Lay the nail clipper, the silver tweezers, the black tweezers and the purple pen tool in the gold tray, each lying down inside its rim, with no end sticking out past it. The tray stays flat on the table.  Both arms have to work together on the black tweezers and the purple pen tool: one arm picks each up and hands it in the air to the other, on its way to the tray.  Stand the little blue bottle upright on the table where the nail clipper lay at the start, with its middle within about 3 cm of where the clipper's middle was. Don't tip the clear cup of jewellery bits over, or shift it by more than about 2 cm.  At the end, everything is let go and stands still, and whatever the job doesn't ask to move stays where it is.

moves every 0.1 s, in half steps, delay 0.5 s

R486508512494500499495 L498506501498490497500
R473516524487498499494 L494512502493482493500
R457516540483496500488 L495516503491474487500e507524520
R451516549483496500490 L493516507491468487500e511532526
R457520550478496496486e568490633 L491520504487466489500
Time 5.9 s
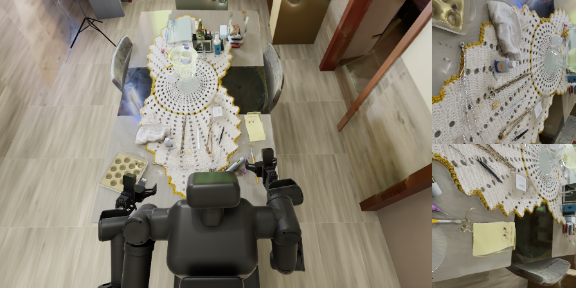C562 R547776381485556581599501517107e565773268 L415778352521557579597501474107e424749228

R461524555474498494490e553486641 L490516507489466488500
R454524562470498496486e528482650 L493514510491466487500
R447526567469496498490e504478647 L493514510492466486500e507536544
R447526567470498496486e492474631 L489516508491466487495
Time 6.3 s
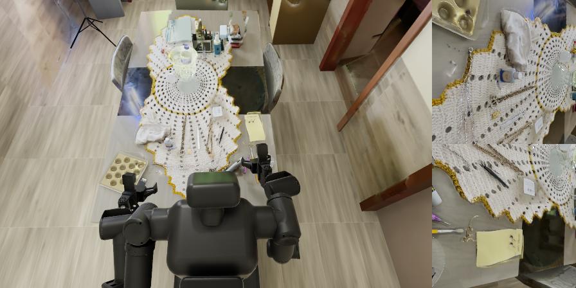C562 R541780385484563576598503519098e564776280 L413782352512561578599494489107e427753231

R450522560476498497490 L480522502487464489495
R450524547479504498485 L485520506488466486495e494520533
R450522547477512499490 L488522504487466485500
R445522544476518500485e495464572 L489522505485468486500
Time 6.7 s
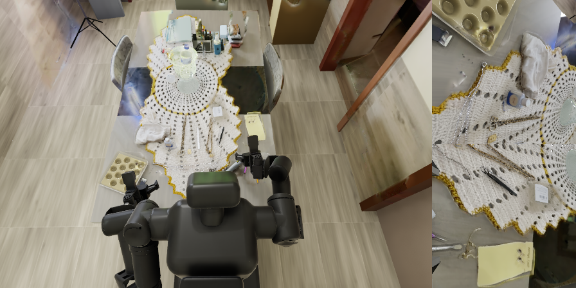C562 R533785393484574566598504520082e570774298 L412786352499568574598485515107e433763240

R448522547477522499489e531446581 L496520508484470484500e489514530
R458524544478524493484 L495520506483470483500e468506520
R458524544477524495489 L495522503481472484500
R455524544477524495484 L498522504478474483500
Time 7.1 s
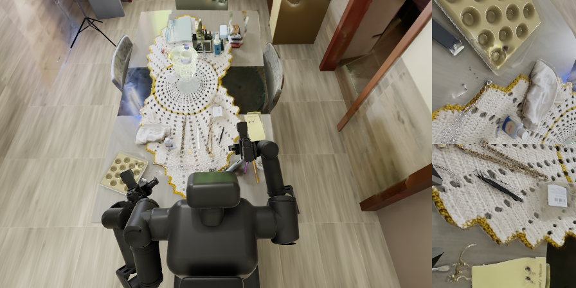C562 R523791404487584552599505516065e566769319 L409791352487575565589479541102e432768247

R459522546478524493489 L497520507480474482500e456502521
R472510527488512496493 L499510508489486491500e450490501
R479506522489510498492 L500514500487486492500
R477512523486514498494e471456538 L498518497481478487500
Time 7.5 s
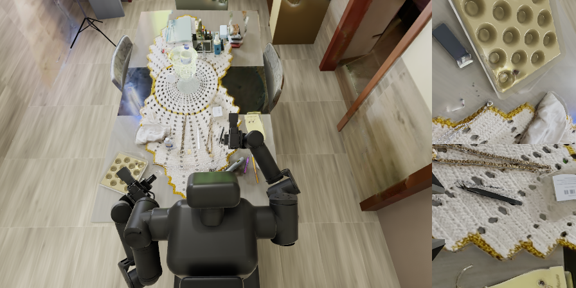C562 R513795413494592538600507498048e566760334 L407795353482584551574477563102e430771253

R478506518492510499500e484460533 L498516494484488492500e377440489
R491502519495508496495 L500520493483488493495
R489508515492510499495 L499522496481478487495
R486506512494506499500 L498514497485486493500e414442527
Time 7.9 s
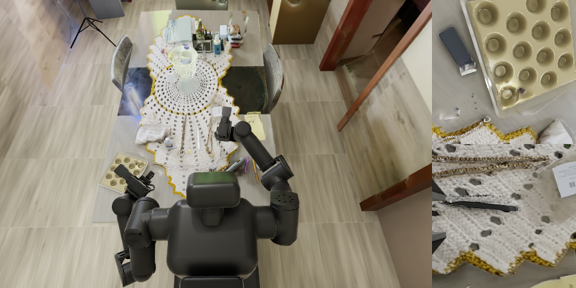C562 R506799420501597526599504484034e560751345 L406798354483591539560478577102e421770257

R488502511497504500500e492468520 L498516494485486493500e431450534
R490504510494506499500e493464522 L499518496482480488500
R501502512498504497500 L494512499487486492500
R502500506 L497508502490488493500e468474530
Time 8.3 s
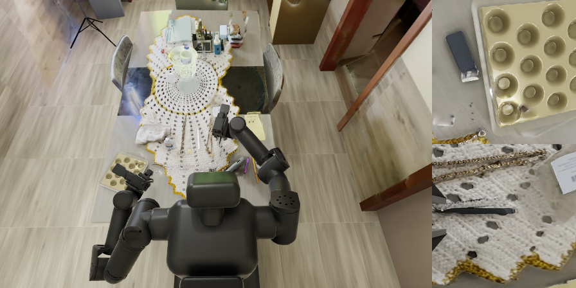C562 R503801423503598519597501476027e555745351 L405800354487596526547482587099e399759256

L498510501489486491500e465470534
Re510482510 L494510502488486494500
Re513478511 L497508502491488494500
R509498506 L497508502491488494500e480480527
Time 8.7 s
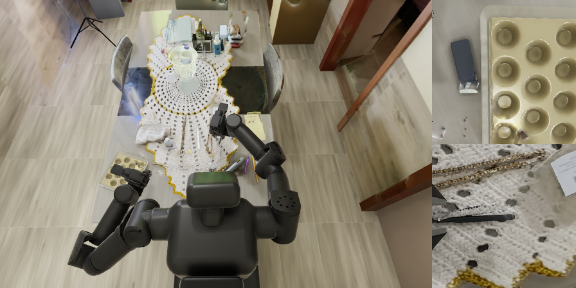C562 R500802425504599515596500472025e552740354 L405804353491599514534489593097e384750263

L495508503490486493500e476476532
L495504503492492496500
Re509482509
Re509482509 Le493490505
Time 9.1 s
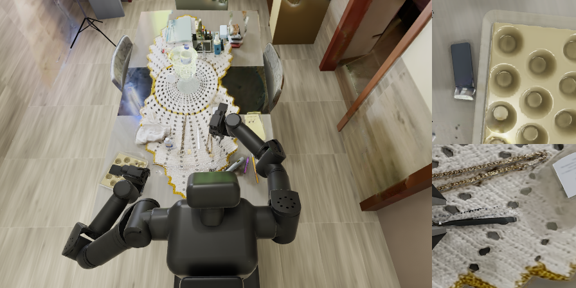C562 R499802425503599514596501472025e552738355 L404806353496600506524495597097e379746269

R505498504 Le492490503
hold
hold
hold
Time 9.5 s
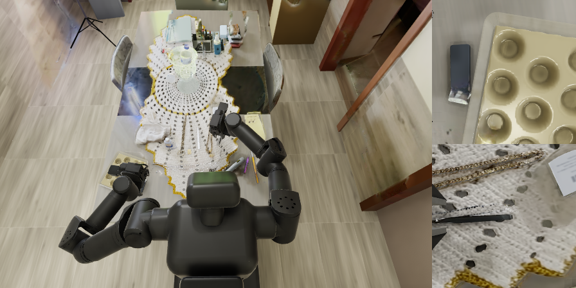C562 R499802425503599515596501472025e553737356 L404807353500600500517500599097e377743273

hold
hold
hold
hold
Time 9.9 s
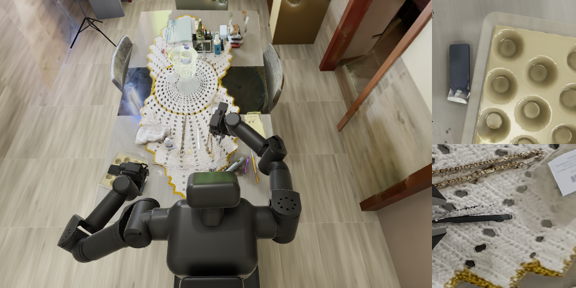C562 R500802425504599515596500472025e554735356 L403807354500600500517500599097e376742274

R507512510500496500500 L491514504
R514522520500490500500 L484526509500498500500
R515518514500494497500 L487518506e483474517
R510516510500496497500 L491516509e477466523
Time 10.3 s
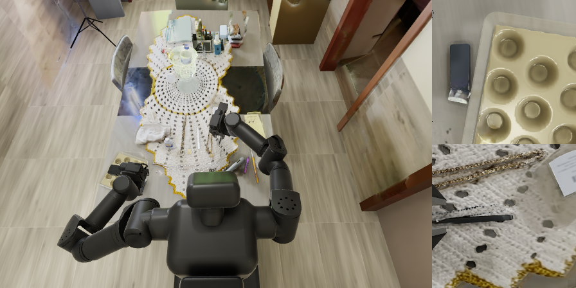C562 R500802425504599515596500472025e554734357 L403807354500600500517500599097e376742274

R504520509499494498500e480482507 L487518506
R509520509e479480508 L490522503500498500500
R509516509 L493516505e487478516
R505516504500498497500 L498514504e483472522
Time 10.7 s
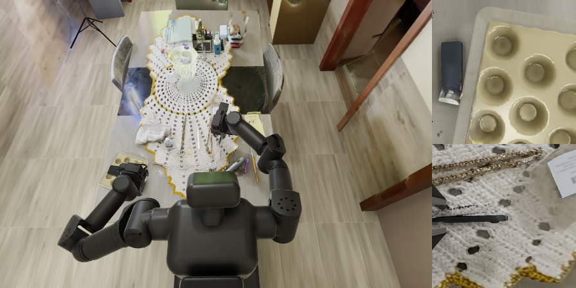C562 R501805427503599515597501475025e552733357 L402810354501600500516500599097e376742275

R503514500 L494510502
R503510500 L498510501
R500510500 L498508501
R499512498 L500508503e492484516
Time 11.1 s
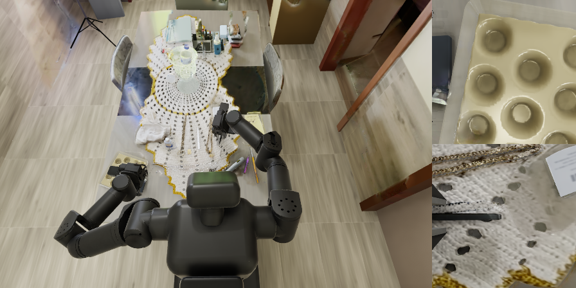C562 R502808429503599515597501478025e549730358 L400813355501600500516500599097e373738278

R499512498 L500510503e491482519
R500508497500498500475 L497504502500500503460
R500506497500498500475 L498502501500500503460
R502506496499498498486 L498500501500500500460
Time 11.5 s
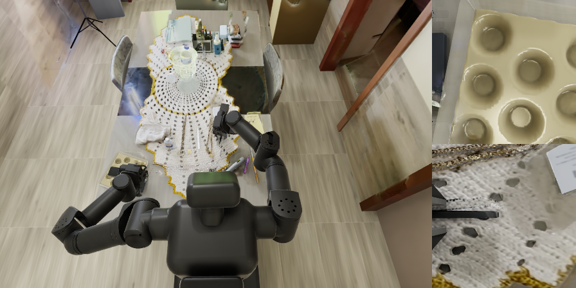C562 R503811430504599515598500478025e547730358 L400816355501600500515500599097e371735280

R502506496499500498494 L498500497499500498460
R503506498499500498494 L499498498500500500460e497494507
R503506498499500498494 L499500498498500501460
R503506498
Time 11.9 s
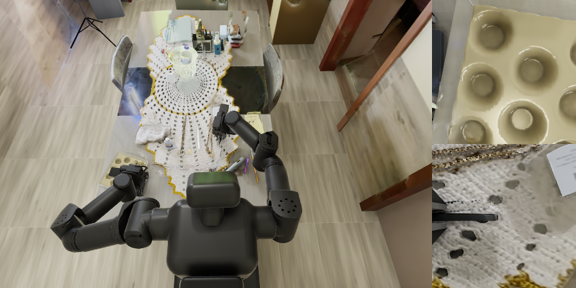C562 R502812430503599516598501479011e546730358 L400817356500600500515500599083e370733282

R503506498
R503506498
R504506495
R502486496502498506494 L500482500500502500490
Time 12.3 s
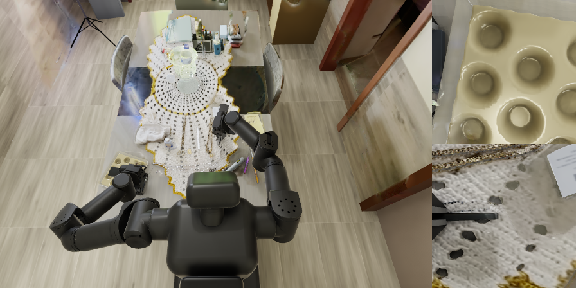C562 R502812430503599516598501479007e546730358 L400817356500600500515500599077e370732282

R499466496502496513494 L502462499
R484450487505496521494 L498444504501506502490
R465444478507496527494 L495438506501508502490
R449462463507494527494 L474448516501510502490e486450505
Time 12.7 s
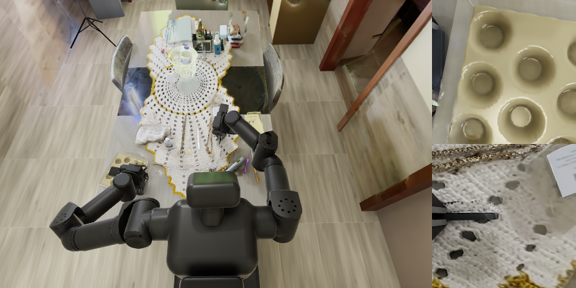C562 R502812430503599516598500479007e547730358 L400817356500600500515500599077e370731283

R445476461507496524494 L459464525500510500490e491466501
R439484452505494524494 L443484533500508500490
R440484454505494524494 L440494533500506500490
R443482457506496523494 L437498535501506502490
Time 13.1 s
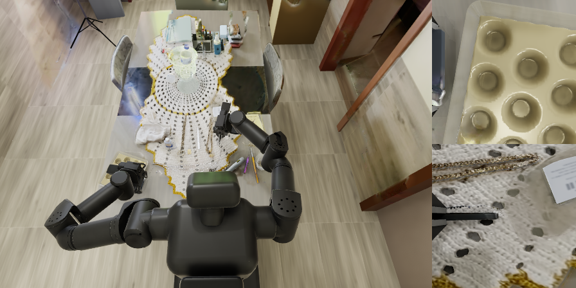C562 R501805429493598519598511481007e557732358 L400809356500600500518500598077e368726283

R442482456506496523494 L439496538503506500490
R440484454506496523494 L438498537501506502490
R442484456506496523494 L438498537501506502490
R442484456505496524494 L438502534500506503490
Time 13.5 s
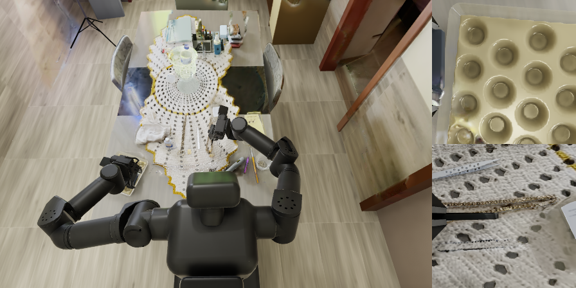C562 R490800421475594522595528486007e566737354 L392803360501600499525501597077e366719285

R444484456505496524494 L439510528498506504490
R444484456506496523494 L456526514498506504490e511484546
R444484456506496523494 L472536505e505510528
R442482456506496523494 L490536503
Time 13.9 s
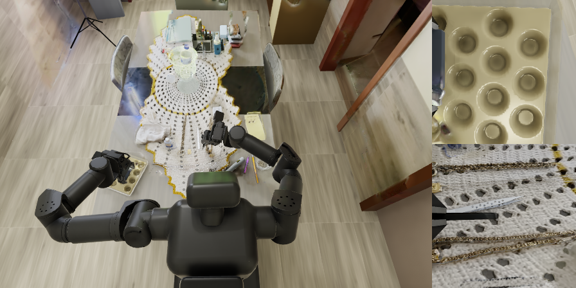C562 R478796412460588526590543490007e569743349 L381803367502600500529499596077e365712291

R442482456506496523494e486536470 L496530501
R439482452505494524494e484536470 L500524500e501518509
R440484454503494522494 L502520499e500522500
R443482457505496521494 L502512499499500498514
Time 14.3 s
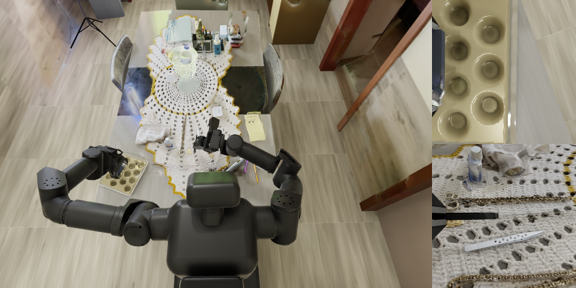C562 R466793404446579528581558495007e570749345 L371806373500600500533499594077e366700304

R448482461505496521494 L500506500500500500512
R464492469502496513494 L501500502500500500510
R471494476501498509494 L501500502e497514490
R471490479503498510494 Le496518488
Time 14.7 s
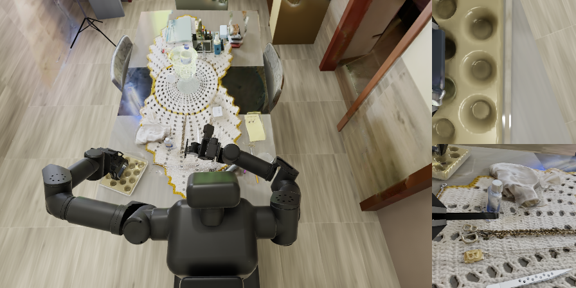C562 R455789395433568530571570500007e569755340 L370811373500600500533500594077e367702307

R474492477501498512494
R486498488500500507494
R487498489501498504494
R485496489
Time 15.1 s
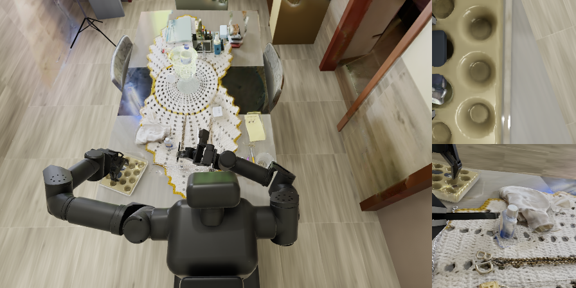C562 R447787389425559530563578504007e566758337 L370812373500600500533500594087e367703307

R485496489501498504494
R486496490
R492498496502500503494 Le497514490
R491496494 Le497514490
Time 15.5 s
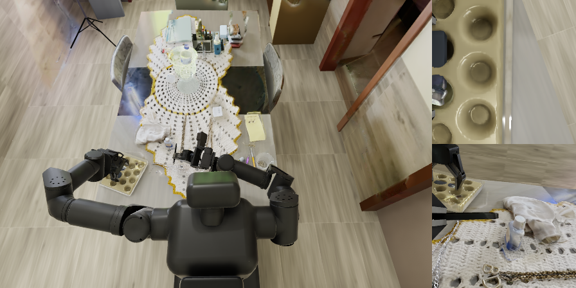C562 R443786386422554530558581505007e565760335 L370813373500600500533500594087e367705306

R490498493500500503494e502494506
R489496491501500504494e501494509
R491496494
hold
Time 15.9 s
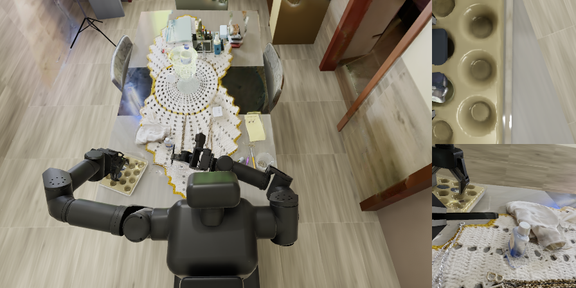C562 R441785384420552530556582507007e564761334 L370812373500600500533500594087e367705305

hold
hold
hold
hold
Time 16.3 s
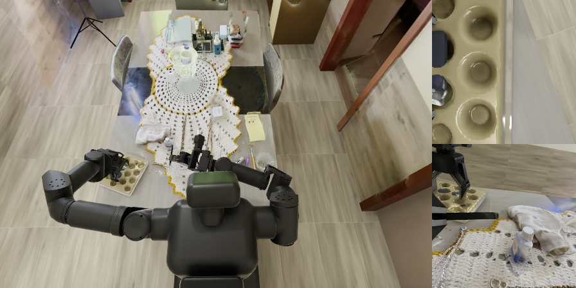C562 R439785383419550530554584507007e564760335 L370813373500600500533500594087e366707304

hold
hold
L503480500503510498500
L503462500507518495500
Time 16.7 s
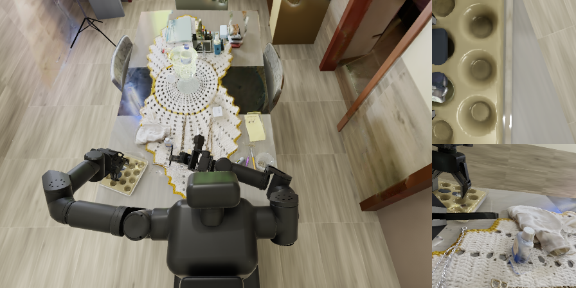C562 R439785382419550530554584507007e564760335 L370812373500600500533500594087e366707304

L514446510510526490500
L529442516514532488500
L543450523515534487491
L556460524514532488491
L563466524513532491487
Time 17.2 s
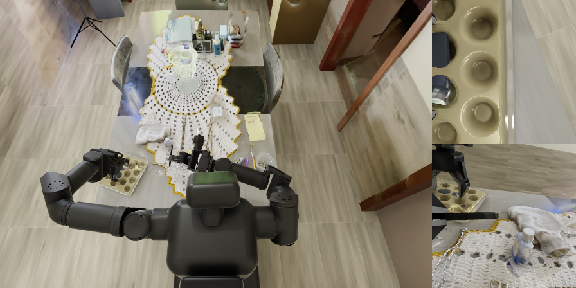C562 R439784382419550530554584507007e564760335 L370811372501600500538499593087e366707302

L566468524515534490491
L566468524514534488488
L566470524512532489492
L566470524512532489489
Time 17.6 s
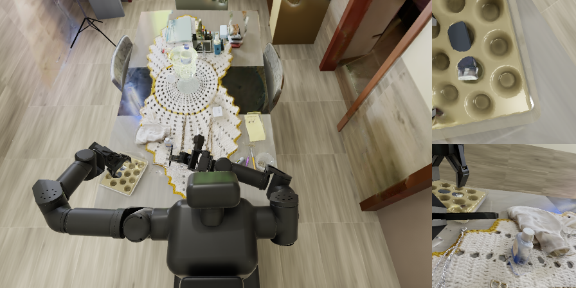C562 R439784382419550530554584507007e564760335 L377801374510599507557488581083e365707297

L566470524512534489492
L565470523513534491488
L565470523513532491492
L567470521512532489489
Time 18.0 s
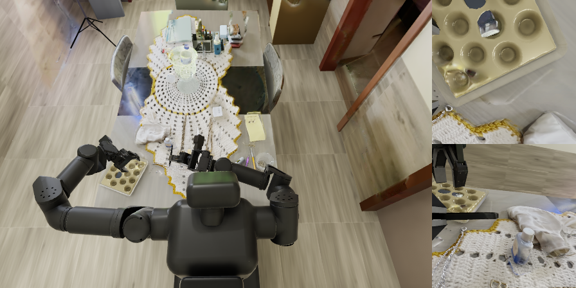C562 R439784382419550530554584507007e564760335 L389795378520597512573477564069e365706300

L567470521510534490492
L564470521510534490488
L565472520512532489492
L563474519512532489489
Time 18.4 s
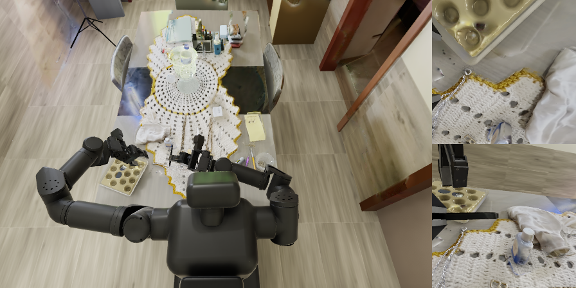C562 R439784382419550530554584507007e564760335 L403790383531594514583466543056e367703306

L559476517509528491492
L539484514507518495495
L531488510507516495494
L529488506504516495495
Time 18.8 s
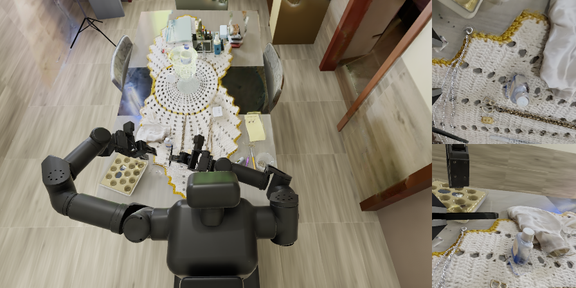C562 R439784382419550530554584507007e564760335 L416784387541590513588457520044e369699313

L530486508504514495500
L516494506503508498500
L514496502502506499500
L517494503503508498500
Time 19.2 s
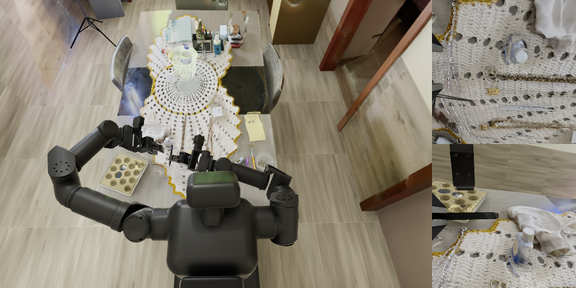C562 R439784382419550530554584507007e564760335 L426780390548587511587451502034e372697319

L518492504503508498500
L515494504502506499500
L511496502
L508496501500504497495
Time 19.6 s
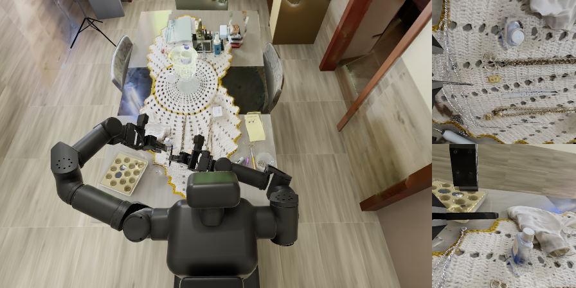C562 R439784382419550530554584507007e564760335 L430778391551586509586449494031e374696322

L511496502500504497495
L512496504502506499500
L511496502
L506498501
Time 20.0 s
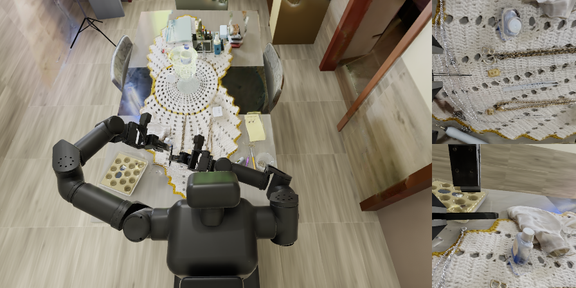C562 R439784382419550530554584507007e564760335 L432777391552585508585449489031e375695324

hold
hold
hold
hold
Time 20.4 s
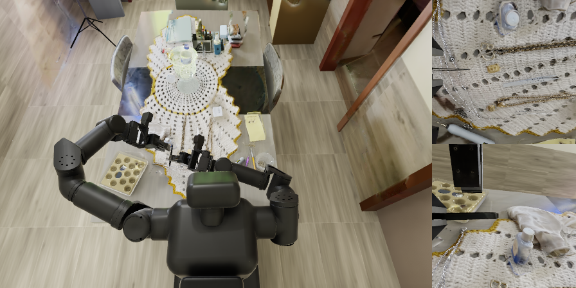C562 R439784382419550530554584507007e564760335 L434776392553584507584448486026e376695325

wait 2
L508512501
L516522501
L513522498
L509518499
L507516500
L507516500
L506514498
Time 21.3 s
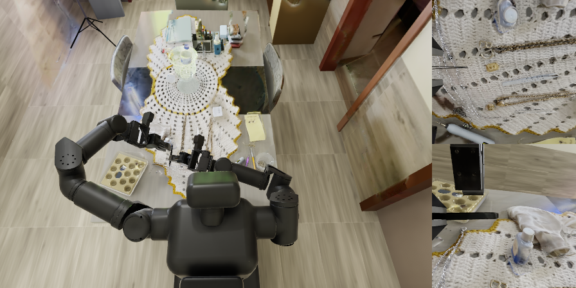C562 R439784382419550530554584507007e564760335 L435777392554584508584448486026e376695326

L504508499
L504508499
L504508499
L504510499
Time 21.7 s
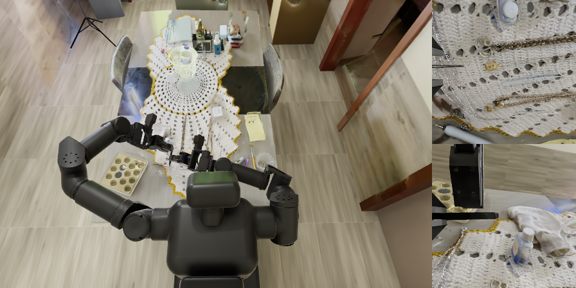C562 R439784382419550530554584507007e564760335 L438781392554584507584448486026e377696327

L503508500
L500506500500500500474
L500504500502500499474
L500502500500500500484
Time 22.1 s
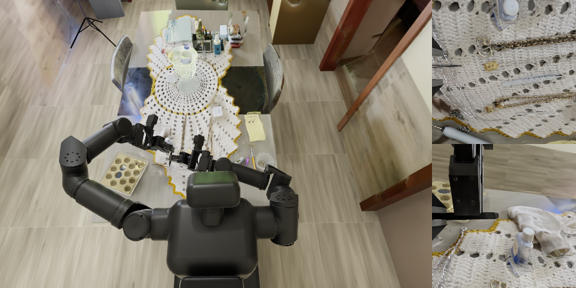C562 R439784382419550530554584507007e564760335 L439782392554584507584448486026e377697328

hold
hold
hold
hold
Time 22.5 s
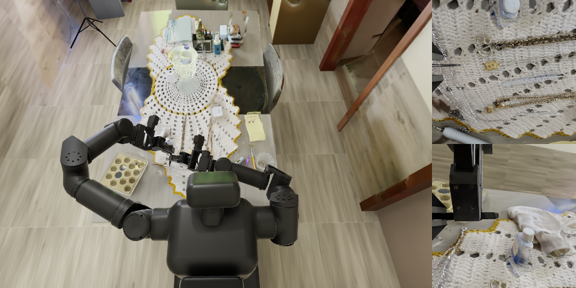C562 R439784383419550530554584507007e564760335 L439784392554584507584448485010e378697328

R500500500498498501519
R500500500498498501519
R501500502500500500515
R501500502500500500505
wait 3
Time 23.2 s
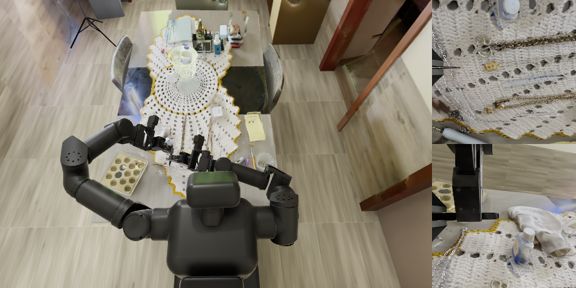C562 R438784382418550530554584507015e564760335 L439784392554584507584448486003e378697328

R518492494498502494500
R534482488495502489500
R551474486492502486500 L480504499501502504498
R561476486493504483500 L460510496501504509498
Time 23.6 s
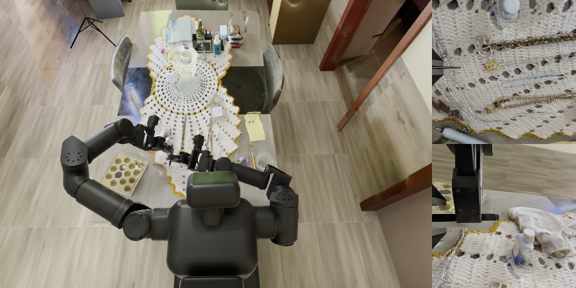C562 R438784382418550530554584507025e564760335 L439784392554584507584448486003e378697328

R566488493494504482500 L442512497501504512498
R567500494492502481500 L432512497499502513498
R570510502492502481500 L429510496500502514498
R568512503493502483500e534494488 L429510496500504514498
R570516502492504481500e532496487 L429512496500504514498
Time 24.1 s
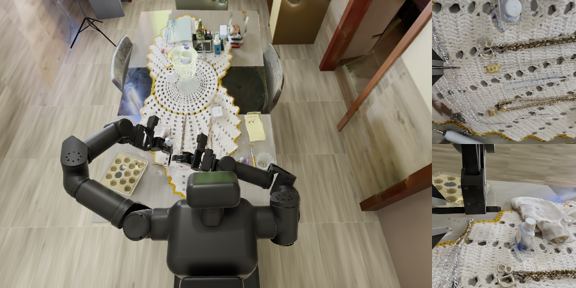C562 R446782380424558528562579503025e569759335 L437785392552585506585449484003e377697328

R568516499492504481500 L429512496500504514498
R568516499493502483500 L429512494499504513498
R569516500493502483500 L429512494499504513498
R570516502492504481500 L429512494500504514498
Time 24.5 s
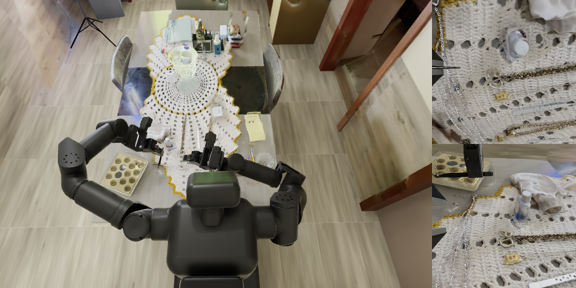C562 R460783379433570526572570497025e577756335 L424788390544590504589458481003e376697326

R567516501492502481500 L430512495500504514498
R567516501492502481500 L430512495500504514498
R571516504493504480500 L429512494500502514498
R570516502493504480500 L429514494499502513498
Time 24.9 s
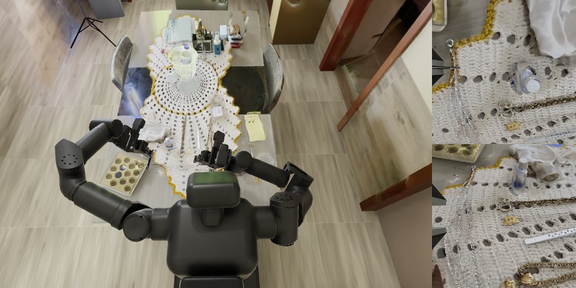C562 R474787379444579523580559491025e583754333 L410790389534594503592467478003e376696325

R569516500492502481500 L429514494499504513498
R569516500492502481500 L429514494500504514498
R571516504492504481500 L431512493500504514498
R571516504492504481500 L429512494500504514498
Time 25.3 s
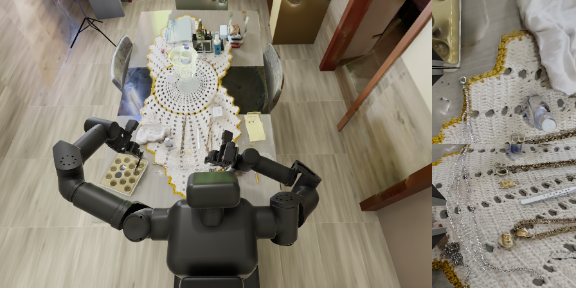C562 R488790379456588518587547486025e590750333 L396793388524597502594477474003e375696324

R571516504492502481500 L429512494500504514498
R571518504492502481500e528462505 L432518494500504514498
R571518504493504480500e527460508 L435522492499504513498
R570518505493504480500 L454530494499502508498
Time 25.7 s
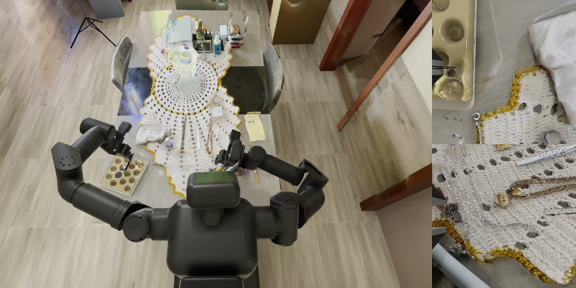C562 R502794379468594513592534482025e595746332 L381796386514599500595486471003e374696323

R562516500493502483500 L472534495499502506498
R542512500495502489500 L485526496e498518501
R533510498496502491500e511472509 L492522496e500518500
R530510498496500491500e513468511 L497522500
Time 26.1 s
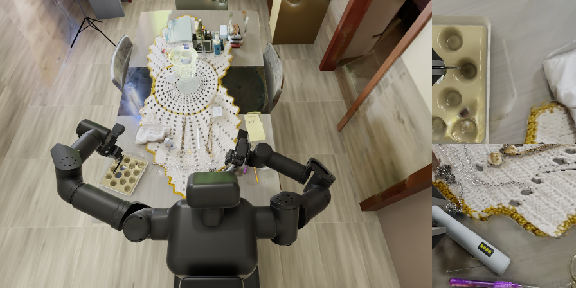C562 R516797379481598508595521478025e600741331 L368799385504600500595496468003e374697322

R534508503497500490500 L497520500
R526508501497502492500 L500516500
R520506498497502495500 L500512500
R516506498497500495500e506476508 L500510500
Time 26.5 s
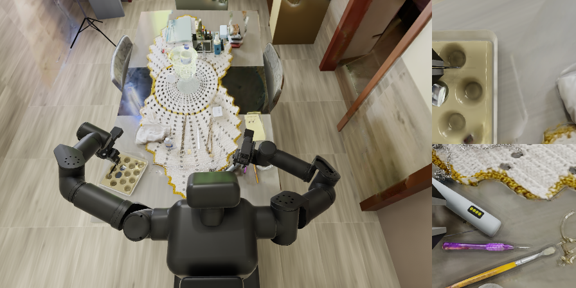C562 R527800380491599504597510476025e603737331 L362804385500600500594500466003e374700323

R516504498e505472511 L498508501
R511502502 L500504503
R510502500500502497500 L501502502501500502523
R509504499 L501500502501500502523
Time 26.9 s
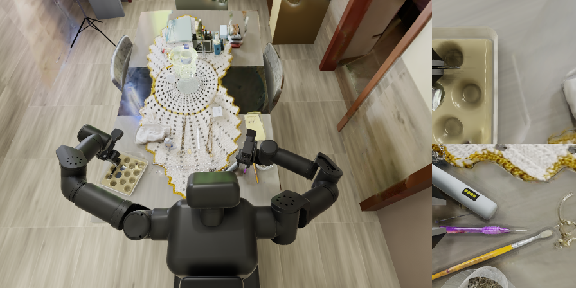C562 R532801380496600502597504475025e605733333 L362808384501600500594499466003e375702324

R512504499498500497500e503480508 L501502502500500500518
R510504497e503476510 L500500500500498500505
R508502501
R504502499
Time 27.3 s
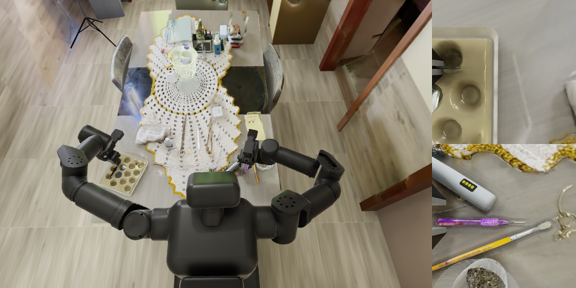C562 R534802380498600501597502475025e606730334 L362809384500600500594500466005e375702324

hold
hold
hold
L500480500502498499500
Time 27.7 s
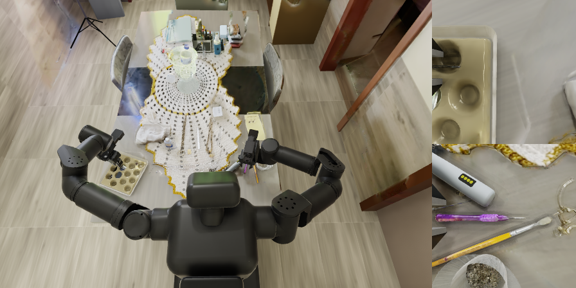C562 R536802380499600500597501475025e606727335 L362809385500600500594500467024e375702325

L503460500502496499500
L520448511503494500500
L538448519504492499500
L556462524503492498500
L562478525502492499500
L569488525503494500500
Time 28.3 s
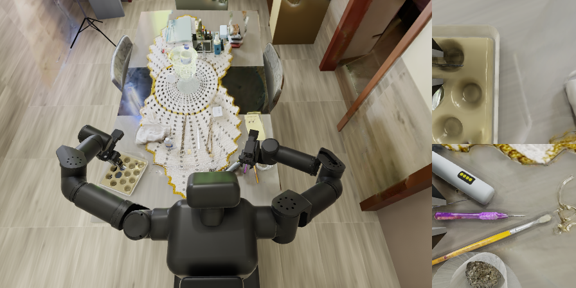C562 R536802380500600500597500475025e606727335 L362807384500600500595500468024e374701324

L569490522503494500500
L568492520502494499500
L568492523502494499500
L567492521500494500500
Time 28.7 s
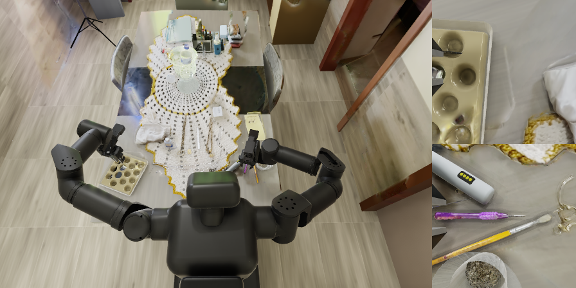C562 R536802380500600500597500475025e606727335 L370799387500600501597500474024e374698323

L567490521502494499500
L568490523503494500500
L567492521503494500500
L569494522502494499500
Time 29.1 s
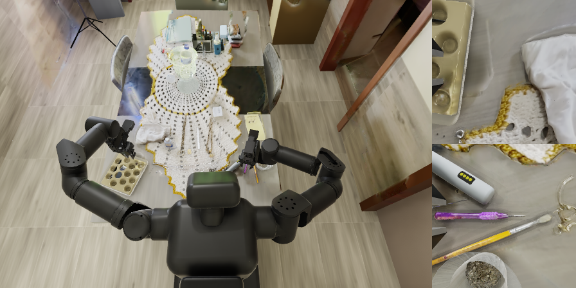C562 R536802380500600500597500475025e606727335 L384797391500600503598500480024e377698327

L567494521502494499500
L567492521500494500500
L568492520500494500500
L567492521503494500500
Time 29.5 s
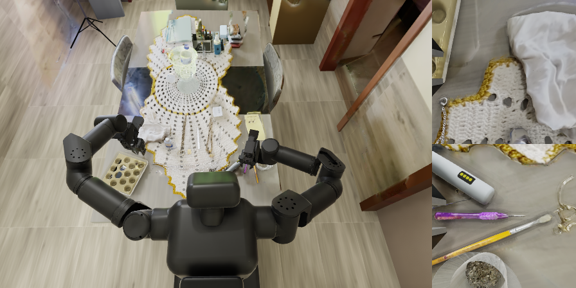C562 R536802380500600500597500475025e606727335 L397795396500600504599501485024e380697332

L565494520503492500500
L567494519500494500500
L570494519500494500500
L568496523503494500500
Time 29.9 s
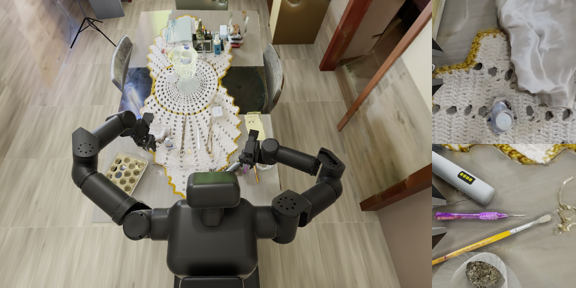C562 R536802380500600500597500475025e606727335 L411793400500600505600500490024e385696337

L567498521503494500500
L570506519502494499500
L570514519502492499500
L565520520501492502500
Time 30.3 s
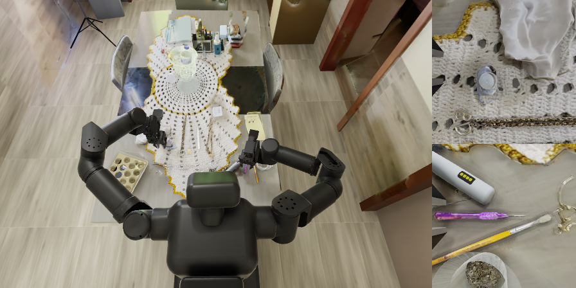C562 R536802380500600500597500475025e606727335 L424791404500600506600500496024e390696342

L565522520501494502500
L567522519502494499500
L567522519502492499500
L564522518501492502500e541534520
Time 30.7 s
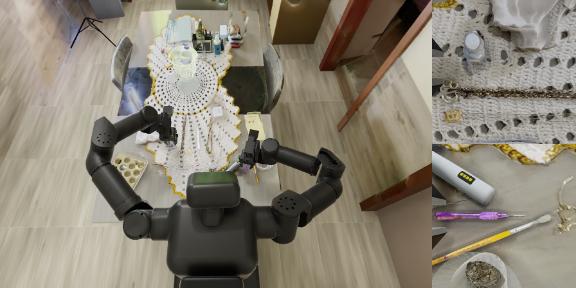C562 R536802380500600500597500475025e606727335 L438791408500600508600500501024e397696348

L558520516501494502500e537536518
L541516510
L533512508500498497500
L529510509502496499500
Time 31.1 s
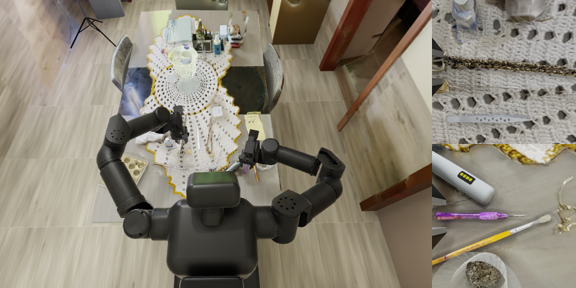C562 R536802380500600500597500475025e606727335 L451795412500600509600500507024e405699353

L530510508
L517506503e508524501
L512504504e504526499
L515506504499496498500
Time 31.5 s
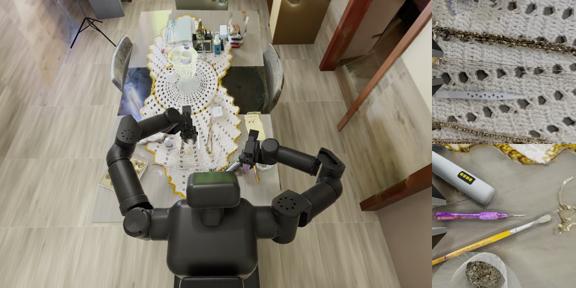C562 R536802380500600500597500475025e606727335 L461798415499600510599500510024e412704356

L515506504
L517506503
L508504501
L508504501
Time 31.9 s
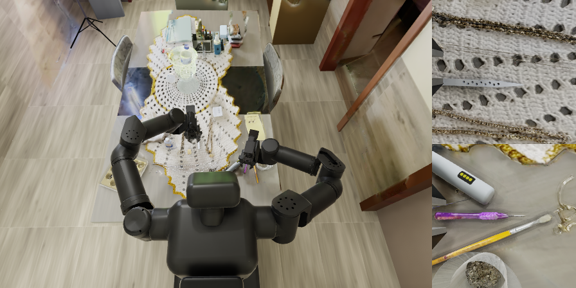C562 R536802380500600500597500475025e606727335 L465799417499599511599500511024e415707357

L510504503e502520499
L511504502e503524498
L513504501500498497500
L504502502
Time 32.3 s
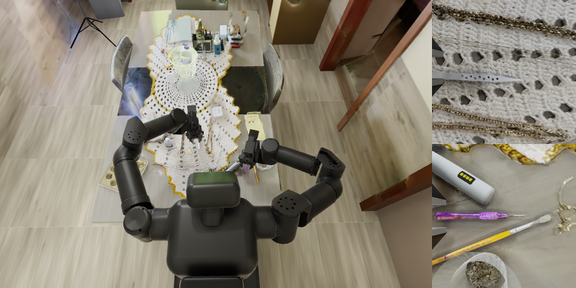C562 R536802380500600500597500475025e606727335 L468800417499599510599500513024e417709357

hold
hold
hold
hold
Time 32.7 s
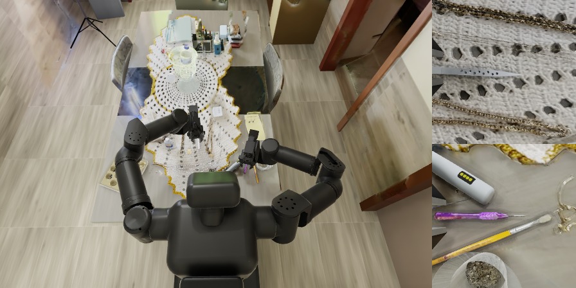C562 R536802380500600500597500475025e606727335 L470800418499599510599500513024e418712357

R502516503 L499512513
R503532505 L499522523500504500500
R507540503 L499528530498506501500
R503538498 L499528530498506501500
R502526499 L498520521
R500522497499500498496e494494509 L498520514
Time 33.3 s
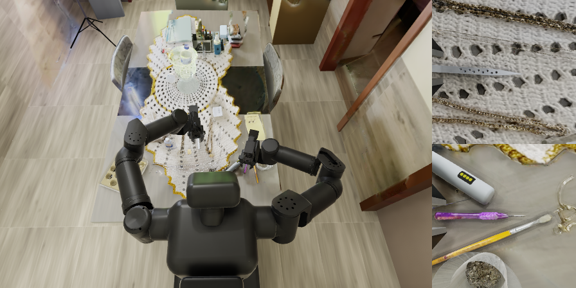C562 R536803380499600500597501475025e606727335 L470801419499599511599499514024e419713358

R500520500e495492511 L498520511
R501514502 L500518507501502502500
R501512502 L501516504
R500512500 L501514502
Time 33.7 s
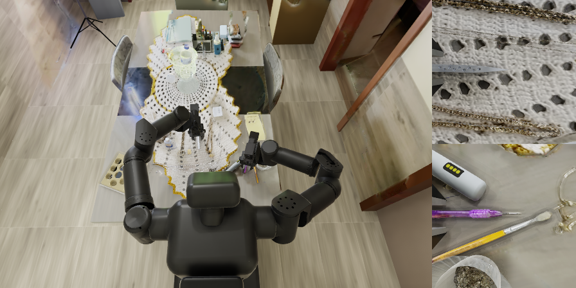C562 R537809381499600500597501474025e605728335 L470805424500599510599499510024e427715359

R500510500 L503514500
R499510498 L500510500e510516497
R500506500500500500478 L502510499
R500506500500500500478 L506510498
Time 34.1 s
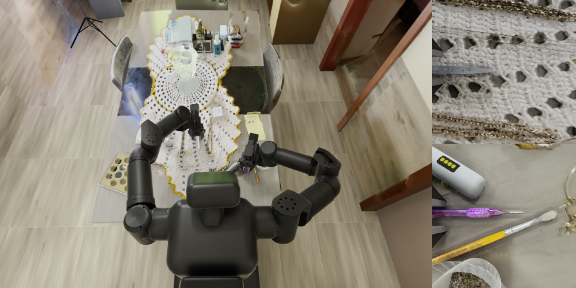C562 R537812380500600500597500474022e604728336 L469809426499599511600500510024e431718359

R500504500500500500488e499490508 L502510499
R500504500500500500491e499488508 L504506499499502498476
R502504499499500498491 L502504499499502498476
R500504497499500498491 L499504498498500501485
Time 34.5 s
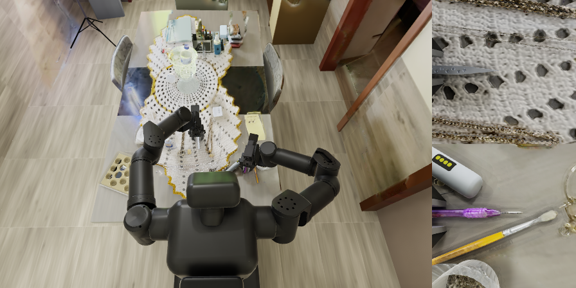C562 R537813381500600500597500474017e604728336 L469811427498599511600501509024e433720359

R500504497 L498504497498500501492
R502504499 L499504498500500500492
R502504499 L499504498500500500492
R500504497 L500504497
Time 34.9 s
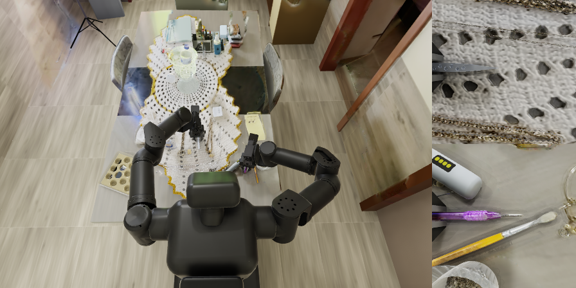C562 R537813381499600500597501474010e604727337 L470812427500599511600499509013e435721359

R500504497 L500504497
R500504497 L500504497
R502504499 L500504497
R499484498501498504491 L498482497500502500492
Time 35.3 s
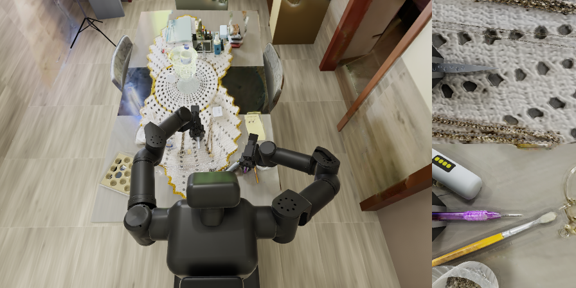C562 R537813381500600500597500474010e604727337 L469812427500599511600499509010e435721359

R497464500503498510491 L497462495500504500492
R484444502504496517491 L484444492500508500492
R473436507507496520491 L472436488502508499492
R452448505508494521491 L454450476502508499492
R439464504509494520491 L448464471502508499492
R430478501507494520491 L444474466500508500492
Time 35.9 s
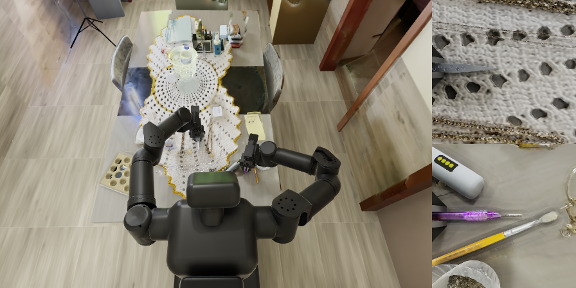C562 R537812380498600500597502475010e605726337 L469811426499599510600500508010e432720359

R425484502506496518491 L444474466500508500492
R427486500506496518491 L442474467502508499492
R426486499506494518491 L441474468502506499492
R427486500506494518491e477528509 L442474467500506500492
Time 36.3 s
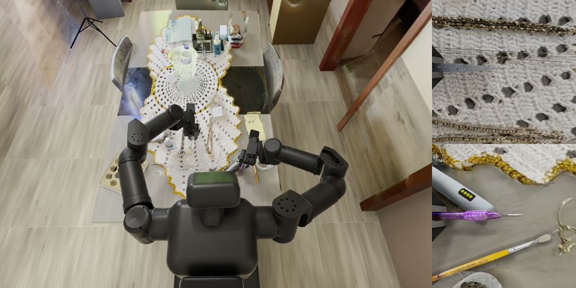C562 R530802381485599504596516478010e608723335 L462802421500599510600500502010e419714357

R427486500506496518491e477530509 L444474466500508500492
R426488499504496519491 L442474467502508499492
R427486500506496518492 L441474466502508499492
R428486502506496518492 L441476466502508499492
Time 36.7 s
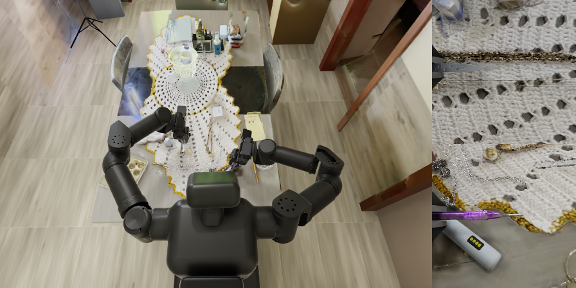C562 R516799381472596508594529482010e605726337 L450798414500599510600500497010e404710352

R428486499506496518491 L442480467500506500492
R427488500506496518491 L441488466500506500492
R427486500506494518491 L441494466502508499492
R430486501506496518491e466532507 L440500464502508499492
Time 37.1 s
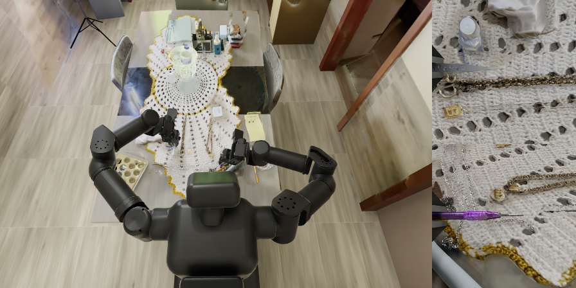C562 R501796381459591510590542486010e600730339 L438793407501599510600500492010e393707345

R430486501506496518491e465534505 L441504466502506499492
R427488498504496519491 L441506466500506500492
R428488499506494518491 L441508466500506500492
R428488499504494517492 L441508466500506500492
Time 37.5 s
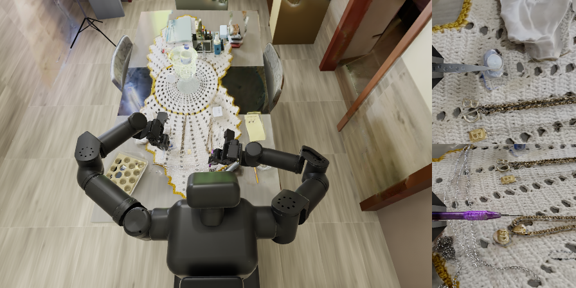C562 R487793382448584512584553491010e594734342 L426791399501599510599500486010e384705336

R428488499504496517492 L442508463500506500492
R428486499506496518492 L442510463500508500492
R428488499506496518492 L442510463500508500491
R431490500504496517492e454528501 L442510463500506500492
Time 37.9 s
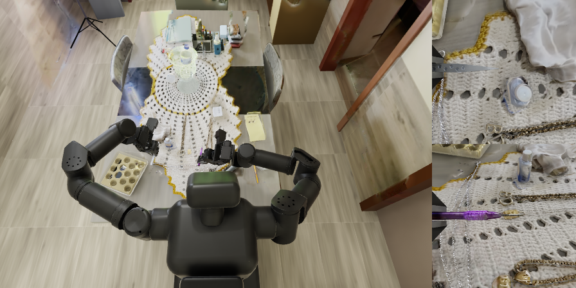C562 R473790382437576514576564495010e588740343 L413793392502599510598500481010e376705327

R430490498504494517492e452528498 L442510463499506498491
R439490497503496515492 L442510463499506498491
R448490500504496512492 L440510464500506500491
R460492499504496509492 L443514464500506500491
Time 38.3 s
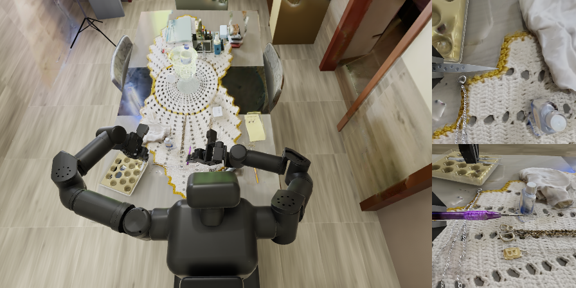C562 R459787382427567515568574500010e580743345 L401795384502599510597500476010e371706318

R470496499503498508492 L451516466500506500491
R480498497 L468512476
R483500497501498502492 L480518485
R484498499502498503492 L486524490
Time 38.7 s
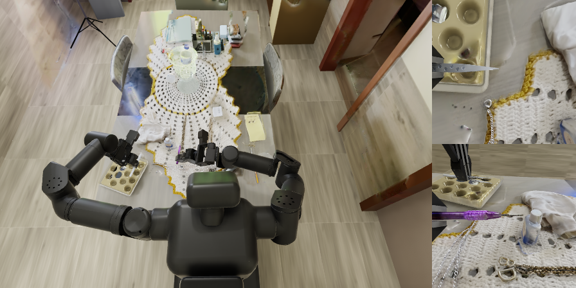C562 R446785382420558515559581504010e571748345 L389797377503599510596500471010e368706308

R486498498 L486526488499502498491
R492500499 L490514493
R495500496 L495512496
L497514500
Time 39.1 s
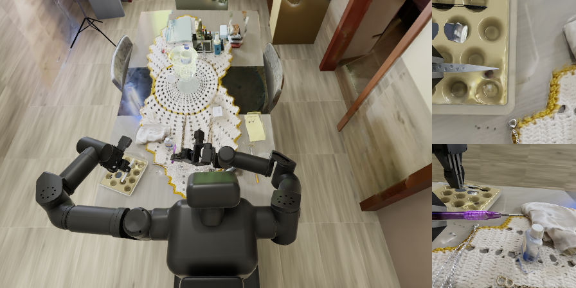C562 R441784382417554515555583506010e568749346 L380800371503599510595500468010e366707301

L499516498
L500514500
L500508500
L498508501
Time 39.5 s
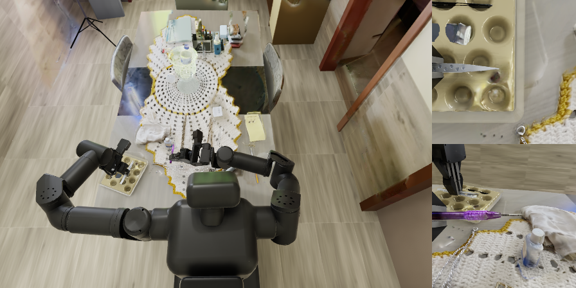C562 R439784383416553515554584507010e566749346 L378804370504599510594500466010e366708300

L500508503
L500510500
L500508500
L498506501501500502517
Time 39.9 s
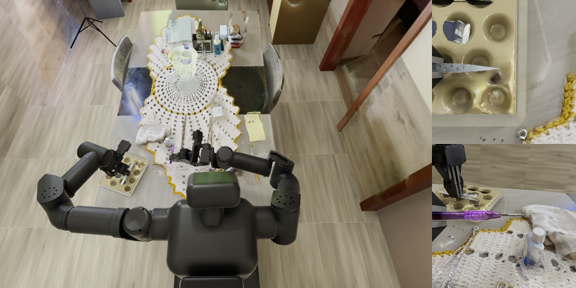C562 R439784382417553515554584507010e566749346 L378807369504599510594499467010e366708300

L500502503501500502517
L500502500500500500514
hold
hold
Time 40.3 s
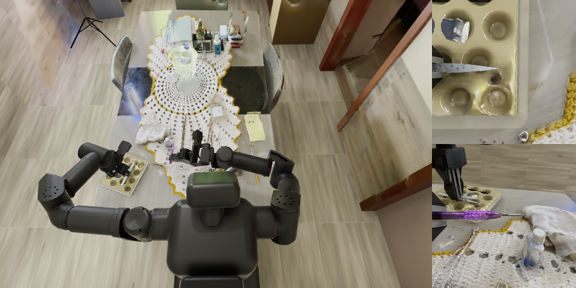C562 R439784382416553515554584507010e566749346 L378808369504599510594499467010e366708301

hold
hold
L501478502499498496500
L504458502499498491500
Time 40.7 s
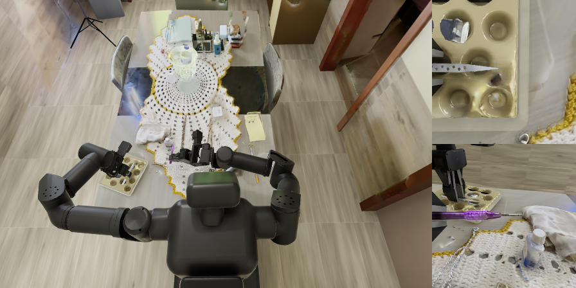C562 R439784382416553515554584507010e566749346 L378809370504599511594500467025e366708301

L516442513500496486500
L531438520498494484500
L546448526500494486500
L556460531500494486500
L561468530500496486500
L560470529500496486500
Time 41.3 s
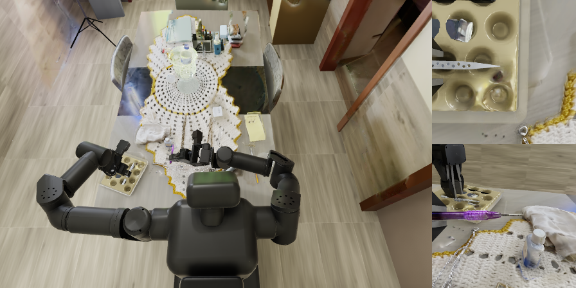C562 R439784382416553515554584507010e566749346 L379804369508599509594495468025e366708300

L561470528500496486500
L560470529498494487500
L560470529498494487500
L560470529500496486500
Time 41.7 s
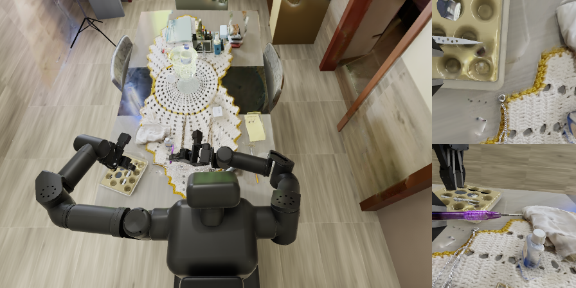C562 R439784382416553515554584507010e566749346 L389796373519598508595483472025e366706303

L561470528500496486500
L562470529500496486500
L561470530500496486500
L560470529498496487500
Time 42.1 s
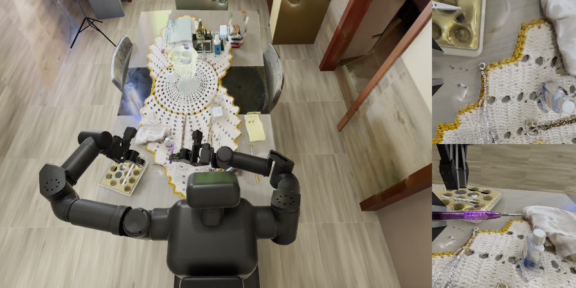C562 R439784382416553515554584507010e566749346 L402790378530595507593473476025e368705309

L558472527499496488500
L555474525499496488500
L534482517500496493500
L528486515501496494500
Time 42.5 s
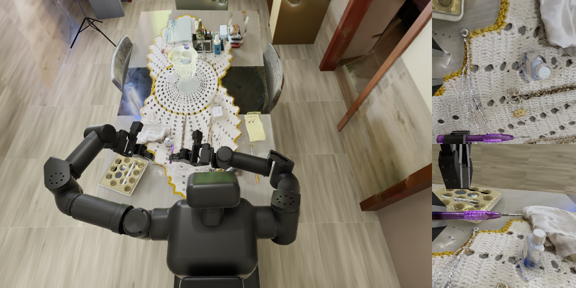C562 R439784382416553515554584507010e566749346 L415785383540592506590462479025e370704315

L528486515500498493500
L528486512500500493500e508488514
L515492507
L509492506
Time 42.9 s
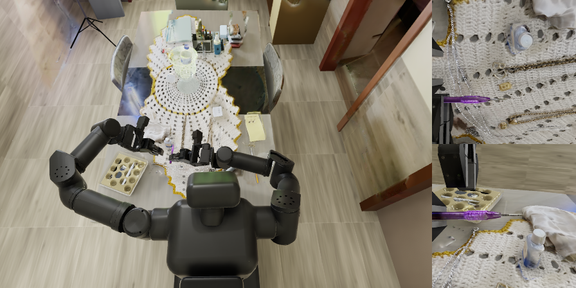C562 R439784382416553515554584507010e566749346 L426780388547588506587454483025e372704320

L513492505500498497500
L515492507
L511494505
L507496503499500498500
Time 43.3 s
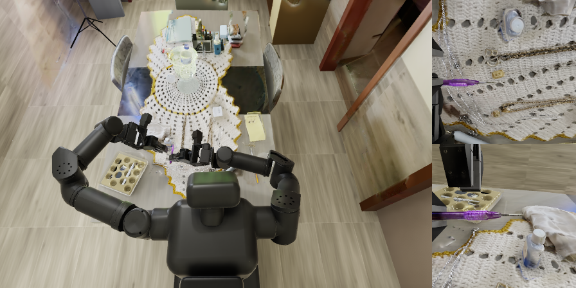C562 R439784382416553515554584507010e566749346 L431777390551586507585451484025e374703322

L508496504
L508494504500500497500
L510494503
L508494504500498497500
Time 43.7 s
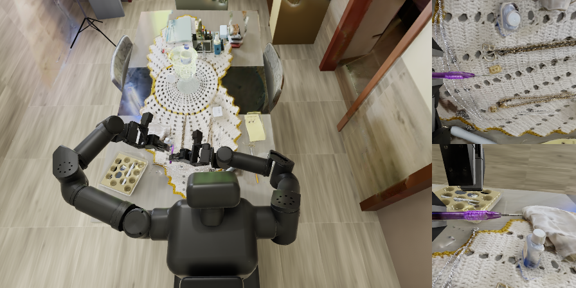C562 R439784382416553515554584507010e566749346 L434776391552585508585449485025e374702323

L507496503
hold
hold
hold
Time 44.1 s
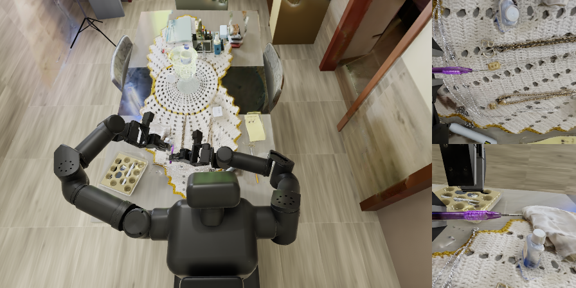C562 R439784382416553515554584507010e566749346 L435776391553584507584448485025e374702324

hold
L508512501
L514522502
L513522498
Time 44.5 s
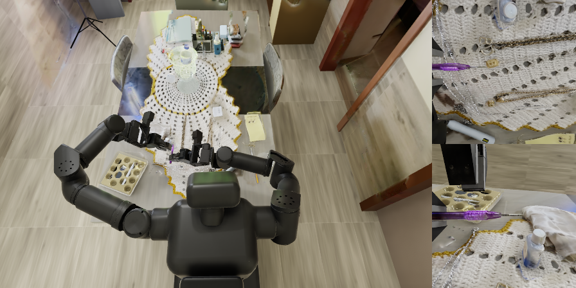C562 R439784382416553515554584507010e566749346 L436775392554584508584447486025e375702324

L510518497
L510516500
L509516499
L506512498
L504508499
L504508499
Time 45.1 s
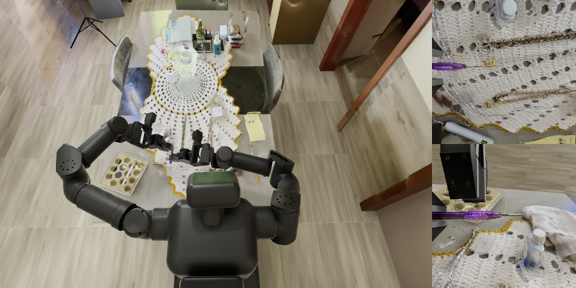C562 R439784382416553515554584507010e566749346 L438778392554584508584447486025e375703325

L504510499
L506510498
L506508498
L504506499498502501476
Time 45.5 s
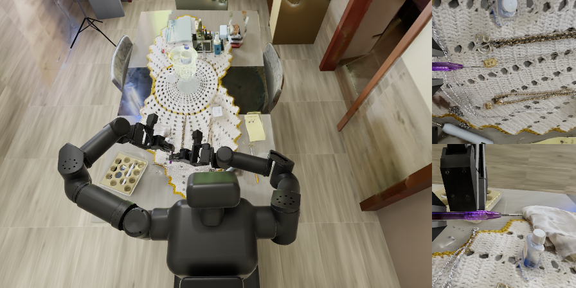C562 R439784382416553515554584507010e566749346 L439780393554584508584447486025e376704326

L502504499498502501476
L500502500500500500485
L502500499499500498492
L503500498499500498492
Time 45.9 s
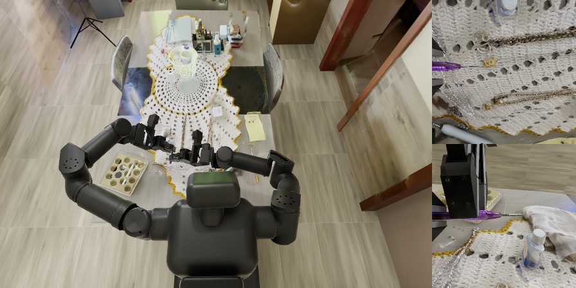C562 R439784382416553515554584507010e566749346 L440782393554584508584447486025e376705326

L503500498500500500492
hold
hold
hold
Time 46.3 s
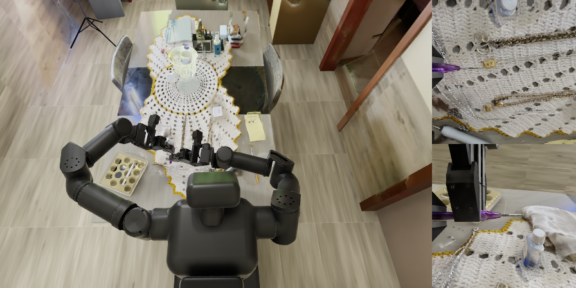C562 R439784382416553515554584507010e566749346 L440783393553584508584448485010e376705327

hold
R498500501500500500517
R498500501500500500517
R500498500500500500513
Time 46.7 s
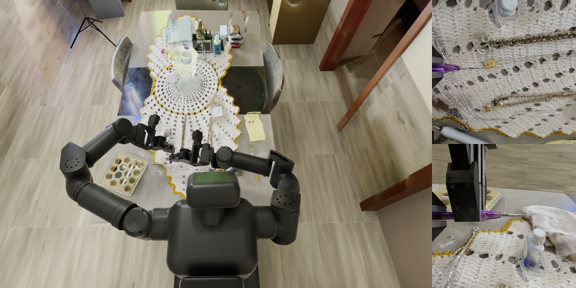C562 R439784382416553515554584507010e566749346 L440783393553584508584448486010e376705327

hold
hold
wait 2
R516492498
R531482495
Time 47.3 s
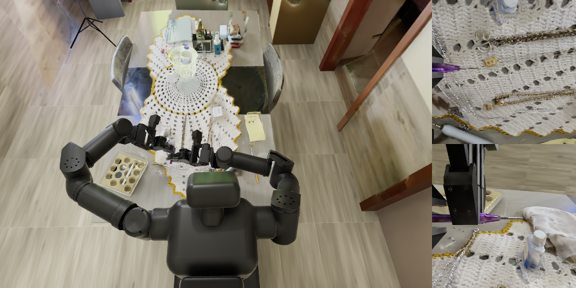C562 R438784382416553515554584507024e566749346 L441782392554584507584448485010e376705327

R547472494 L481506494501502504492
R555468491 L465510488500504510492
R559470490 L451514479498506514492
R558474488 L445514478500506517492
R561476489 L439516477500506517492
R562478488e554498469 L440516474500506517492
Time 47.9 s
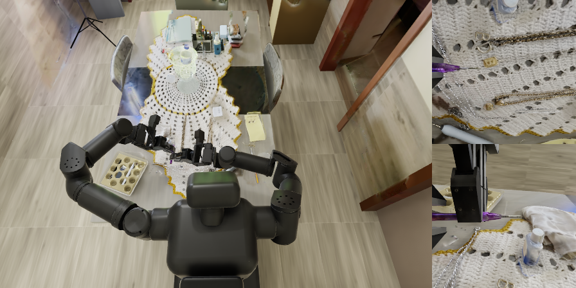C562 R443782381416553515554584507024e570748345 L440783392553584507584448485010e376705327

R562478488e553496467 L441516476500506517492
R561478489 L441516476500506517492
R559480490 L441516476500506517492
R558480488 L440516474500506517492
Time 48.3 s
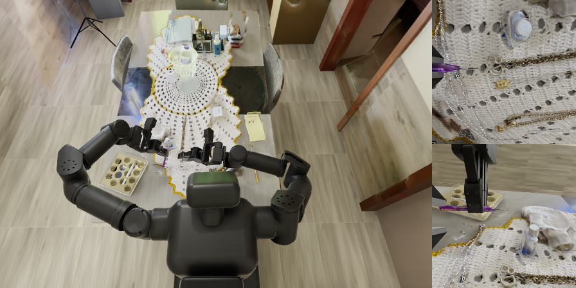C562 R454776380416553515554584507024e581746342 L430786388544590505589457482010e375704324

R549482490 L442516473500506517492
R541486493 L443516474500508517492
R531488492 L443516474498508518492
R527490493 L443516474498506518492
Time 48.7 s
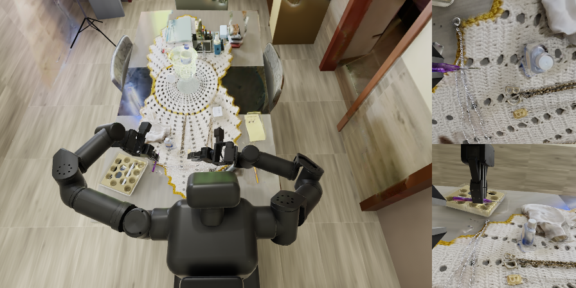C562 R467771378417553515554584507024e592743337 L418790383533594503592469478010e372704320

R521492495 L441516476500506517492
R518494497e511500485 L440516474500506517492
R509496496e505506489 L448520475499506516492
L459524480499504513492
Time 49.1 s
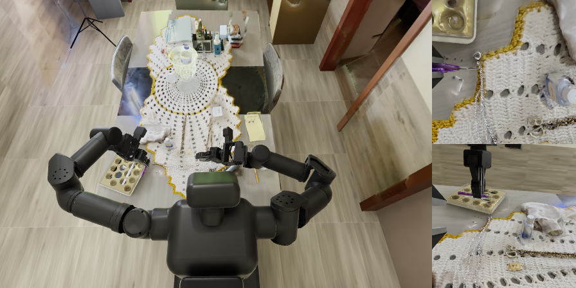C562 R476768376417553515554584507024e600739333 L406794378520598501595481473010e370704316

L475518486499504508492
L485522489
L490526493500502503492
L490526493
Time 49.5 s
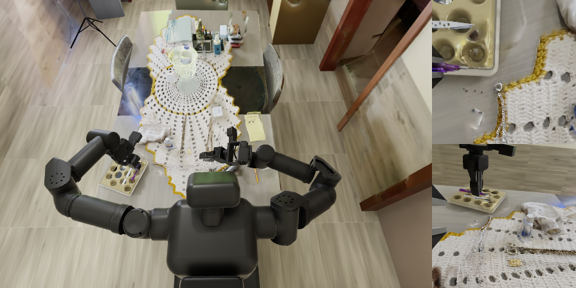C562 R480766375416553515554584507024e603738331 L393798373507600501595494469010e369705312

L494520495
L498516497
L499516498
L499514498
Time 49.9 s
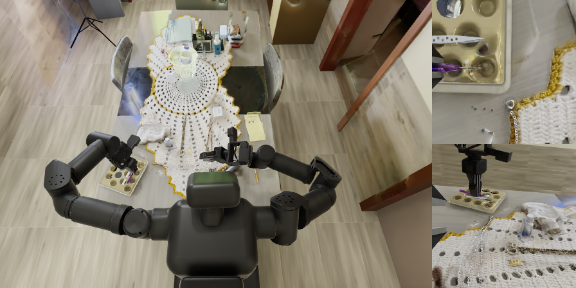C562 R480766375416553515554584507024e604738330 L388802371502600500594499467010e368706311

L500512500
L502510499e503494508
L502510499
L500504500
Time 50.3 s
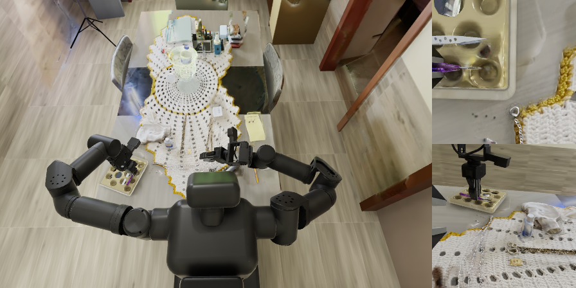C562 R480766375416553515554584507024e604738330 L387806370501600500594499467010e369707311

L500500503501500502517
L500500503501500502517
L502500503500500500514
hold
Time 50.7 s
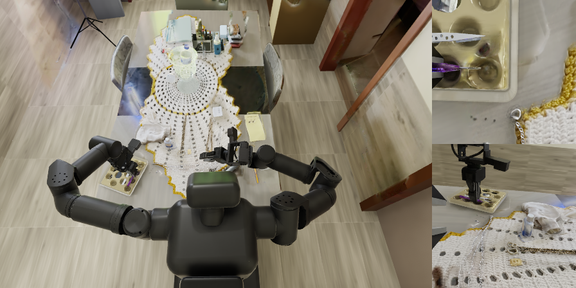C562 R480766375416553515554584507024e604738330 L387809370501600500594499467010e369707312

hold
hold
hold
L501478502500496500500
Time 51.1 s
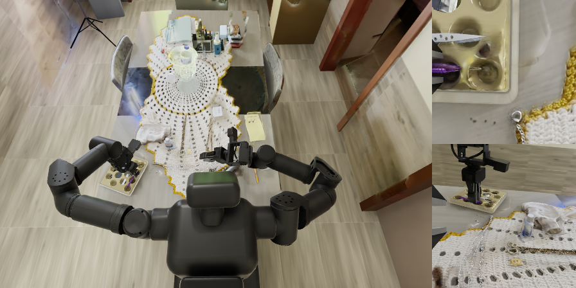C562 R480766375416553515554584507024e604738330 L387809370500600500594500467023e369706312

L501458502500494500500
L512446521503490500500
L527448535503486500500
L539464548503488500509
L544478555501490502509
L548488554500490500511
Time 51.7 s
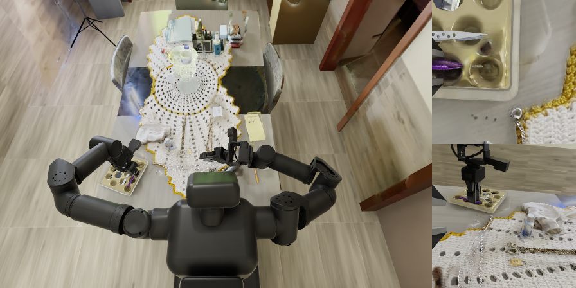C562 R480766375416553515554584507024e604738330 L387807369500600499595499468025e369706313

L547490552500490500507
L545492549500488503509
L546492551500488503506
L546494551500490500509
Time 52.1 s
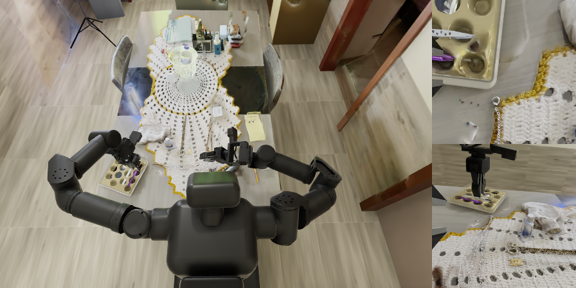C562 R480766375416553515554584507024e604738330 L393799376500600500597500477029e371704317

L546494551500490500507
L546492551500490500509
L546492551501490502506
L545492549500488503509
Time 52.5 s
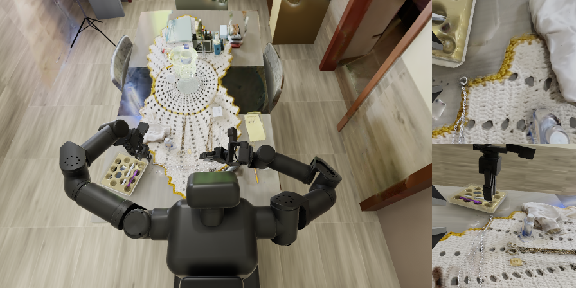C562 R480766375416553515554584507024e604738330 L404796387500600500599500485040e377702328

L540494543498490501506
L526498530
L519498523501494502505
L518498522501494502500
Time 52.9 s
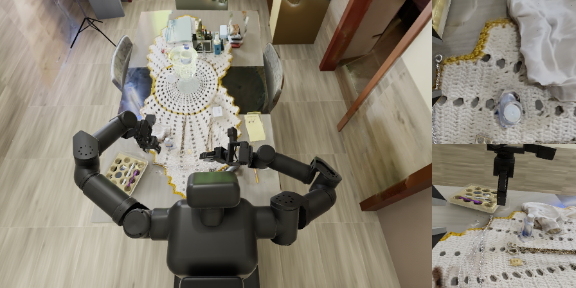C562 R480766375416553515554584507024e604738330 L414794397501600500600499492050e385701337

L519498521500496500500
L511500512
L507500510
L509500509498498501500
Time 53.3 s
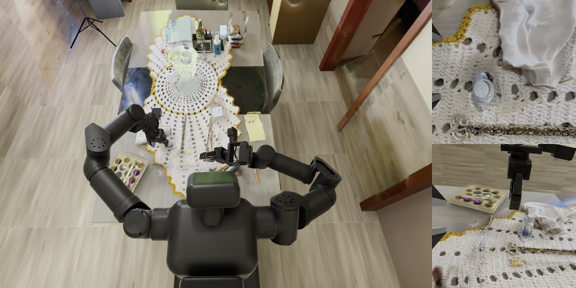C562 R480766375416553515554584507024e604738330 L421792405501600500600499498057e392701344

L511500509
L507502507498498501500
L502502503
L502502503
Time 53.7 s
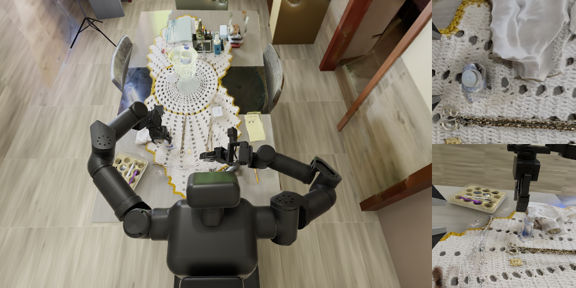C562 R480766375416553515554584507024e604738330 L424791409501600501600499501060e396701347

L505502504500498500500
L506500505
L505500507
L504500502
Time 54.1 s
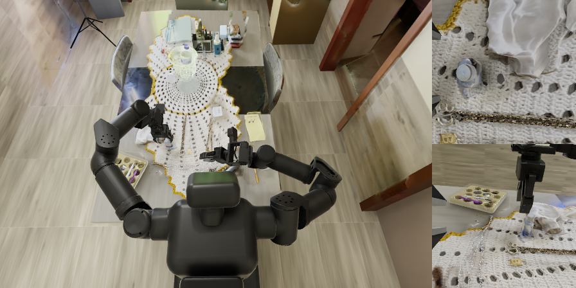C562 R480766375416553515554584507024e604738330 L426791411501600500600499502060e398701349

hold
hold
hold
hold
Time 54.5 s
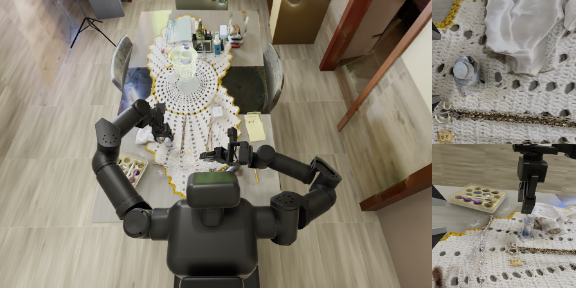C562 R480766375416553515554584507024e604738330 L427791412501600500600499503060e399701349

L499512513
L500522524
L502534523
L500538514
L499530506
L501524502
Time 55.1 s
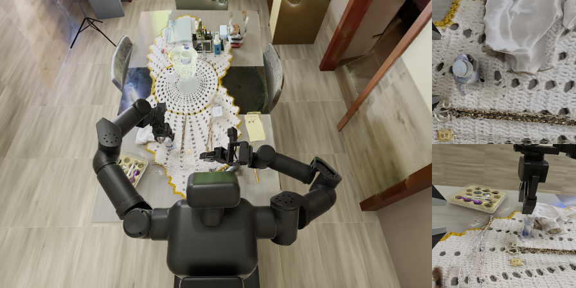C562 R480766375416553515554584507024e604738330 L427791413501600500600499503060e400702350

L501522502
L502520499
L500516500
L500514500
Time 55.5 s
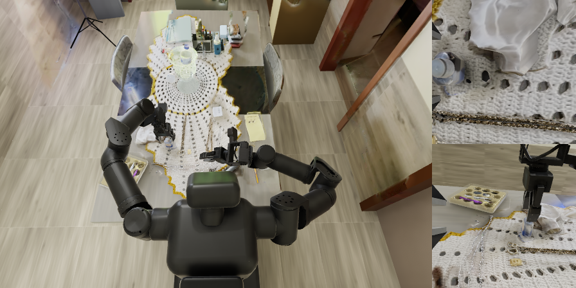C562 R480766375416553515554584507024e604738330 L427797416500600500600500503060e406706353

L500514500
L500512500
L500510500
L501510502
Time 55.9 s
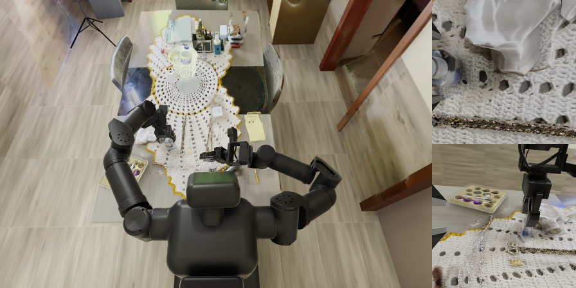C562 R480766375416553515554584507024e604738330 L427801416500600500600500503060e408708354

L501510502
L500506500500498500460
L500504500500498500460
L500502500500500500460
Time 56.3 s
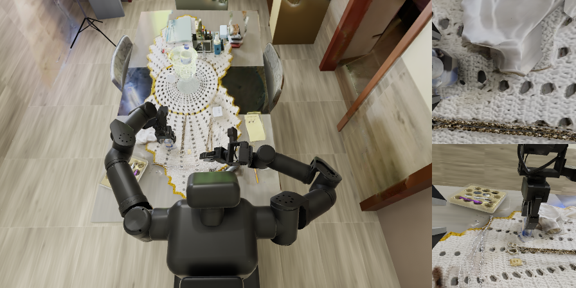C562 R480766375416553515554584507024e604738330 L428804416501600500600499503060e408709354

L499502498500500500460
L499502498500500500460
L499502498500500500460
hold
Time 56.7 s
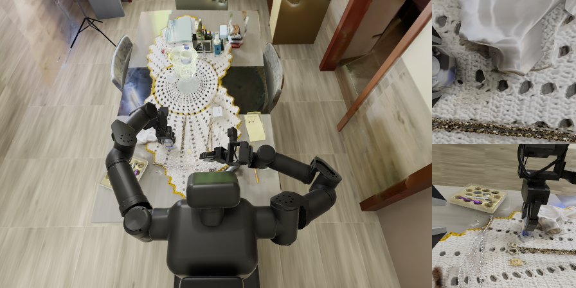C562 R480766375416553515554584507024e604738330 L428805417501600500600499504048e409710354

hold
L499482498
L498460497
L489450481
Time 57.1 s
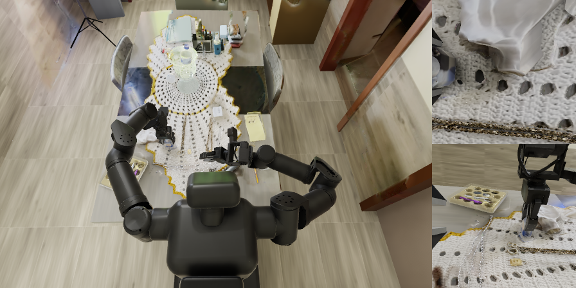C562 R480766375416553515554584507024e604738330 L428805417501600500600499504046e408710354

L482450464
L475472447
L476486441
L474496435
L472496436
L472496436
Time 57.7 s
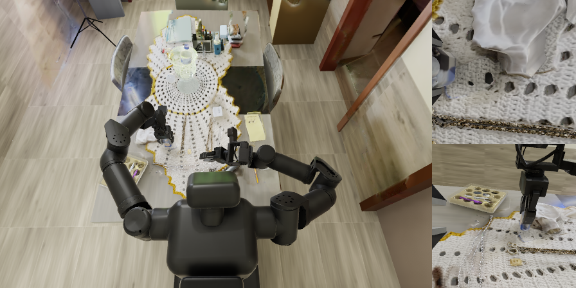C562 R480766375416553515554584507024e604738330 L426799413500600500600500504046e403706351

L472496436
L472498436
L472498436
L472498436
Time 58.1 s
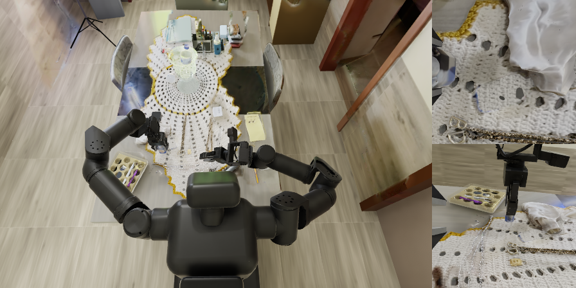C562 R480766375416553515554584507024e604738330 L421797401501600500600499504046e389703341

L470496438
L470496438
L472498436
L472498436
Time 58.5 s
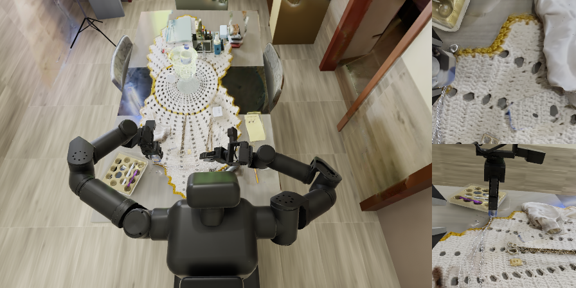C562 R480766375416553515554584507024e604738330 L415797388501600500600499504046e378703330

L472498436
L473500438
L475502444
L483502463
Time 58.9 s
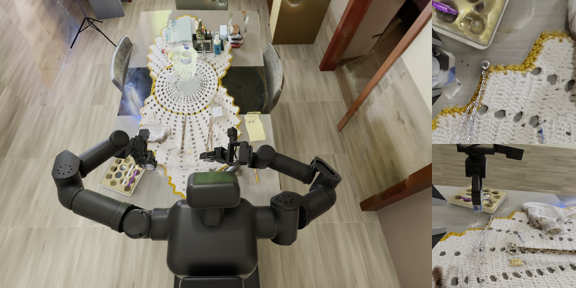C562 R480766375416553515554584507024e604738330 L409797375501600500600499504046e371704317

L488512476
L492518481
L493520480
L496520488
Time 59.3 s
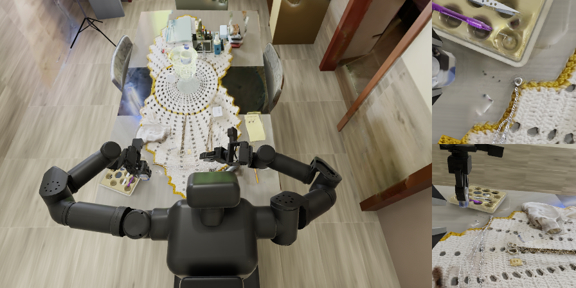C562 R480766375416553515554584507024e604738330 L404797362501600500600499504046e366706304

L498518494
L499516498
L499512498
L500508500
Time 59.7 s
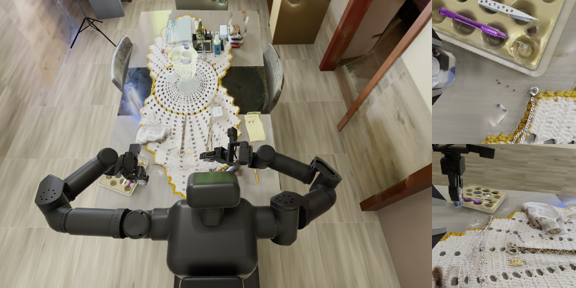C562 R480766375416553515554584507024e604738330 L401800357500600500600500504046e365707298

L500508500
L500510500
L500510500
L500508500
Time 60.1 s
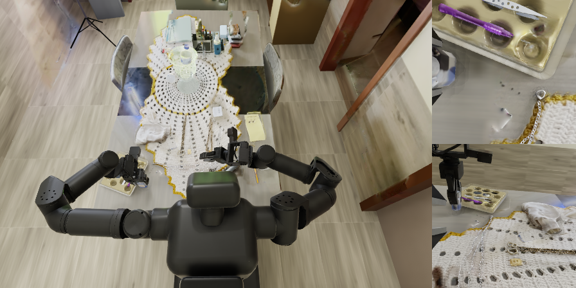C562 R480766375416553515554584507024e604738330 L401803355501600500600499504046e365708297

L498504501500500500518
L498502501500500500518
L500502503501500502516
L501502502501502502505
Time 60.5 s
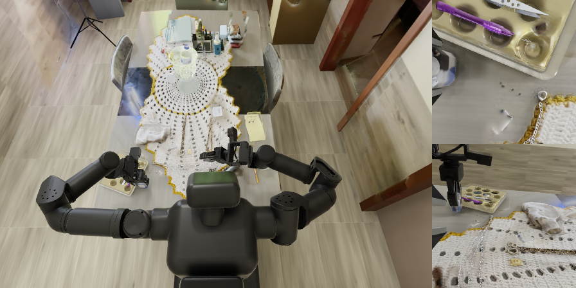C562 R480766375416553515554584507024e604738330 L401805355501600500600499504046e365708298

hold
hold
hold
hold
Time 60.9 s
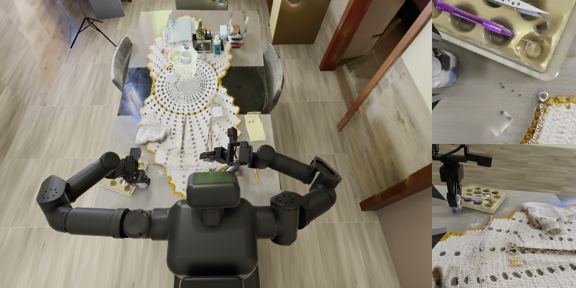C562 R480766375416553515554584507024e604738330 L401805355501600500600499505060e365708298

L500478500
L500458500
L498438501
L499430498
L499436498
L499448498
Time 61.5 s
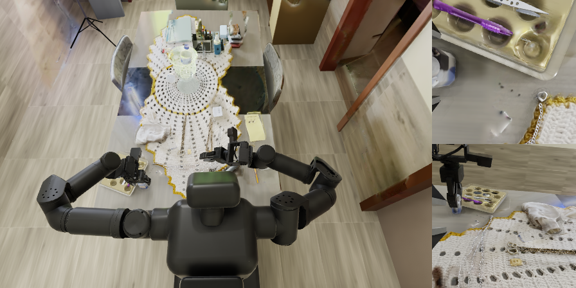C562 R480766375416553515554584507024e604738330 L401805355500600500600500504062e365708298

L499460496
L501466494
L499474496
L499478496
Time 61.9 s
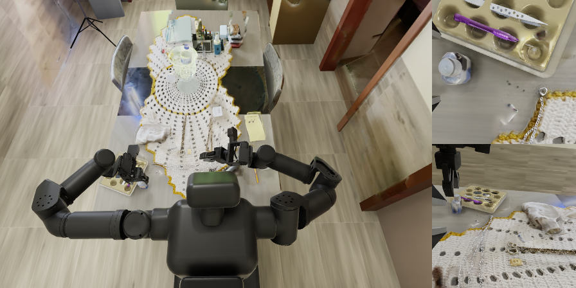C562 R480766375416553515554584507024e604738330 L401794353500600499600500503062e365708293

L499488498
L500494503
L500498503
hold
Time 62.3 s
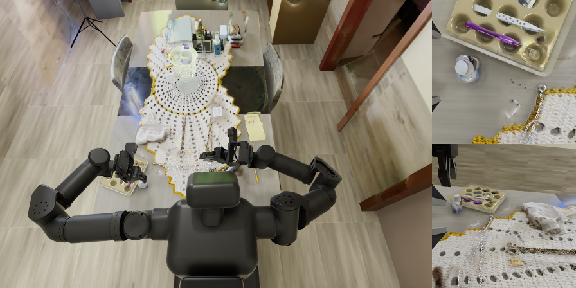C562 R480766375416553515554584507024e604738330 L401787352500600500600500503062e364708290

hold
hold
hold
hold
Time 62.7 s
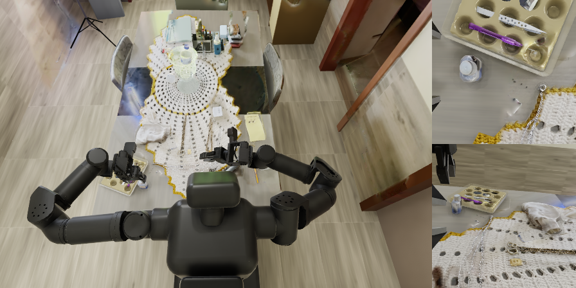C562 R480766375416553515554584507024e604738330 L401785351500600500600500503062e364708288

hold
hold
hold
hold
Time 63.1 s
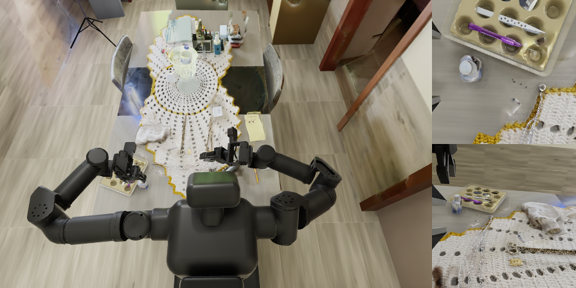C562 R480766375416553515554584507024e604738330 L401785351500600500600500503062e364708288

hold
hold
hold
hold
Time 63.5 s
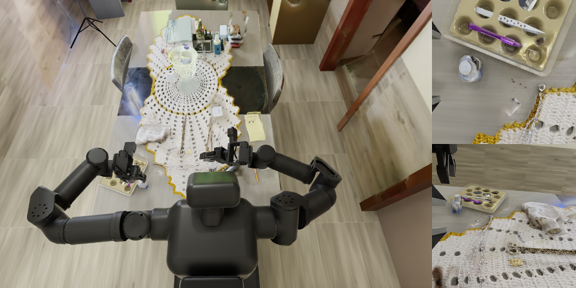C562 R480766375416553515554584507024e604738330 L401785351500600500600500503062e364708288

hold
hold
hold
hold
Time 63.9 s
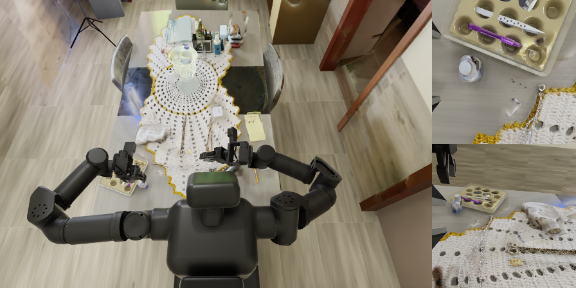C562 R480766375416553515554584507024e604738330 L401785351500600500600500503062e364708288

done
